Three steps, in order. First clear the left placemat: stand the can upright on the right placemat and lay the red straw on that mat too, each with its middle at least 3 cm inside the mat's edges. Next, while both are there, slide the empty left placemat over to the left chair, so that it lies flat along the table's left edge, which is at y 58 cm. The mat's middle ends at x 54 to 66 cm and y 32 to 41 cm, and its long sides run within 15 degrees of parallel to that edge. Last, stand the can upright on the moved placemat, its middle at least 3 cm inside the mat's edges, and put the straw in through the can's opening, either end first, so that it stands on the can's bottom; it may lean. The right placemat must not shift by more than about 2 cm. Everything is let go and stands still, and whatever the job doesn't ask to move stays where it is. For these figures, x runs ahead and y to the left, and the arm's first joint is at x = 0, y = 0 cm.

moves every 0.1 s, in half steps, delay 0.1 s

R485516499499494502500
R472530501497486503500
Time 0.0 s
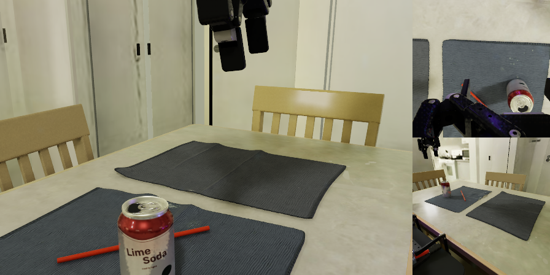C514 R510511356517598508462514408088e611406338

R451552500494472506500
R438568501493460508500
R448558503494466506500
R446560504495462509500
R439560504494458511500
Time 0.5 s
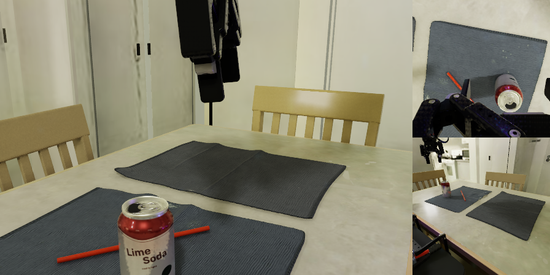C514 R502520356513599506479508403088e604406341

R449546505495464509500
R445552506495462509500
R440554506494458511500
R447544507495466509500
R449542507495468507500
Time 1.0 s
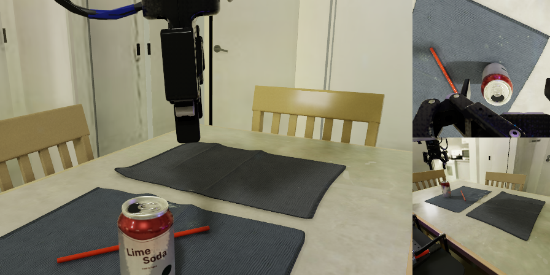C514 R494530355506600503502503400088e596408344

R451538508495470507500
R451534508497472508500
R454530509497476508500
R461524509498480506500
R464520511498484506500
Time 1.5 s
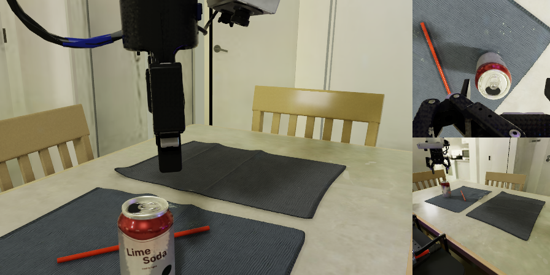C514 R488537355503600500517500401088e589410347

R468516512500486506500
R473510511501488504500
R475510510501492504500
R474510512501494504500
R474512512501494504500
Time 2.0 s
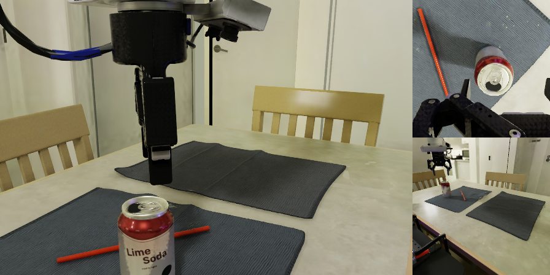C514 R485540355502600499522499402088e586411349

R477508511501494503500
R481506512
R483502513
R485500512
R487498512
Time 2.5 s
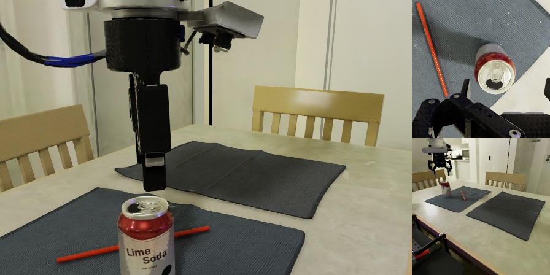C514 R483541355502600499523499403088e584412349

R489498513
R490498509
R494500506
R494500504
R497502503
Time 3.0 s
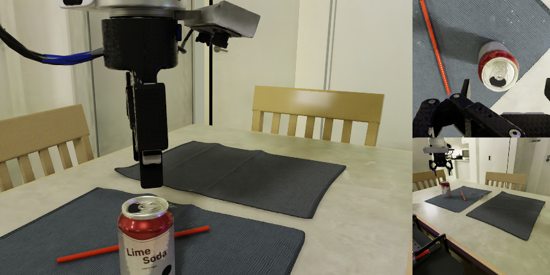C514 R482541356501600500525500403088e583412350

R497502503
R497502503
R497500503
R497500503
R497500503
R497500503
R497500503
R497500503
R497500503
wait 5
R502516501
R501534503
R501550503
R504556501
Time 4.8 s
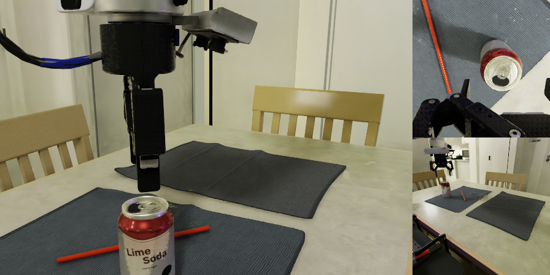C514 R481543356500600500525500403088e582413351

R504552499
R507536498
R508528496
R508522496
R508520496
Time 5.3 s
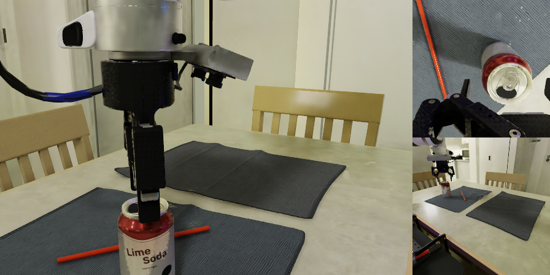C514 R481551357501600499527499404088e577416353

R508520496
R508516496
R508516496502506501500
R508516496502506501500
R510514495502506501500
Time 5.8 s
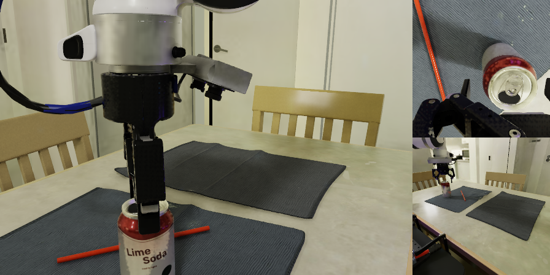C514 R481554357500600499527499404088e575417353

R510510495
R510506495
R510502495
R510500495
R510500495
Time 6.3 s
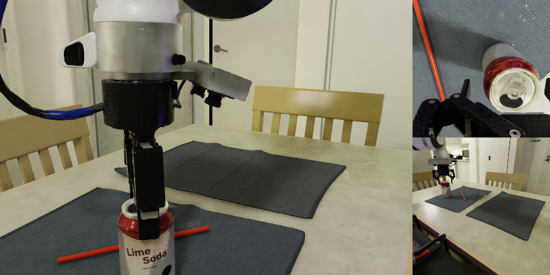C514 R481556357500600499526499403088e574418354

R510500495
R508498496
R507496498
R504494499
R504492501
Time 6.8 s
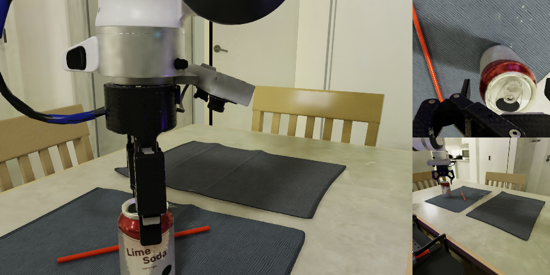C514 R482556356500600500524500403088e574418353

R504492501
R503492503
R504492501
R504492501
R504492501
R504492501
R504492501500500500460
R504492501500500500460
R502494501500500500460
R502496501500500500460
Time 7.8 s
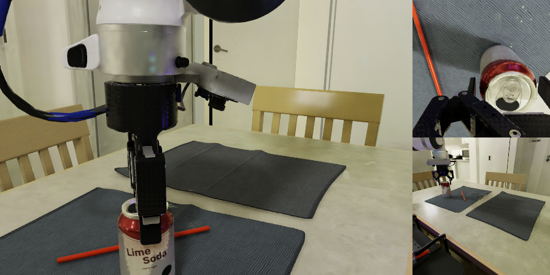C514 R482556356500600500524500403065e575417353

R502498501500500500460
R502498501500500500460
R502498501500500500460
R502498501500500500460
hold
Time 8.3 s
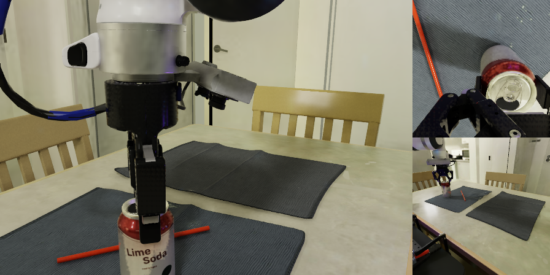C514 R482555356500600500524500403062e576417353

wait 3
R500482500
R500464500
R503448499
R505438498
R508452494
R510470491498500495490
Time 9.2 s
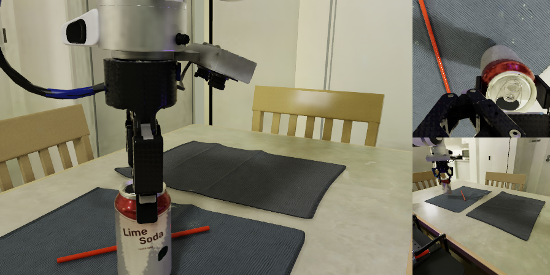C514 R481547358498600502523503403062e579415352

R510488489496498494490
R508500488494498494490
R507502487494498494490
R507502487495498496490
R504502489495498496490
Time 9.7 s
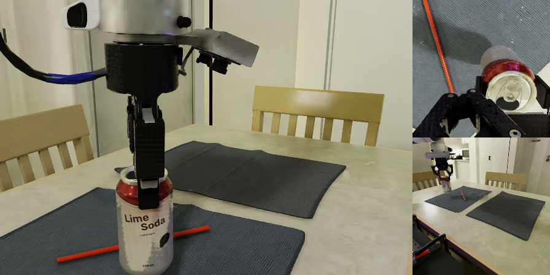C514 R482546358498600502523503403062e581414351

R504502489495498496490
R504500489495498496490
R502500488495498496490
R502500488495498496490
R502500488495498496490
R502500488495498496490
R502500488495498496490
R503500491495498496490
R501500496
hold
R497498503
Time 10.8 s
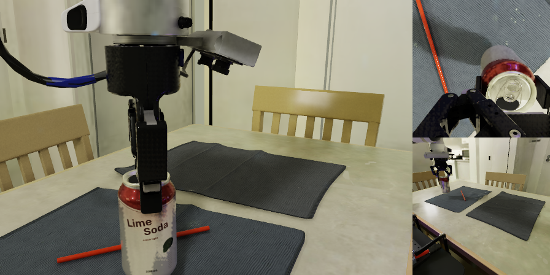C514 R483547356500600500524501403062e581414351

R496498505
R495498502
R495498502
R496500501
hold
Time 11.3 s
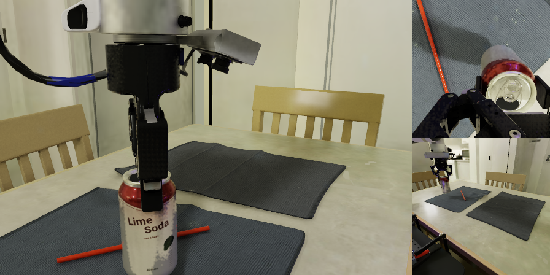C514 R483546356500600500524500403062e581414351

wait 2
R510500520500504500490
R523500542500508500490
R541500563500518500490
R555498579500528500490
R559496574502532501490
R561494573502536501490
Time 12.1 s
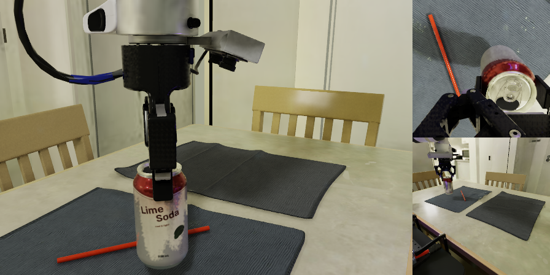C514 R487547367501600499513498401062e583413353

R562494571504540501490
R556494562503538503490
R559494568503542503490
R560496570503544503490
R553496566505542504490
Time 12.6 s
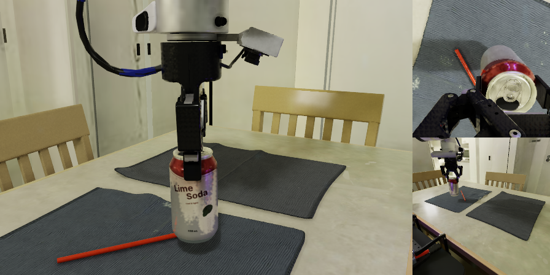C514 R497546380502600498491498400062e588411354

R554496568505542504490
R554496570505544504490
R549498564504540506490
R552498567504542506490
R554498570504544506490
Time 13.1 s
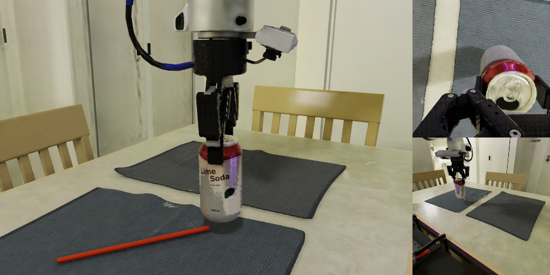C514 R506546394502600498467499405062e592410355

R549498564505542504490
R551496567505542504490
R552496569505544504490
R549498564505540504490
R550498569505542504490
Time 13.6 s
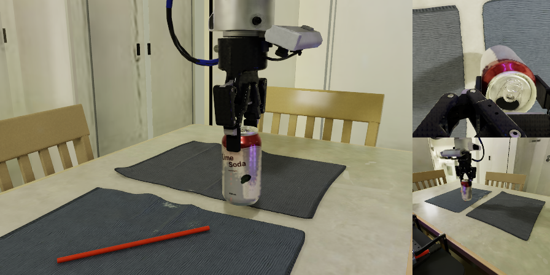C514 R515545407502600498445500416062e595410357

R554498570505544504490
R547498564505540504490
R548500568505542504490
R549500571505544504490
R542500562505538504490
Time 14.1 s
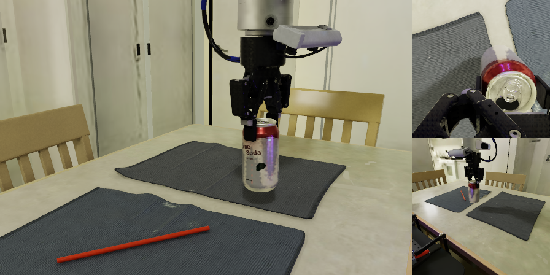C514 R524545420502600498427500432062e597410359

R542508566505530504490
R539516565503522503490
R532520560503518503490
R522534550504512501490
R511542540504506501490
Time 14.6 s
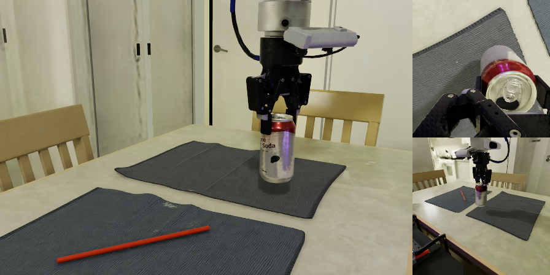C514 R533546430501600498418500443062e597410361

R505546534
R501542528
R498538523
R497532520
R496530518
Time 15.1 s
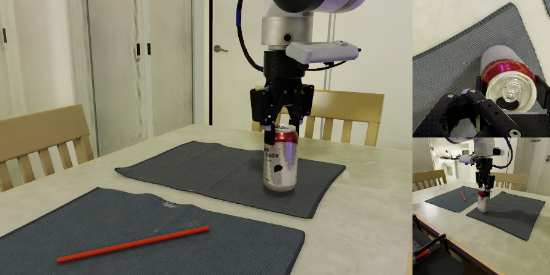C514 R534552432501600498418500443062e595412365

R497528516
R497526516
R497524516
R497522516
R497518516
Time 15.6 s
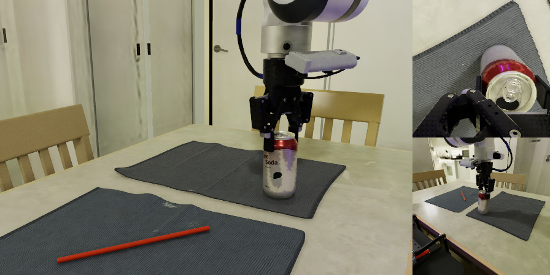C514 R534555433501600498418500443062e593413367

R497514514
R499512515
R499512515
R499512515
R499512515
R499512515
R500512511
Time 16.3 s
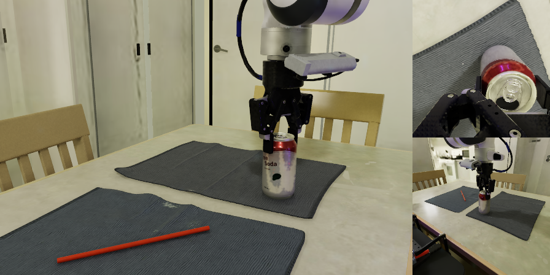C514 R534555434501600499418500443062e592413367

R500512506
R501510503
R499510502
R499510502
R500510500
R500510500
R500510500
R500510500
R500510500
R500510500
R500510500
R500510500500500500526
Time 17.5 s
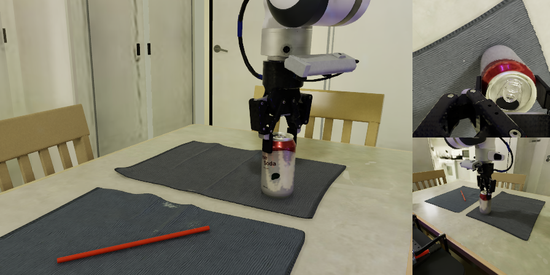C514 R534556434500600500418500443062e592413368

R500510500500500500526
R500510500500500500526
R500506500500500500519
R498496499500500500511
R496490499
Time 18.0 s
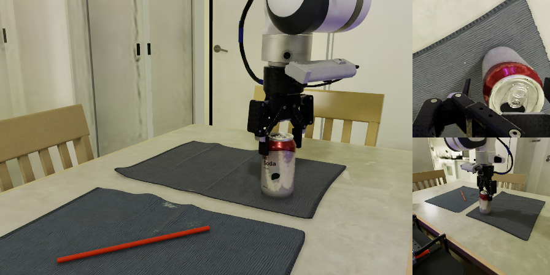C514 R534558435500600500417500444088e591414369

R496488499
R497490497
R498490495
R499490496
R499490496
R501490496
R501490498
R501468496
R501444496
R494412487500498500500
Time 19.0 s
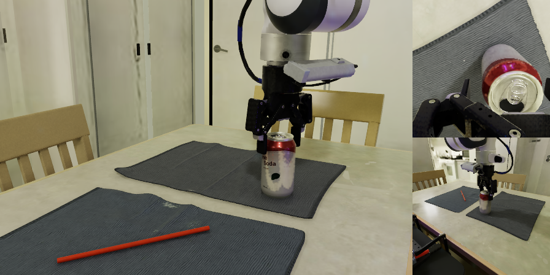C514 R533555436499600500418500443088e593413367

R490384480498494499500
R472392460499480497500
R458412445499468497500
R471446451499472496500
R464478447499466496500
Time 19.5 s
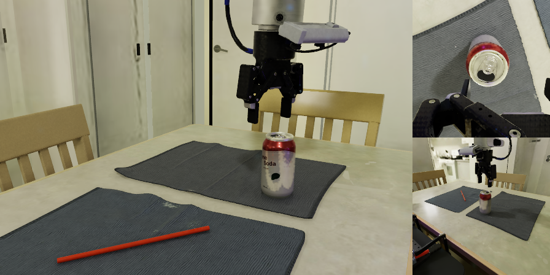C514 R526541431498600500424498435088e597410361

R460496445500460494500
R470500458500468494500
R462506452500464494500
R454512452500458494500
R464510464500466494500
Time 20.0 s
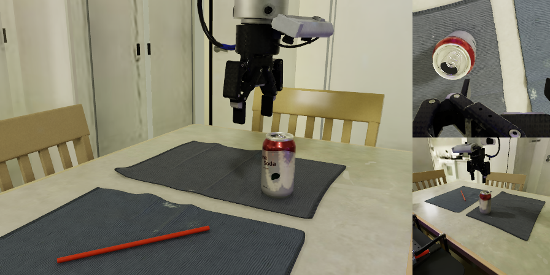C514 R518541421498600500441499420088e596410359

R456516461500464494500
R449520459501458496500
R459516471501466496500
R451520465501462496500
R443524463503458497500
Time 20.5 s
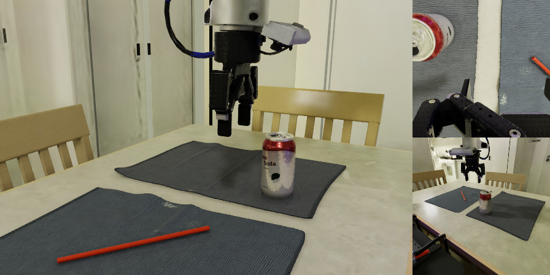C514 R509544413499600499460498408088e591411359

R455518471503466497500
R448524467503464499500
R443528463503458499500
R454522473503466499500
R447528469503464499500
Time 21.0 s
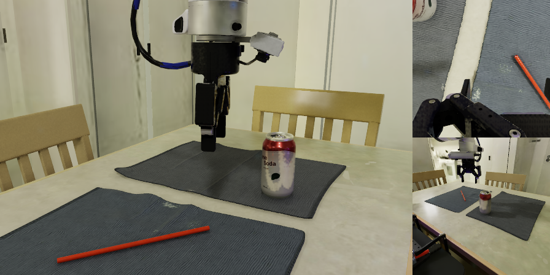C514 R499548404500600498485498401088e585414361

R441530464504458499500
R452524474504466499500
R446528466503464499500
R441532462503458499500
R452524472502466501500
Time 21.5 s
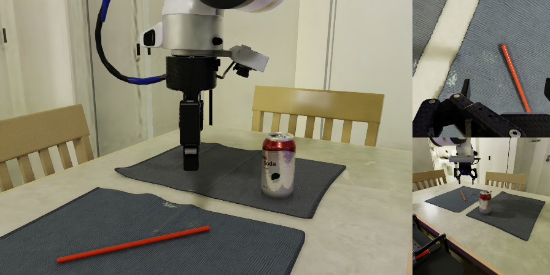C514 R490553397500600499508499400088e579417363

R446530468502462501500
R441534464502458501500
R450526474504466501500
R447536469502468501500
R444546467502468501500
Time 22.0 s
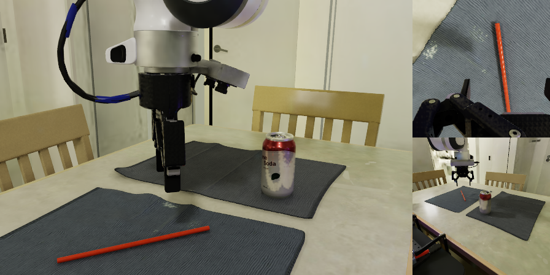C514 R483558391500600499527499404088e573421364

R449544471502472501500
R454554475502482501500
R462556482502490501500
R470556489502494501500
R476542496
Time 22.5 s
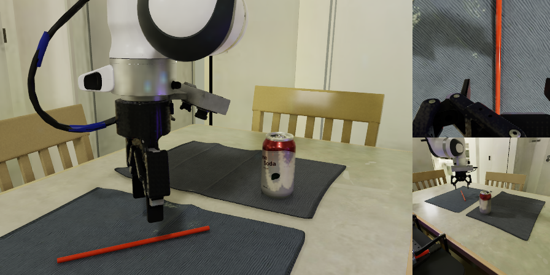C514 R476568385500600498538498408088e566427366

R481536500
R486528504
R488524504
R490522505
R492520506
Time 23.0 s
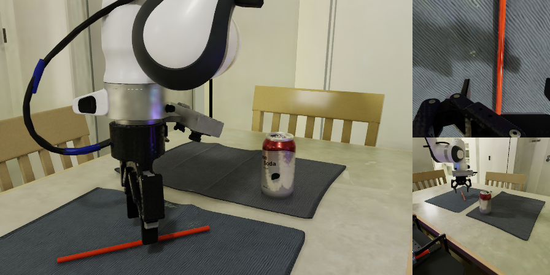C514 R475574384500600498540498408088e562431368

R492512506
R492512506
R492514504
R494514504
R494510504
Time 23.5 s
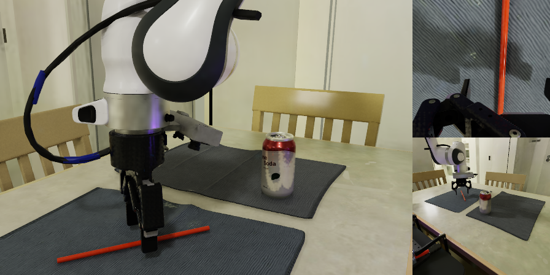C514 R475577384500600498540498408088e560433368

R494506504
R494500506506502500500
R494498506506502500500
R495498502
R496498501
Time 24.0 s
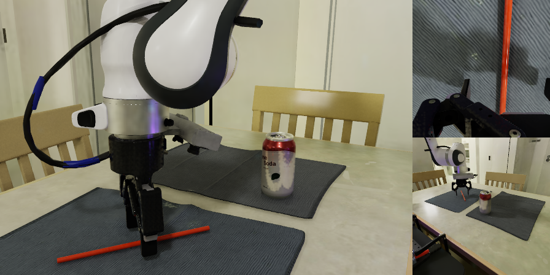C514 R474578385500600499540499408088e560434368

hold
R497498503
R499500504
hold
hold
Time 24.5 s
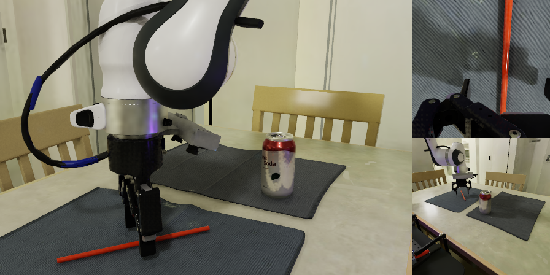C514 R474578385500600500540500408088e559434368

hold
hold
R498500499500502500460
R498500499500500500460
R500500500500500500460
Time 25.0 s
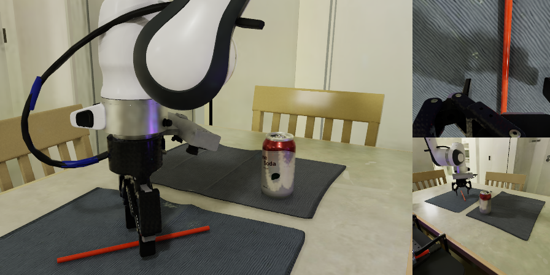C514 R474578385500600500539500408076e559434368

R500500500500500500460
R500500500500500500460
R500500500500500500460
R503502497498500499460
R506504496498500499461
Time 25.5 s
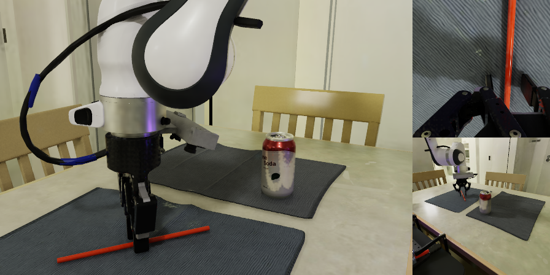C514 R473577386500600501539501408030e559434368

R508506494498500499470
R509506493499500497479
R508506494499500497488
R508504494499500497493
R510504495499500497494
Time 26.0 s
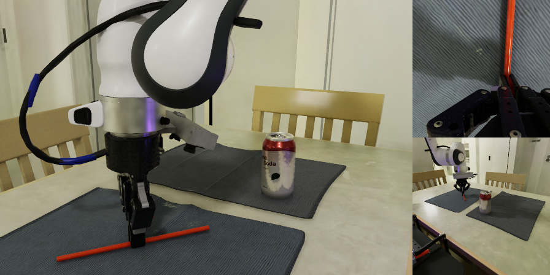C514 R473577386499600501539501408007e559434368

R510504495499500497494
R510504495
R510504495
R510504495
R510504495
R510484495
R510464495
R510446495
R508426494
R506432496
R506444494
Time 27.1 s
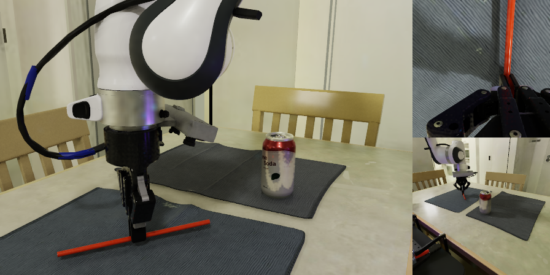C514 R473573386501600501539501408007e561432367

R508462494
R511474493
R508478494
R506478494
R506478496
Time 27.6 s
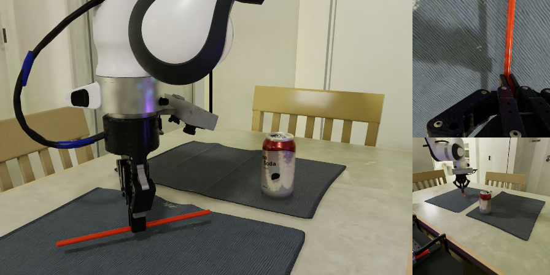C514 R473571386501600502540501408007e562430366

R506478496
R506476496
R504476495
R504476495
R504476495
R504476495
R504476495
R505478498
R504484499
R504490499
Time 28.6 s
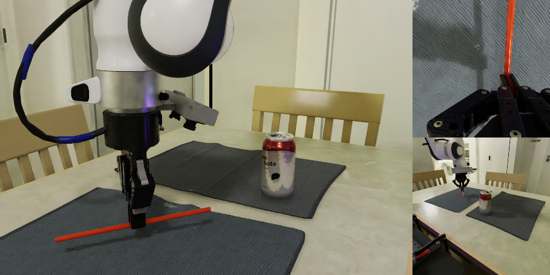C514 R473568385501600501538500408007e563429366

R504498499
hold
hold
hold
hold
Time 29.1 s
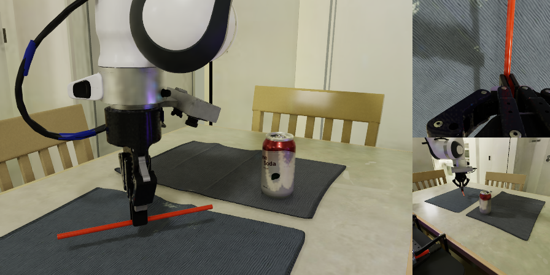C514 R474568385501600500538500408006e564429367

R506498524
R514498545499496502494
R524498570499494502494
R531498585499492502494
R534498590500490500494
R521498565500492500494
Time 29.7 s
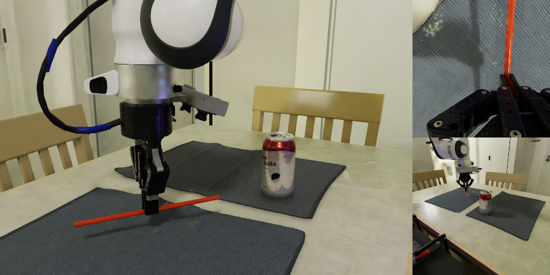C514 R479568397500600500541500409006e566428370

R521498561500492500494
R520496562500490500494
R522496576500490500494
R518496564500492500494
R518496570500492500494
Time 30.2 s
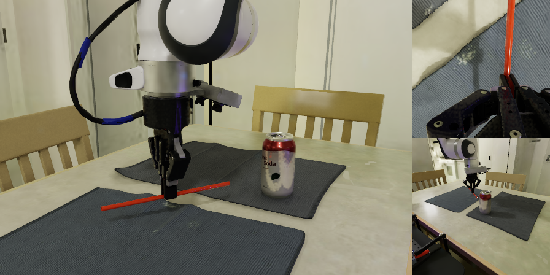C514 R484567410500600500545500410006e570428375

R518496574500490500494
R519496583500490500494
R512498568498492499494
R514502573498492499494
R516504576498490499494
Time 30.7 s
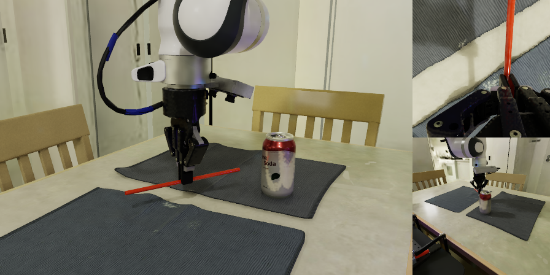C514 R490566423501600500549500413006e573428379

R517506584499490502494
R509510569499492502494
R512512572500492500494
R516514576498492499494
R518514587498490499494
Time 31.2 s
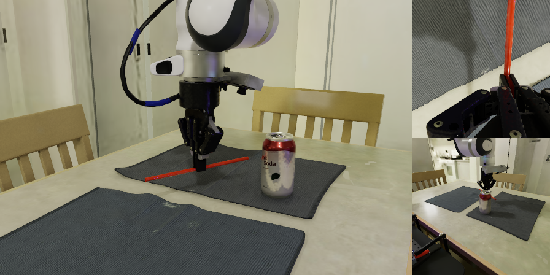C514 R496565436500600500553500415006e576429384

R512514574500492500494
R515516577500492500494
R521516578500492500494
R527516586500490500494
R532518594500492500494
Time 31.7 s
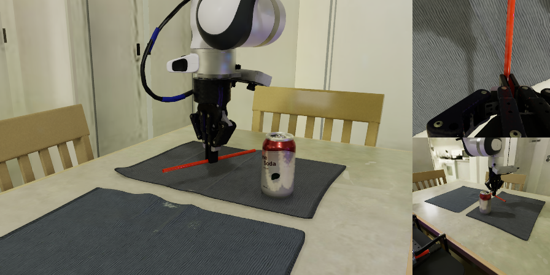C514 R504564451500600500557500418006e579431389

R533522592500494500494
R526524581
R517536565
R507542551
R502546541
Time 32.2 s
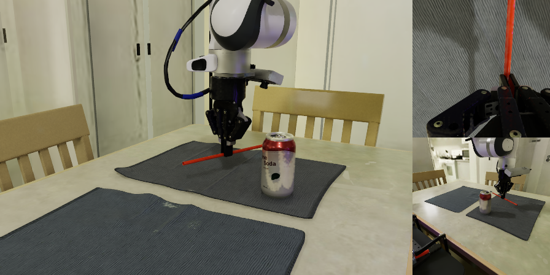C514 R511566461500600500558500418006e581434393

R498542535
R494540530
R491538526
R489536524
R489536524
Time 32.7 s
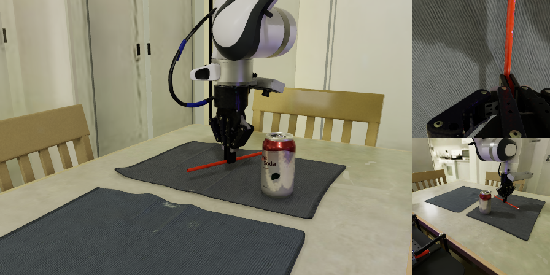C514 R512571463500600498558498418006e581437396

R489534524
R489532526
R489532526
R489528526
R489524526
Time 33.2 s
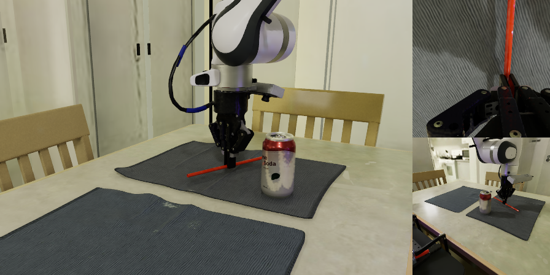C514 R512574463501600498558498418006e580438397

R489522526506498502494
R489518526506498502494
R491518520
R492514516
R493512514
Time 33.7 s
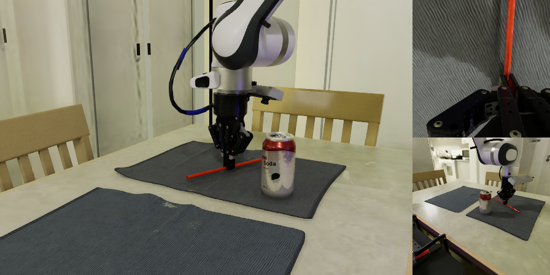C514 R511575464500600498558499418006e580440398

R493512514
R493512514
R493512514
R493512513
R493512513
R494510511
R494508511
R495508509
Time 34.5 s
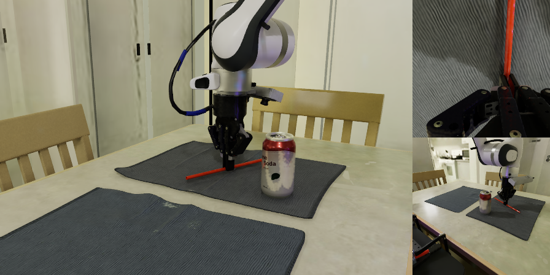C514 R511575465499600499558499418006e579440398

R495508509
R495508509
R495508509
R495506509
R495506507
R495506507
R495508507
R497508508
R497508508
R497506508
R495506507503498499536
R495506507503498499536
R495506507503498499533
R495506507503498499525
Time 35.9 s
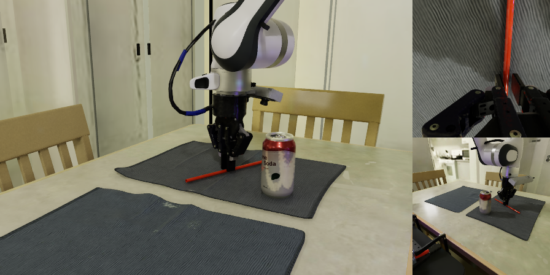C514 R511575465499600499558499418030e579441398

R497508508503498499516
R498508506503498499507
R498506506
R499504504
R501502504
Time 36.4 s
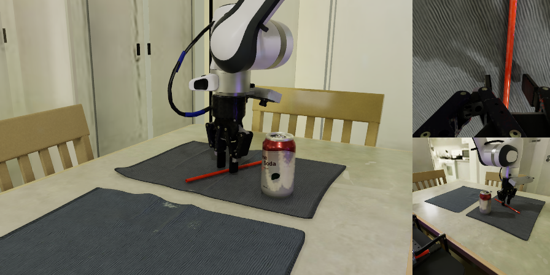C514 R510576465500600499558499419042e579441398

R501502504
R501502504
R501502504
R501502504
R498478499
R496456492
R491442467501516498500
R488432443501532498500
R490444414499546497500
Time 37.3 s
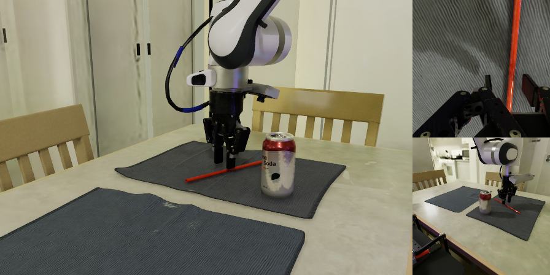C514 R507572465499600501555502417042e578439396

R495458394497554497500
R499472389495558496500
R500482392496562499500
R499486396498562499500
R500488398500562500500
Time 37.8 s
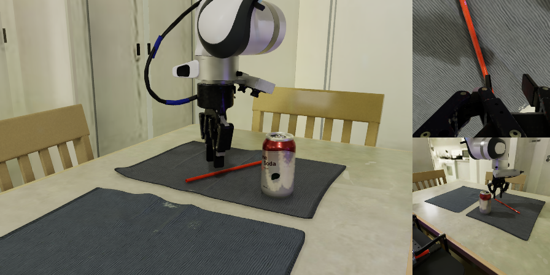C514 R502568449500600500526500403042e576433388

R500486398500562500500
R498484397500564500500
R499484400499564502500
R499484400499562502500
R501488403497560501500
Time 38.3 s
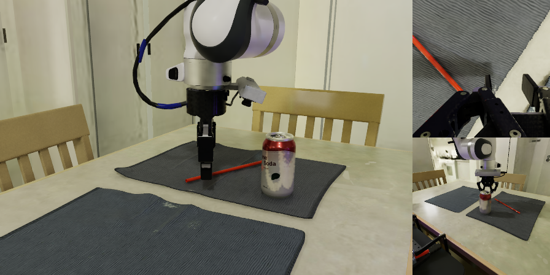C514 R498568432500600501490501401042e573429380

R503492408498560499500
R509492433498544499500
R509502444500536500500
R512510453499530502500
R513516458499528502500
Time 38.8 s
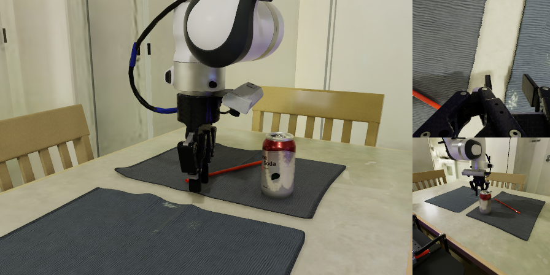C514 R495570420500600501465501406042e571427374

R512512466497522501500
R513516475498516499500
R510518482498512499500
R511522487498510499500
R509524486498508499500
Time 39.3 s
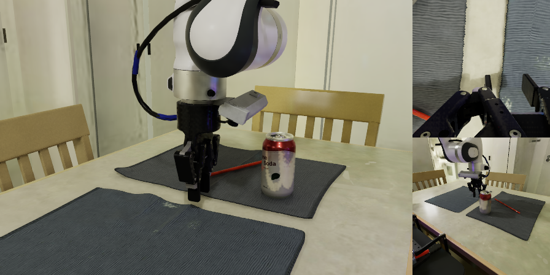C514 R495572417500600501460501408042e569427373

R509524486498508499500
R508518488498506499500
R508516490497506501500
R507518492497506501500
R507514492497506501500
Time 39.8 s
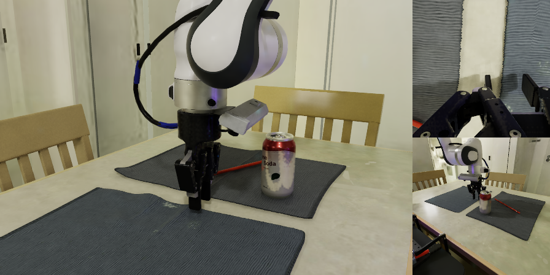C514 R496576417500600501460501408042e568429374

R507510492498506499500
R507506492498506499500
R507502492498506499500
R507502492498506499500
R507502492498506499500
R507502492498506499500
R507502492498506499500
R507502492498506499500
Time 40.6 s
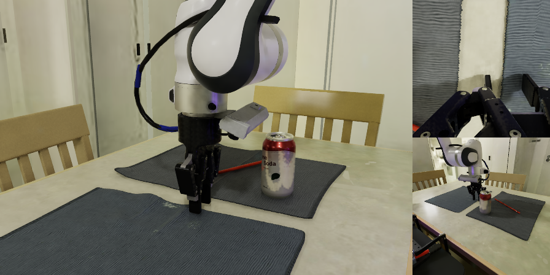C514 R496577417500600500459501409042e568429374

R506500494
R505500493
R505500493
R505500493
R506500494500502500460
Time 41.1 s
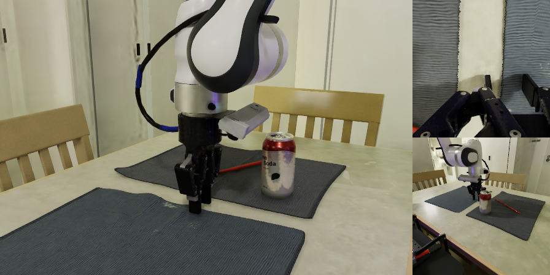C514 R496577416500600500458500409042e568429374

R506500494500502500460
R506500496500500500461
R510502497500500500471
R511504500500500500479
R510504497498500499489
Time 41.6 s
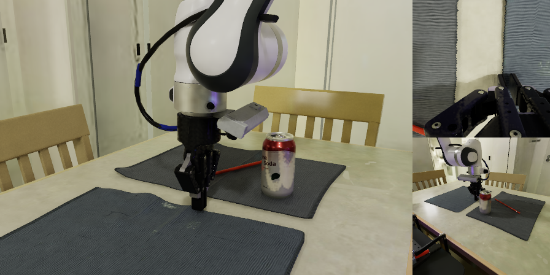C514 R496576416500600500457500410009e567429374

R508504494498500499491
R508504494498500499491
R508504494498500499491
R508502494
R508502494
R508502496
R508502496
R504490489
R498478480
R484476456
R469478432498502499491
R470480430
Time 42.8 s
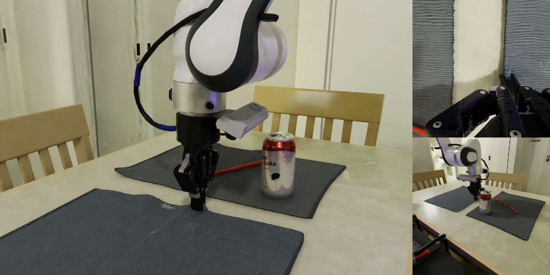C514 R494576413500600500457500410009e567429372

R466482422499504497491
R464482421
R467482427499504497491
R463482425499504497491
R459484424499506497491
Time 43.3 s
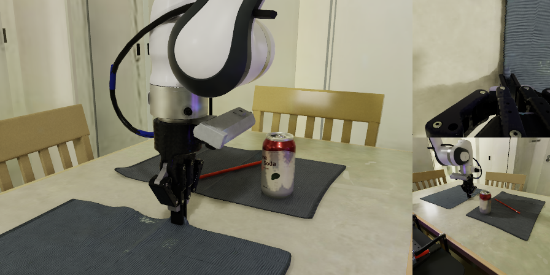C514 R486576398499600500455500411009e564429367

R459484430
R454484426501504498491
R450488425501504498491
R454490433499504496491
R458494440
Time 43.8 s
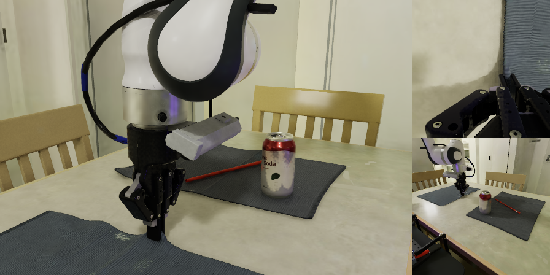C514 R478574383498600500452499412009e561429361

R461498450499504496491
R463502459
R470504470
R475504476
R478502479
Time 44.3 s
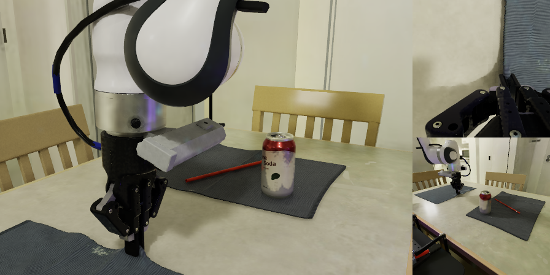C514 R473575375499600500450499413009e559430357

R479500482
R479500482
R481498483
R483500483
R483500483
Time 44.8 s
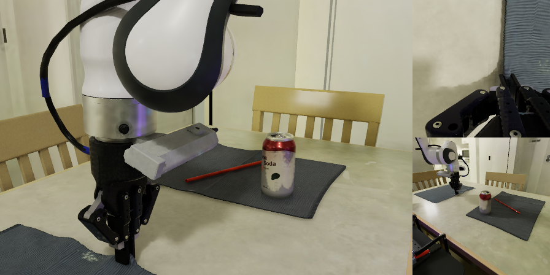C514 R471575371499600499450499414009e557432356

R484500486
R486498491
R491498497
R492496499
R493496502
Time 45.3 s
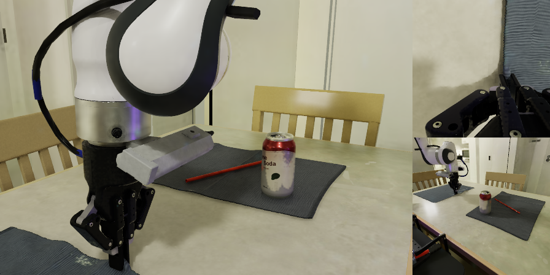C514 R470576370499600499450499414009e557432355

R493496502
R493496502
R493496502
R493496502
R496498501
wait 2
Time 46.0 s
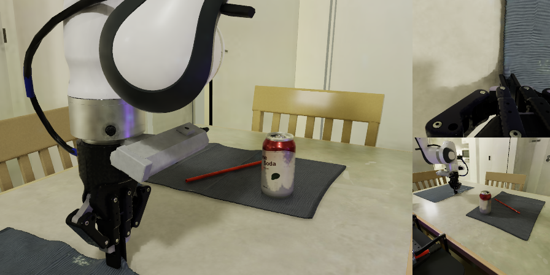C514 R469575370500600500450500413009e556432355

hold
hold
R502500501500502500540
R502500501500502500540
R502498501500500500540
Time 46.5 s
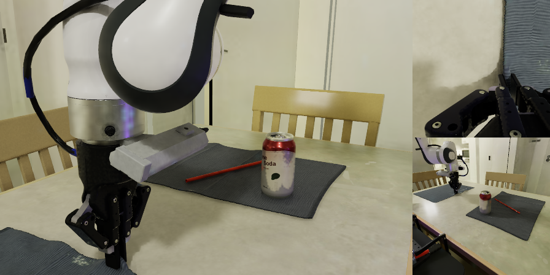C514 R469575370500600500450500414019e556433356

R502498501500500500540
R504474501500500500540
R505448504500500500540
R526416522500500500540
R549388541500498500534
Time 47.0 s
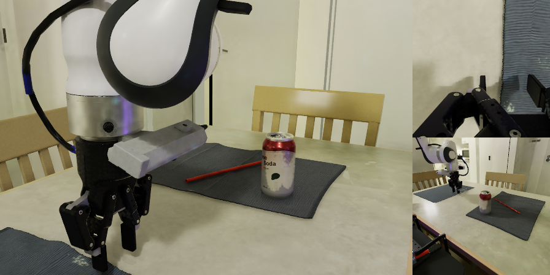C514 R468572371501600500449500414062e559430356

R570394555500496500526
R587412561499494502517
R594432557499492502509
R581456535497492501500
R578462532497490501500
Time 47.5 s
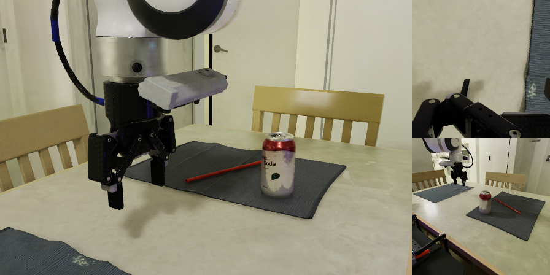C514 R478557384501600501450501414088e569422358

R576460531497490501500
R580456539497490501500
R568460530497492501500
R571456534497492501500
R574456537497492503500
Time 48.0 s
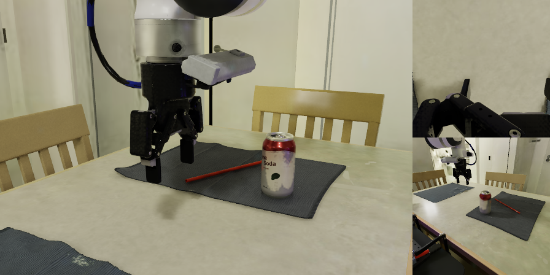C514 R488552393501600502453502412088e577417359

R580454543497492503500
R568460535497494503500
R572462536497494503500
R572462536497492503500
R578462543495492502500
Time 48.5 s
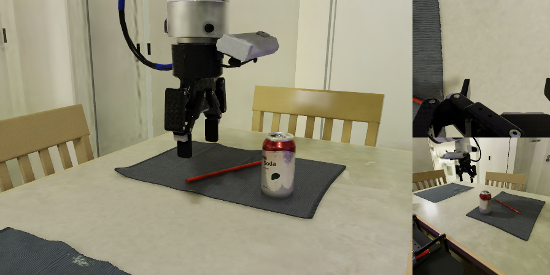C514 R498546402502600502455502411088e585413359

R567468532497492503500
R568470537496492505500
R571474538496492505500
R578476545496492505500
R564478534497494503500
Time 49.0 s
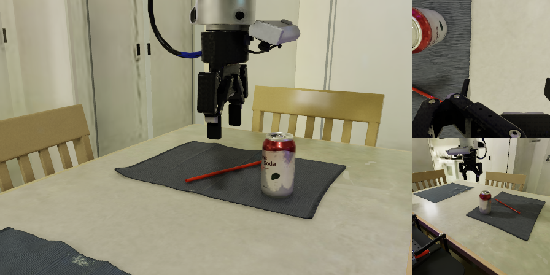C514 R509542413502600502458502409088e591411359

R566482534496494505500
R566484536496492505500
R574486543496492505500
R560488530496492505500
R556490528496494505500
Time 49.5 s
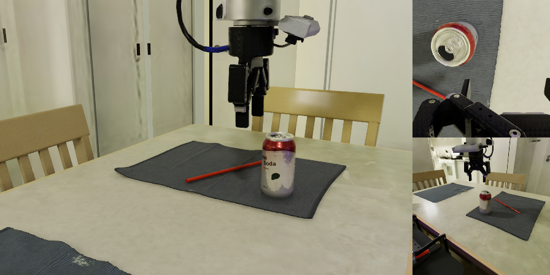C514 R520541424502600501460502408088e595410359

R551494523496494505500
R550496522496494505500
R541496515498494506500
R536496513498494506500
R529494508498494506500
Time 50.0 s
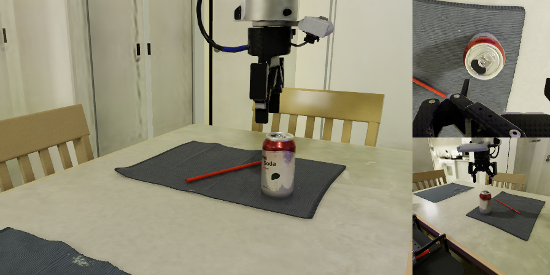C514 R528541431503600501462502408088e597410360

R525494507497496508500
R524494504497496508500
R522496504497496508500
R518496498498496506500
R516496497498496506500
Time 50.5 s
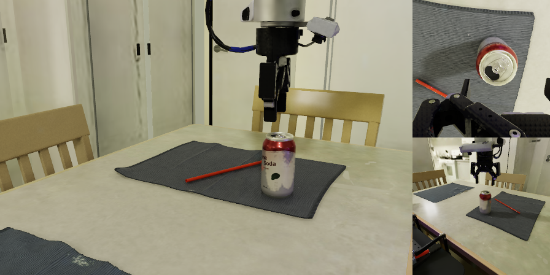C514 R531541434503600501462502407088e598410361

R516496497498496506500
R517496500498496506500
R515496499498498506500
R512496496498498506500
R509496493498498506500
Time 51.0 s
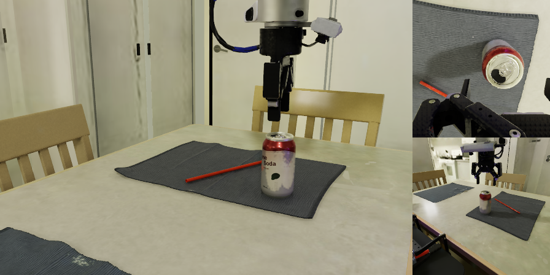C514 R533541435503600501462502407088e598410361

R506496489498496506500
R506496489498496506500
R506496489500498506500
R503494491500498506500
R503494491500498506500
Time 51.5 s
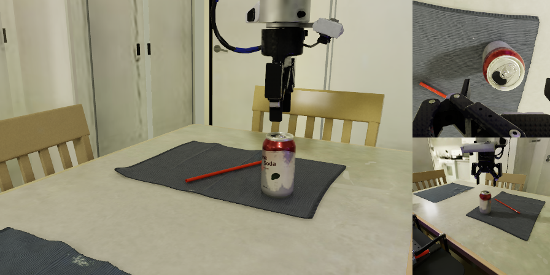C514 R534541435503600500463501407088e598410361

R501494492500498506500
R501494492500498506500
R503494492
R503494492
R503496492
R503496492
R501496492
R500494494
R500494494
R500494494
R500512494
R500528494
R499544496
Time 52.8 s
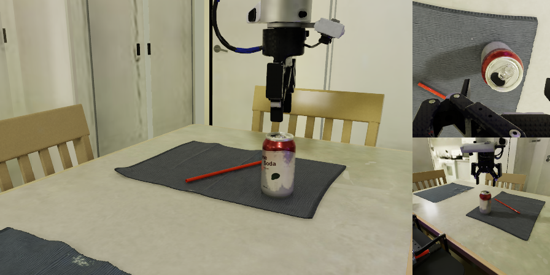C514 R534542434502600499463500407088e598410362

R499552497
R497554501
R494542504
R494536504
R492530506
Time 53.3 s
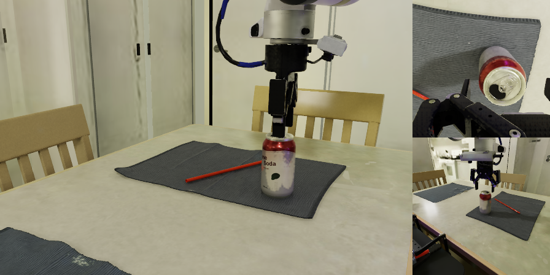C514 R535549433501600499464500407088e596411364

R492528504
R492528504
R492524504
R492524504
R493526502
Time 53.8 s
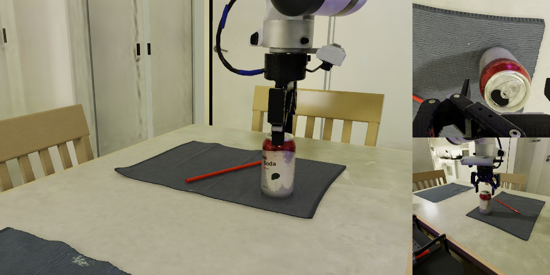C514 R535553434501600499463500407088e594412365

R493522502
R493518502
R493512502
R493510502
R494506500
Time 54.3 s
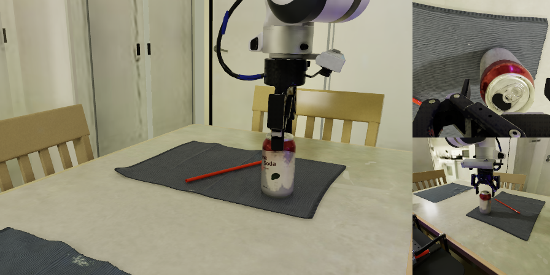C514 R535555434501600499464500407088e592413366

R496506501
R496504501
R496504501
R496504501
R496504501
R496504501
R496504499
R497504497
R499502497
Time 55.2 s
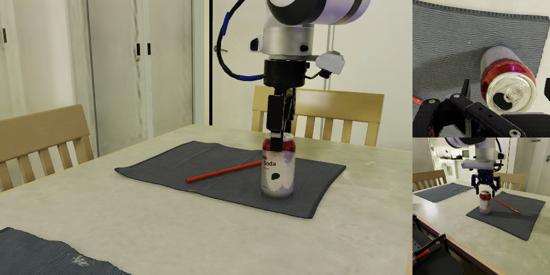C514 R534555434500600500464500407088e592413367

hold
hold
hold
R498500499500500500460
R498500499500500500460
R498500499500500500460
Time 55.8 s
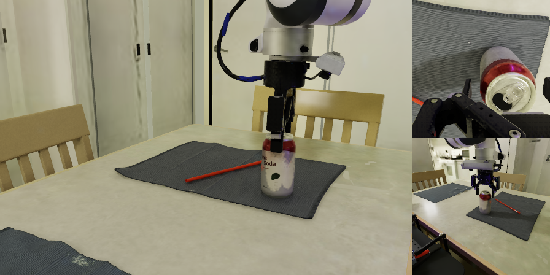C514 R534555434500600500464500407076e592413367

R498500499500500500460
R498500499500500500460
R500500500500500500460
R500500500500500500460
R500500500500500500460
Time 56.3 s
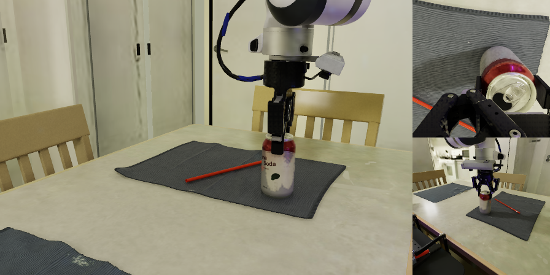C514 R534555434500600500464500407062e592413366

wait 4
R500482500
R500464500
R500446500
R503432499
R505440498
R509456499
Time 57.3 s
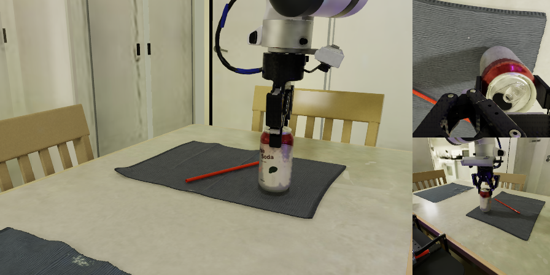C514 R533550434498600500464500407062e594412365

R511472500
R511484498
R513488498498502495490
R511488498
R511488500
R511488500
R511488500
R511488500
R511488500
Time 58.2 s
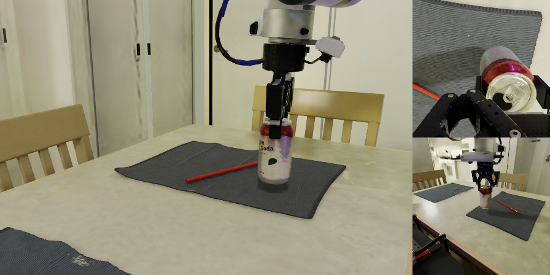C514 R533548434498600500464499407062e596411363

R508486501
R506488502
R504492501
R502496501
hold
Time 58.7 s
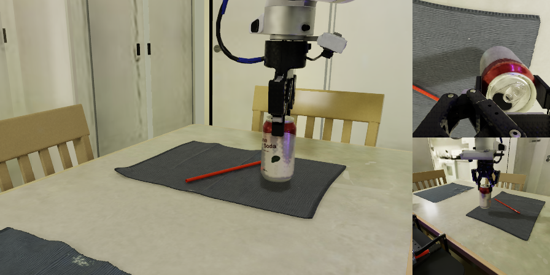C514 R534547434499600499464499407062e597410362

hold
R486498480
R472498458
R457496436
R450496421501502498490
R449496412
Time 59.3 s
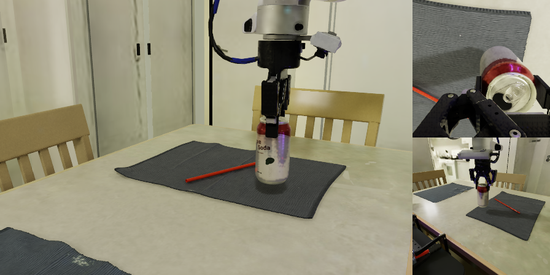C514 R528546428500600499464499407062e596410361

R463498430
R467498433502504501490
R465498430
R459498424502506501490
R466498435
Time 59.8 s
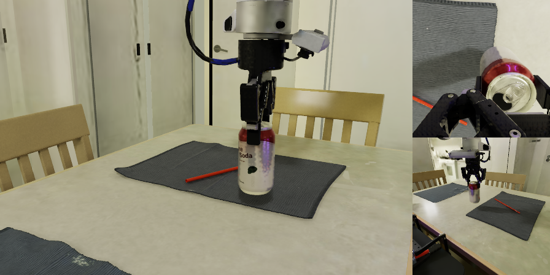C514 R519546414501600499462500408062e595410358

R463500432
R462500429502504501490
R457500423
R464500434
R462500433502504501490
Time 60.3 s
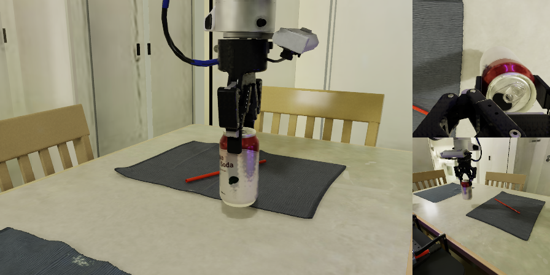C514 R511546401501600500460500408062e594410355

R458500432
R451500428501506503490
R458500440
R454500439
R448500437500504500490
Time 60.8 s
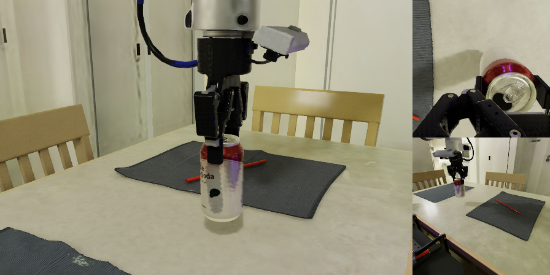C514 R504545388500600500458500409062e592410353

R442502431
R449506440
R448510437500504500490
R446512436
R441512428501506498490
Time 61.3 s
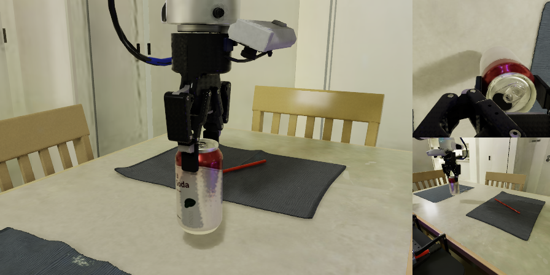C514 R494544375499600500456500410062e589410350

R449510440
R446510436
R444510436499504497490
R439510427
R447512439
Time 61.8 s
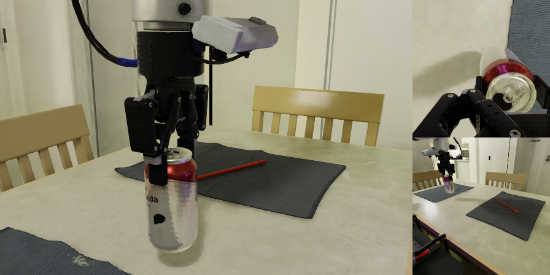C514 R487543364499600501455500411062e585412349

R447514434499504497490
R444514431
R438514425
R451514442
R449520440498504499490
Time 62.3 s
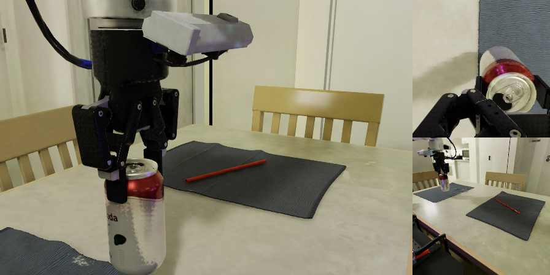C514 R477543350499600501453500411062e579414348

R451526442
R454528445
R459538449
R465544460
R471546468
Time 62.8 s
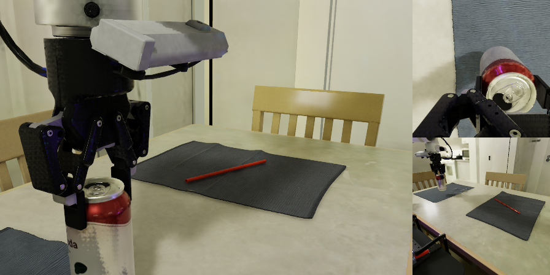C514 R472546342499600501453500412062e574417347

R475542476
R477538481
R479534486
R482534490
R484534490
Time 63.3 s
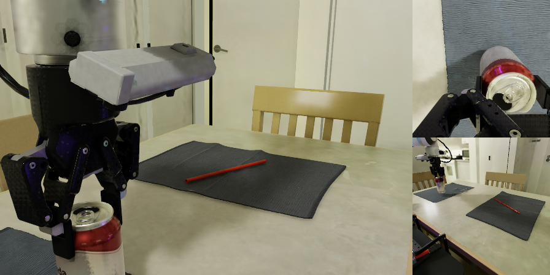C514 R471551340501600501452501412062e569420346

R484530490
R484530490
R484528490
R484524492
R484520492
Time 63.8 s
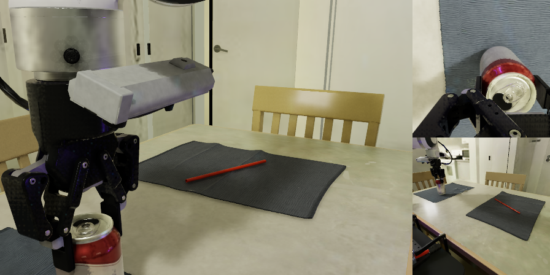C514 R470554340501600501452501412062e568421347

R486518493
R486516493
R486514493
R486514493
R486514493
R486514493
R487514493
R490514492
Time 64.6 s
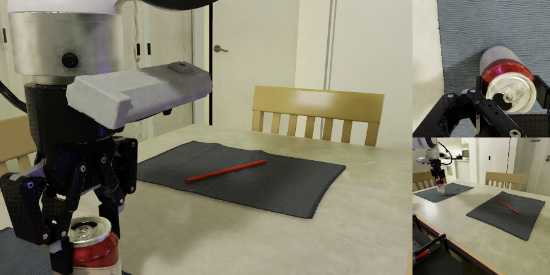C514 R470554340501600501452501412062e567422347

R492510493
R494506494
R496506494
R496506494
R496506494
R496506494
R496506494
R498506495
R498506495
R499506497
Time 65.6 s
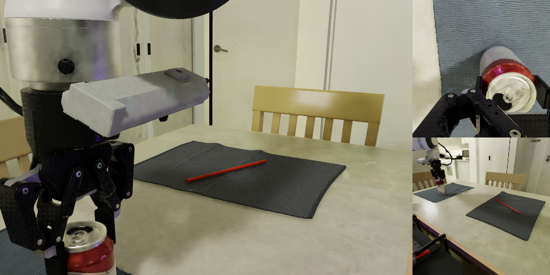C514 R468555339500600500452500412062e566422347

R499506497
R499506497
R499506497
R499506497
R499506497
R501506498
R501506498
R501504498
R501504498
R501504498498500499526
R503504499499500497526
R503504499499500497526
R502502501498500499519
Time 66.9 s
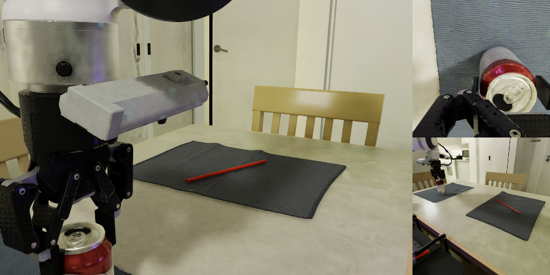C514 R469556338500600500452500412077e566423347

R499496504500500500511
R501492504
R501490504
R501490504
R501490504
R501490504
R502490505
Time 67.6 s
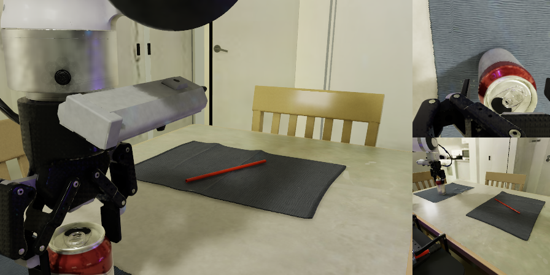C514 R468557338500600500452500412088e565423347

R502490505
R505492504
R505468504
R506444502
R511410517
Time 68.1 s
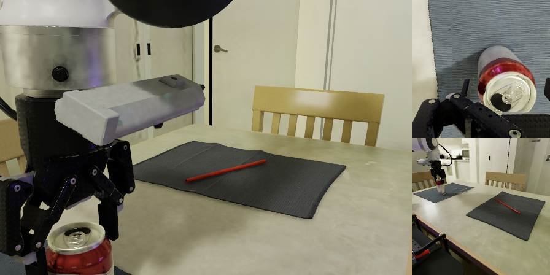C514 R467555339499600500452500412088e567422347

R523386531
R536400555
R546426574498496493500
R552456580496494492500
R557484584496486486500
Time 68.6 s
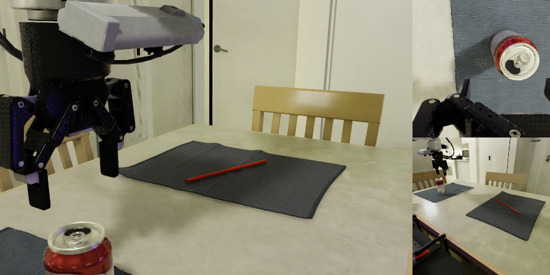C514 R468540349499600502452501412088e573418349

R559498585497480480500
R557502584496476475500
R541498557497480480500
R534498559497478478500
R530502564498476476500
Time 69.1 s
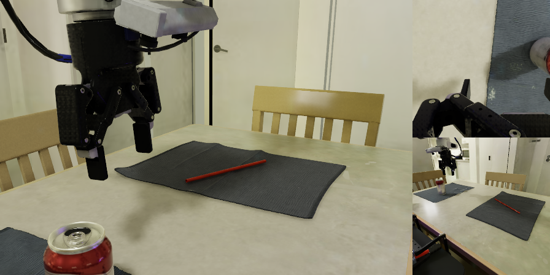C514 R476540364510600502461506408088e574417353

R531506575499472474500
R531510587497470471500
R531514592498470470500
R528514588498470470500
R528514588498470470500
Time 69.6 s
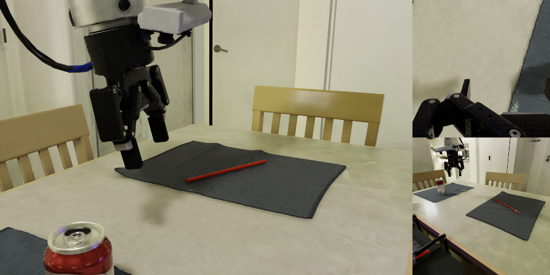C514 R482542380525597506477512403088e571421357

R528514588498468470500
R527514586498470470500
R527514586498470470500
R526514588498470470500
R527512586498470470500
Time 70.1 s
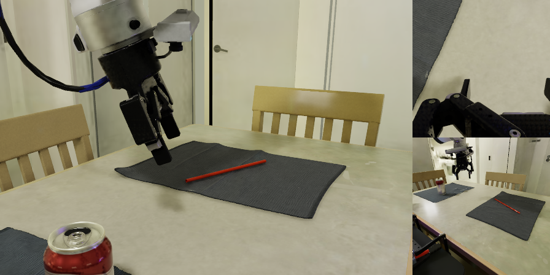C514 R488546399540590514499516401088e564427362

R527512586498470470500
R528512588496470469500
R527510586496472469500
R526510588496472469500
R525510590496470469500
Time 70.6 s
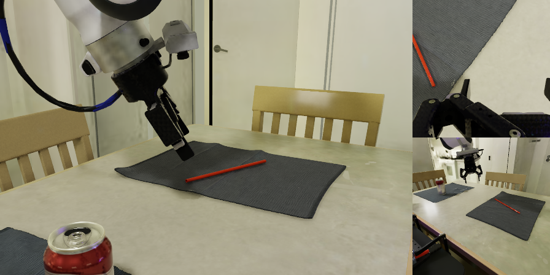C514 R493549414551583522516515403088e559433366

R527510586498472470500
R527510586498472470500
R528510588496472469500
R527508586496472469500
R526508588496472469500
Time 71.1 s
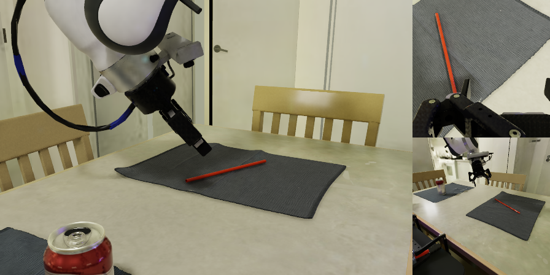C514 R498552431560573532535512407088e555441370

R526508588497472467500
R527508586498472470500
R527510586498474470500
R527512586497478471500
R526514588497480473500
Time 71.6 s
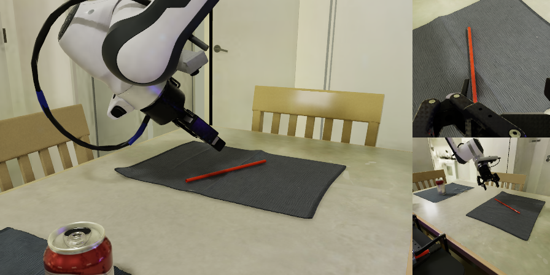C514 R504555448565562544552506415088e551448374

R524522581497486480500
R519528571496490486500
R513530558496494492500
R504522544495494496500
R498522529496496499500
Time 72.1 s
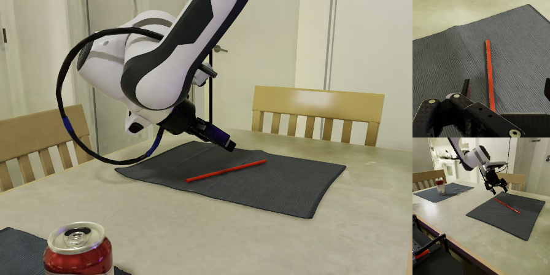C514 R509560460567557547556502417088e550454378

R495522520496496499500
R495522513
R496520511497496497500
R496518511
R496512511
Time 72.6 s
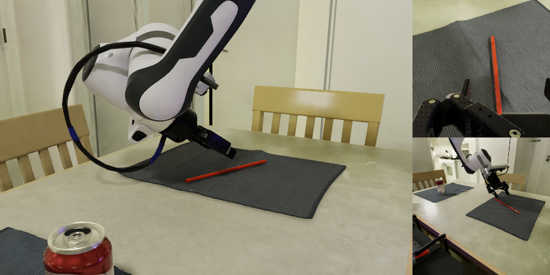C514 R509565462568557547556501417088e549458379

R496512511
R495512509
R495514509
R495510507
R497504508
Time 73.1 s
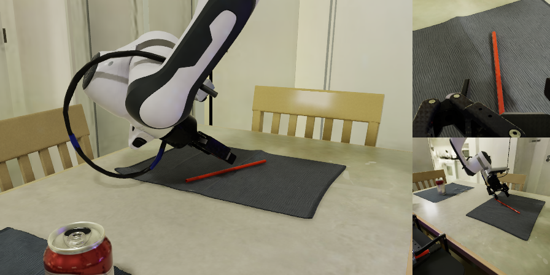C514 R509568462568557547557501418088e548460380

R497500508
R497496508
R495496507
R495496507
R497498508
R498498506
R498498506
R498498506
R498498506
R498498506
R498498506
R497498503
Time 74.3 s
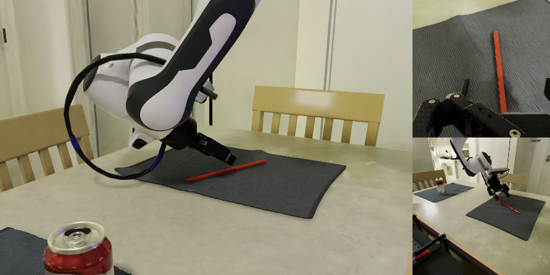C514 R509568463567557547557500418088e548461380

hold
R497500497
R497500497
R499500496
R499500497
R499498496
R499498496
R499498496
R499510496498500499460
R499522496498500499460
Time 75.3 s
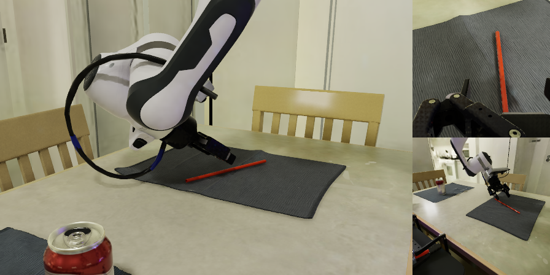C514 R509568464567557547558500418085e548461380

R499522496500500500460
R499526496500500500460
R499522497500502500463
R497520497500502500473
R497520497501502503482
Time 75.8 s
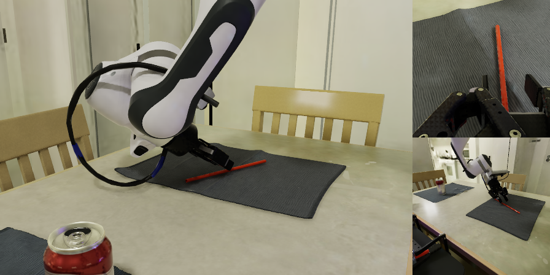C514 R509573463567557547558499419035e547464381

R497520497501502503491
R497516497
R499514497
R499512497
R499510497
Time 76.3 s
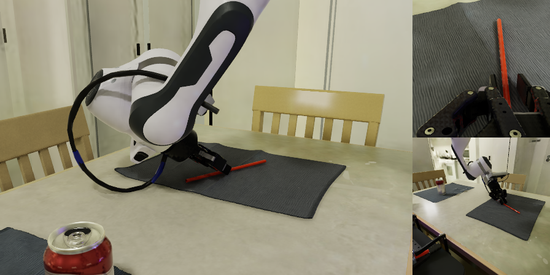C514 R509575464567557548559499419030e547465381

R499506497
R498504495
R498504495
R499504496
R499504496
R499504496
R499504496
R499504496
R499504496
R499504496
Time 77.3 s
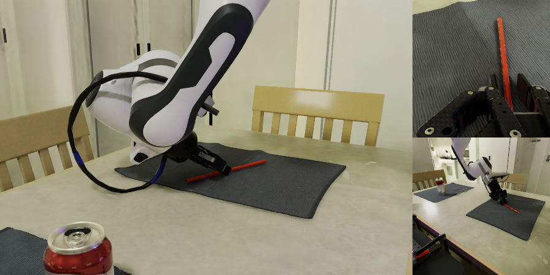C514 R509575464567557548558500419030e547466381

R499504496
R499504496
R499504496500500500470
R499502496498500499470
R499502496498500499473
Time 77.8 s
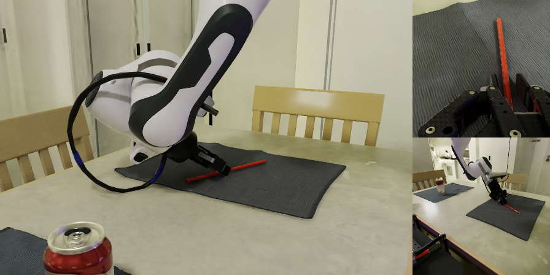C514 R509575464567557548558500418018e547466381

R501502496498500499482
R501502498500500500491
R502500501500500500494
R502482501498500499494
R502464501498500499494
R503444499
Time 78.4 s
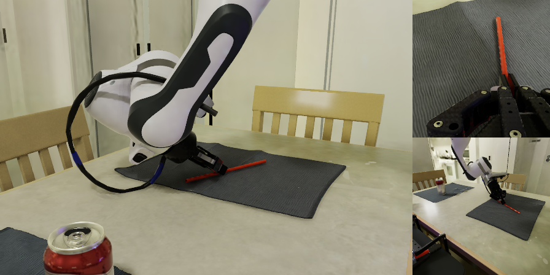C514 R508575463567557547557501418007e547465380

R504428499
R508434496
R513446494
R518462491496500494494
R521472488496498492494
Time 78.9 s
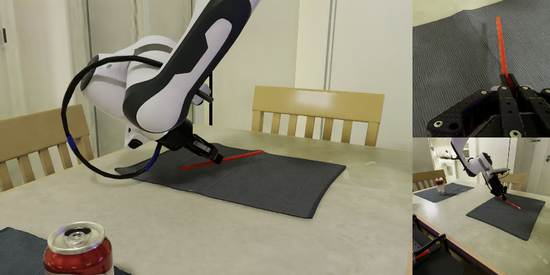C514 R506569465566559548557503418007e547463380

R523476489496498492494
R521476488496498492494
R520474490496498492494
R520474492496498492494
R520474492496498494494
R520474492496498494494
R520474492496498492494
R520474492496498494494
R520474492496498494494
R520474492496498494494
R510468472496498494494
R500460451496498494494
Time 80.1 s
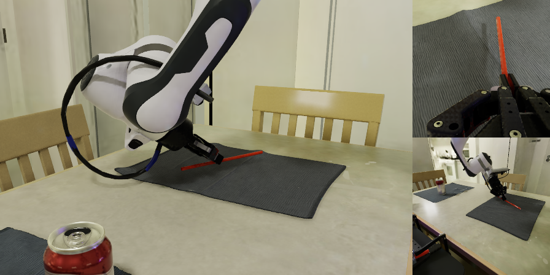C514 R506569463566558548557502418006e547461379

R487450430494500500494
R476442413492502506494
R473438408490504511494
R488446432492504510494
R487432423489506519494
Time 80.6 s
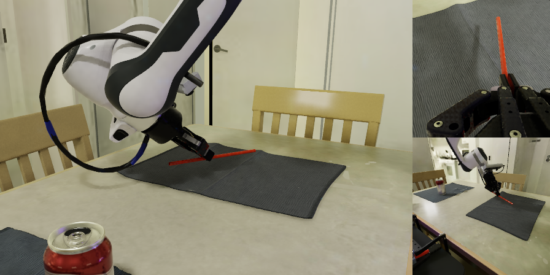C514 R499562452563563545557502418006e549455375

R483420411485508531494
R472406393481510540494
R468394382479510548494
R473390380478510550494
R481394381478510550494
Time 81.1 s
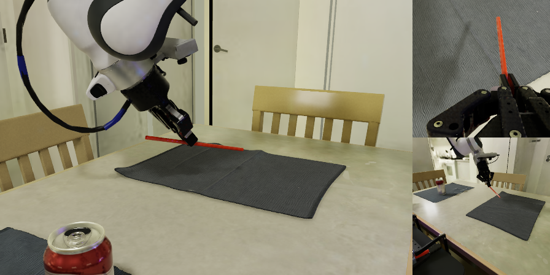C514 R489546432546583532550505414006e558437370

R488400383478510550494
R492406385478510550494
R496410386481510548494
R497412389481510548494
R502416388481508548494
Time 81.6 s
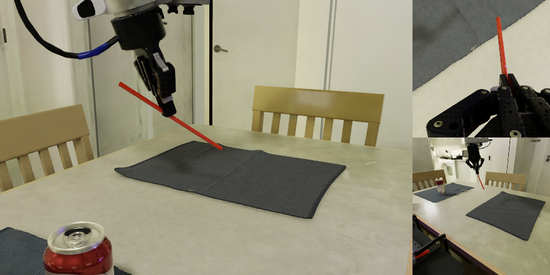C514 R481529411518597515541506409006e575420363

R505418391483508549494
R510422393483508549494
R512426394483506547494
R516434402484506545494
R518440409487504542494
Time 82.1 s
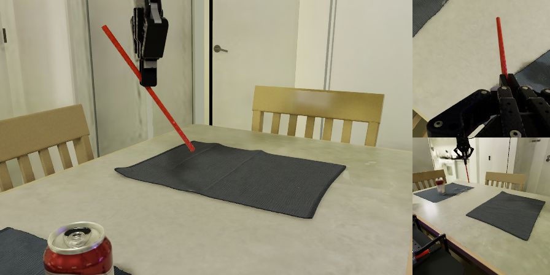C514 R477515391488599500531504405006e591411353

R521456429492502533494
R520460431492502533494
R518462426491502537494
R516470436493500531494
R517472428493500531494
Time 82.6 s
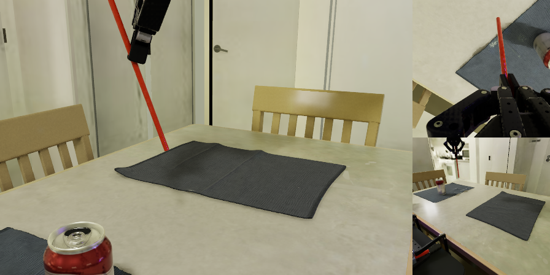C514 R476508379467594493526501403006e602407345

R514470420492502535494
R513476433494502530494
R511482427498500525494
R504484423498500523494
R497486418498500523494
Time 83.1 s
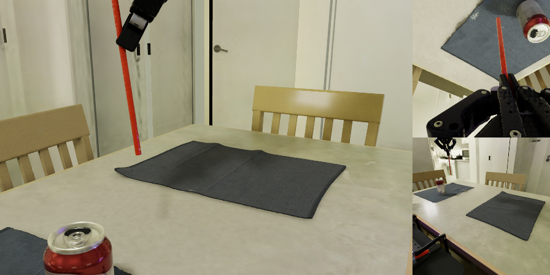C514 R475504366450586487521498402006e610406340

R487492412501498515494
R482496413506496508494
R478498424507494505494
R477506432506496502494
R477516445
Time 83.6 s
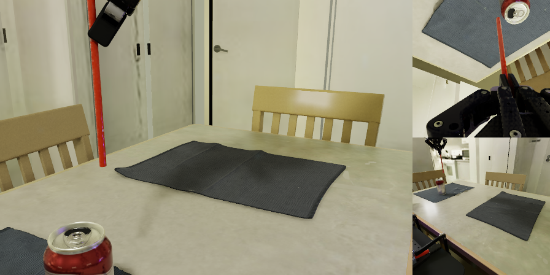C514 R471503349444582486522498402006e611406338

R477520456
R478520467
R481520476
R483520481
R484520486
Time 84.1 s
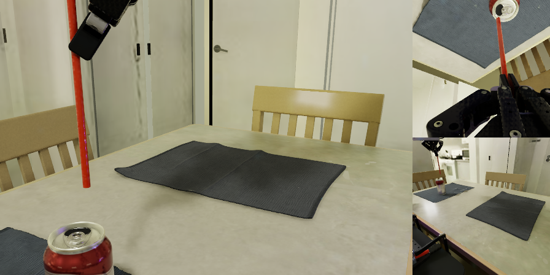C514 R470506345444582487521498402006e608406338

R484520486
R485516484
R486516486
R488516487
R489512490
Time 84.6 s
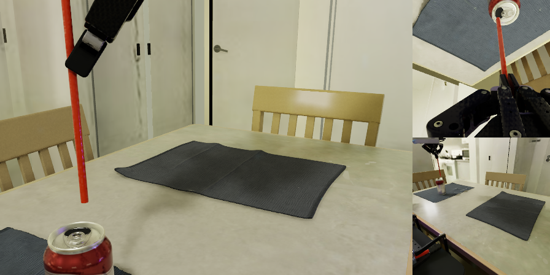C514 R469509344445582487521499402006e606406339

R489508490
R489502490
R489500490503496503494
R489498490503496503494
R491498490503494503494
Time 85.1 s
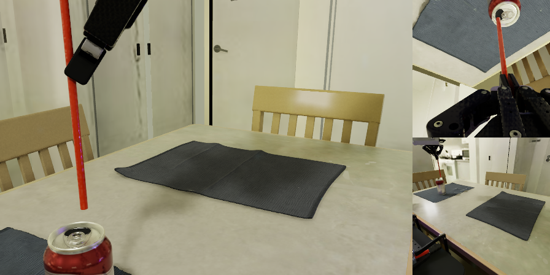C514 R469511344445582487520498402006e604406339

R491500490504494501494
R491500490504494501494
R491500490504494501494
R491500490504494501494
R491500490504494501494
R491500490504494501494
R491498490504494501494
R492498493504494501494
R492500497
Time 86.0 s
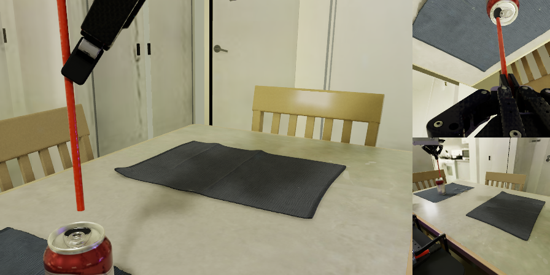C514 R468510343445582487521498402006e604406339

R496500501
R496500501
R496500501
R496500501
R496500501
R496500501
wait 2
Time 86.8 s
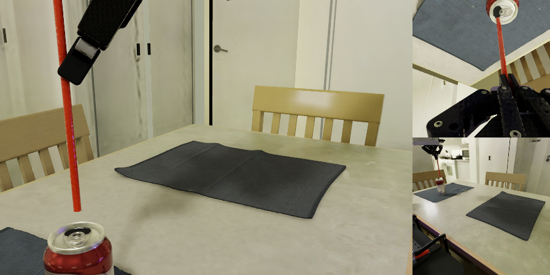C514 R468510342444582487522499402006e604406339

hold
hold
hold
hold
hold
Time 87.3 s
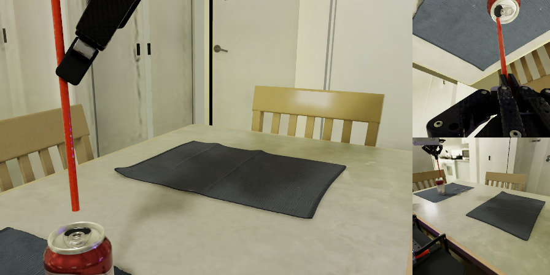C514 R467510343444582487523500403006e603407339

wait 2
R501506498
R501510498
R499516496
R499520496
R500522494
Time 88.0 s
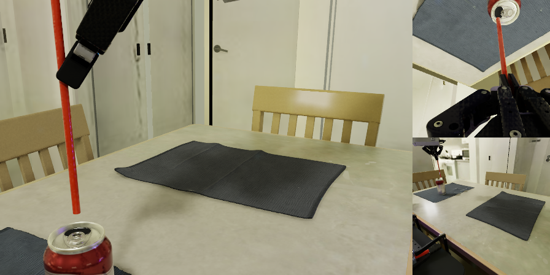C514 R467512342445582487523500403006e602407339

R500516494
R500510494
R500502494
R500500494
R500498494
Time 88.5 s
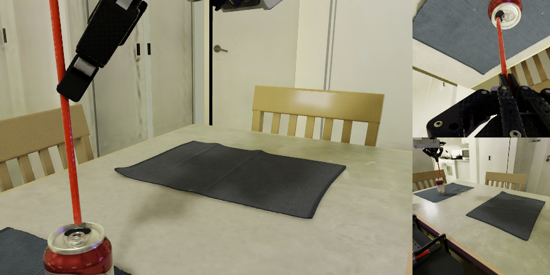C514 R467514342445583488523501403006e601407340

R500498494
R500498494
R500498494
R500498494
R500498494
R501498496
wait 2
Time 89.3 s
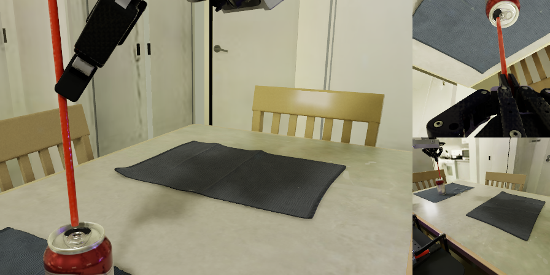C514 R467514341444582487523500403006e601407340

hold
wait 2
R502504507
R501508509
R502508507
R501508504
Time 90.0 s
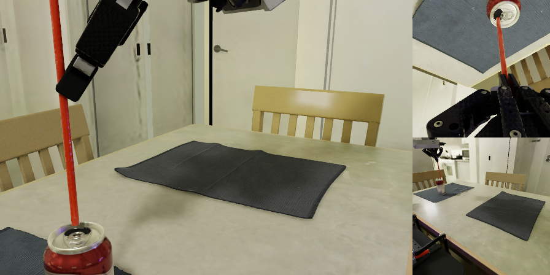C514 R467514342444582487523500403006e601407340

R499506502
R500506500
R500506500
R500506500
R500506500
R499504502
R499504502
R499504502
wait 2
R500506500
R500510500
R500512500
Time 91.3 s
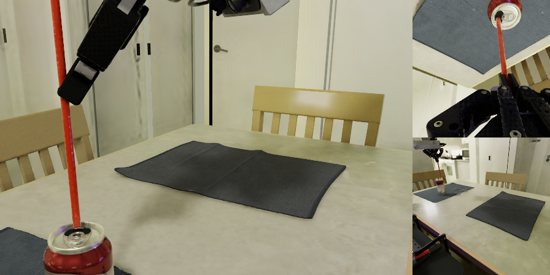C514 R467515343444582487523500403006e600407340

R500512500
R500512500
R500512500
R498512499
R498512499
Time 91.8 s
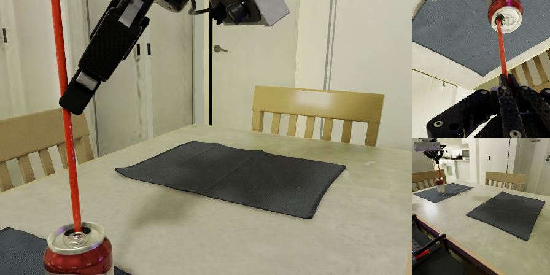C514 R468518343445582487523500403006e598407340

R498508499
hold
hold
R496496499
R496496499
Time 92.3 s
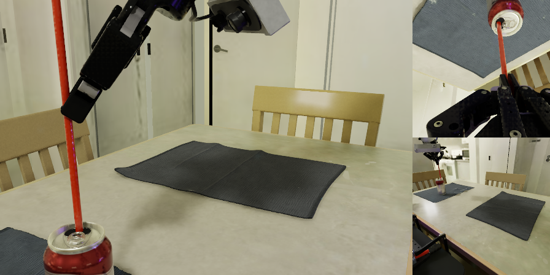C514 R467519343445582487523500403006e597408341

hold
hold
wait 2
R500518500
R500536500
R500554500
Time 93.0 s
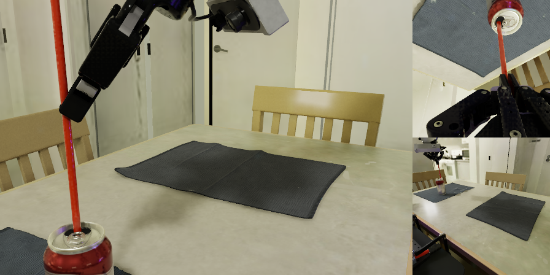C514 R468520342444582487522500403006e596408341

R497564501
R494568500
R492566499
R489546496
R489540496
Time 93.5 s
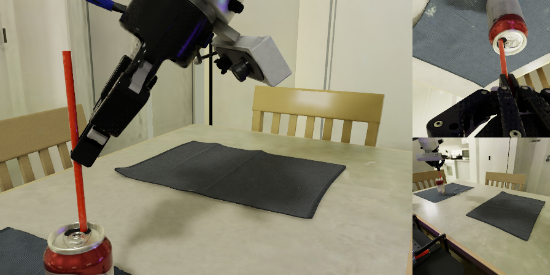C514 R469532343445582487522500402006e588410342

R488532498
R490530499
R491522501
R490518503
R490514503
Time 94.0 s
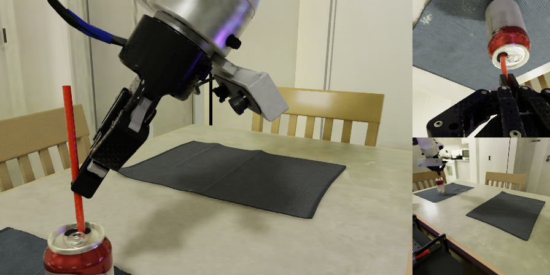C514 R468538342445583487523500403006e582413344

R491514501
R491514501
R493512502
R493512502
R493506502
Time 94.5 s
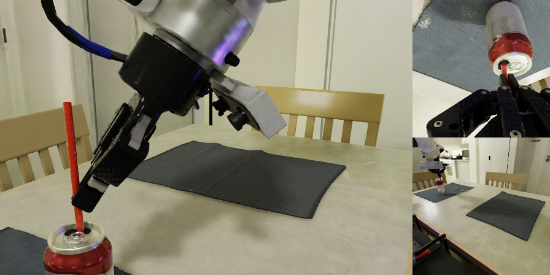C514 R468542342445583487523500403006e579414345

R492500504
R492496504
R495496502
R495496502
R495496502
R495496502
R497496503
R497496503
R497496503
R497496501
R497496501
R497496501
R497496501
R497496501499500502540
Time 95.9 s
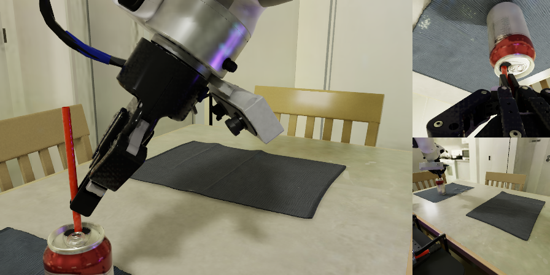C514 R468542343445582487523500403006e578415346

R497496501499500502540
R497494501499500502540
R496492501499500502540
R513478505499500502540
R530464506500500500540
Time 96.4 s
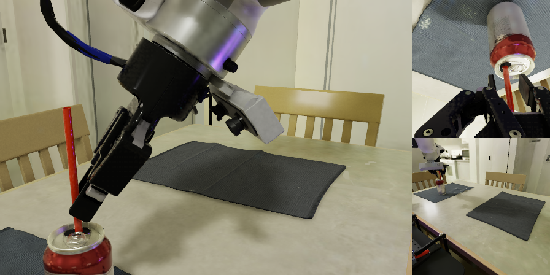C514 R468542343444582487523500403043e579414345

R555442513500500500540
R578424513500500500536
R590418509497500501528
R596420504496500501519
R588434504496498501511
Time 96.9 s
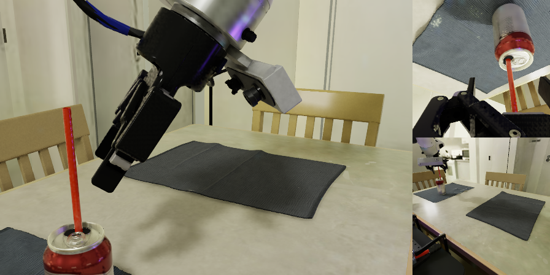C514 R474533346444582489522502402085e589410343

R580450503
R561470501
R545484499
R532494499
R524498498495500496500
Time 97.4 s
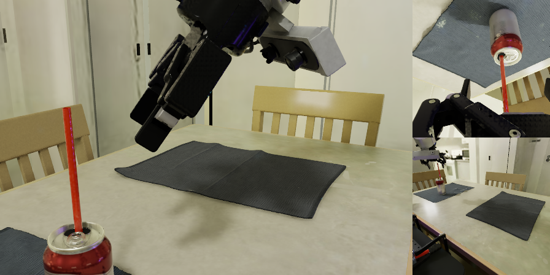C514 R481527347443581489522502403088e601407339

R520498497495500496500
R518498496
R518496496
R518496496
R518496496
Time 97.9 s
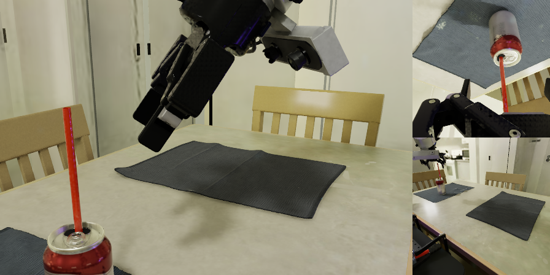C514 R481527347443581489522502402088e602407338

R518496496
R520498497
R518496498
R513496498
R509496499
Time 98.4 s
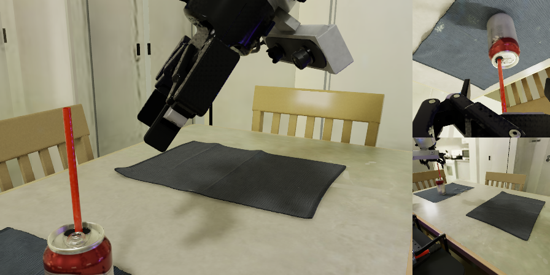C514 R483527347444582487522500403088e603407338

R507498498
R505498498
R505498498
R505498498
R505498498
R505498498
R504498499
hold
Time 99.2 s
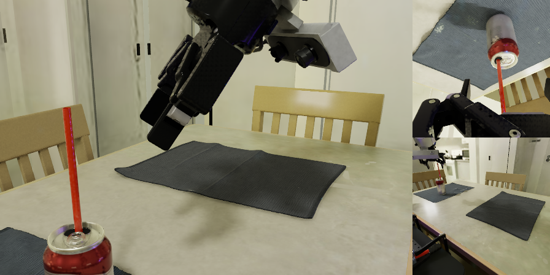C514 R484527347444582487522500403088e604406338

hold
hold
hold
hold
hold
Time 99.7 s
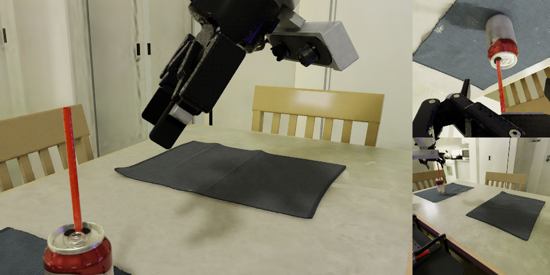C514 R484526347444582487523500403088e605406337

hold
hold
hold
hold
hold
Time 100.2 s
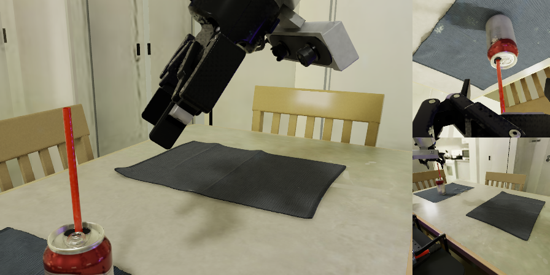C514 R484526347444582487523500403088e605406337

hold
hold
hold
hold
hold
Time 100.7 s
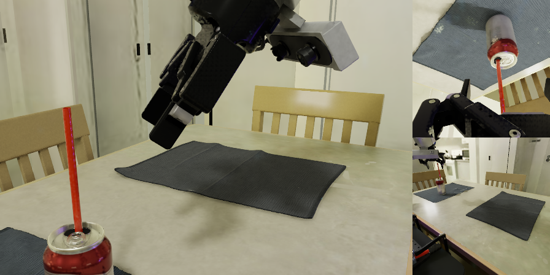C514 R484526347444582487522500403088e605406337

done
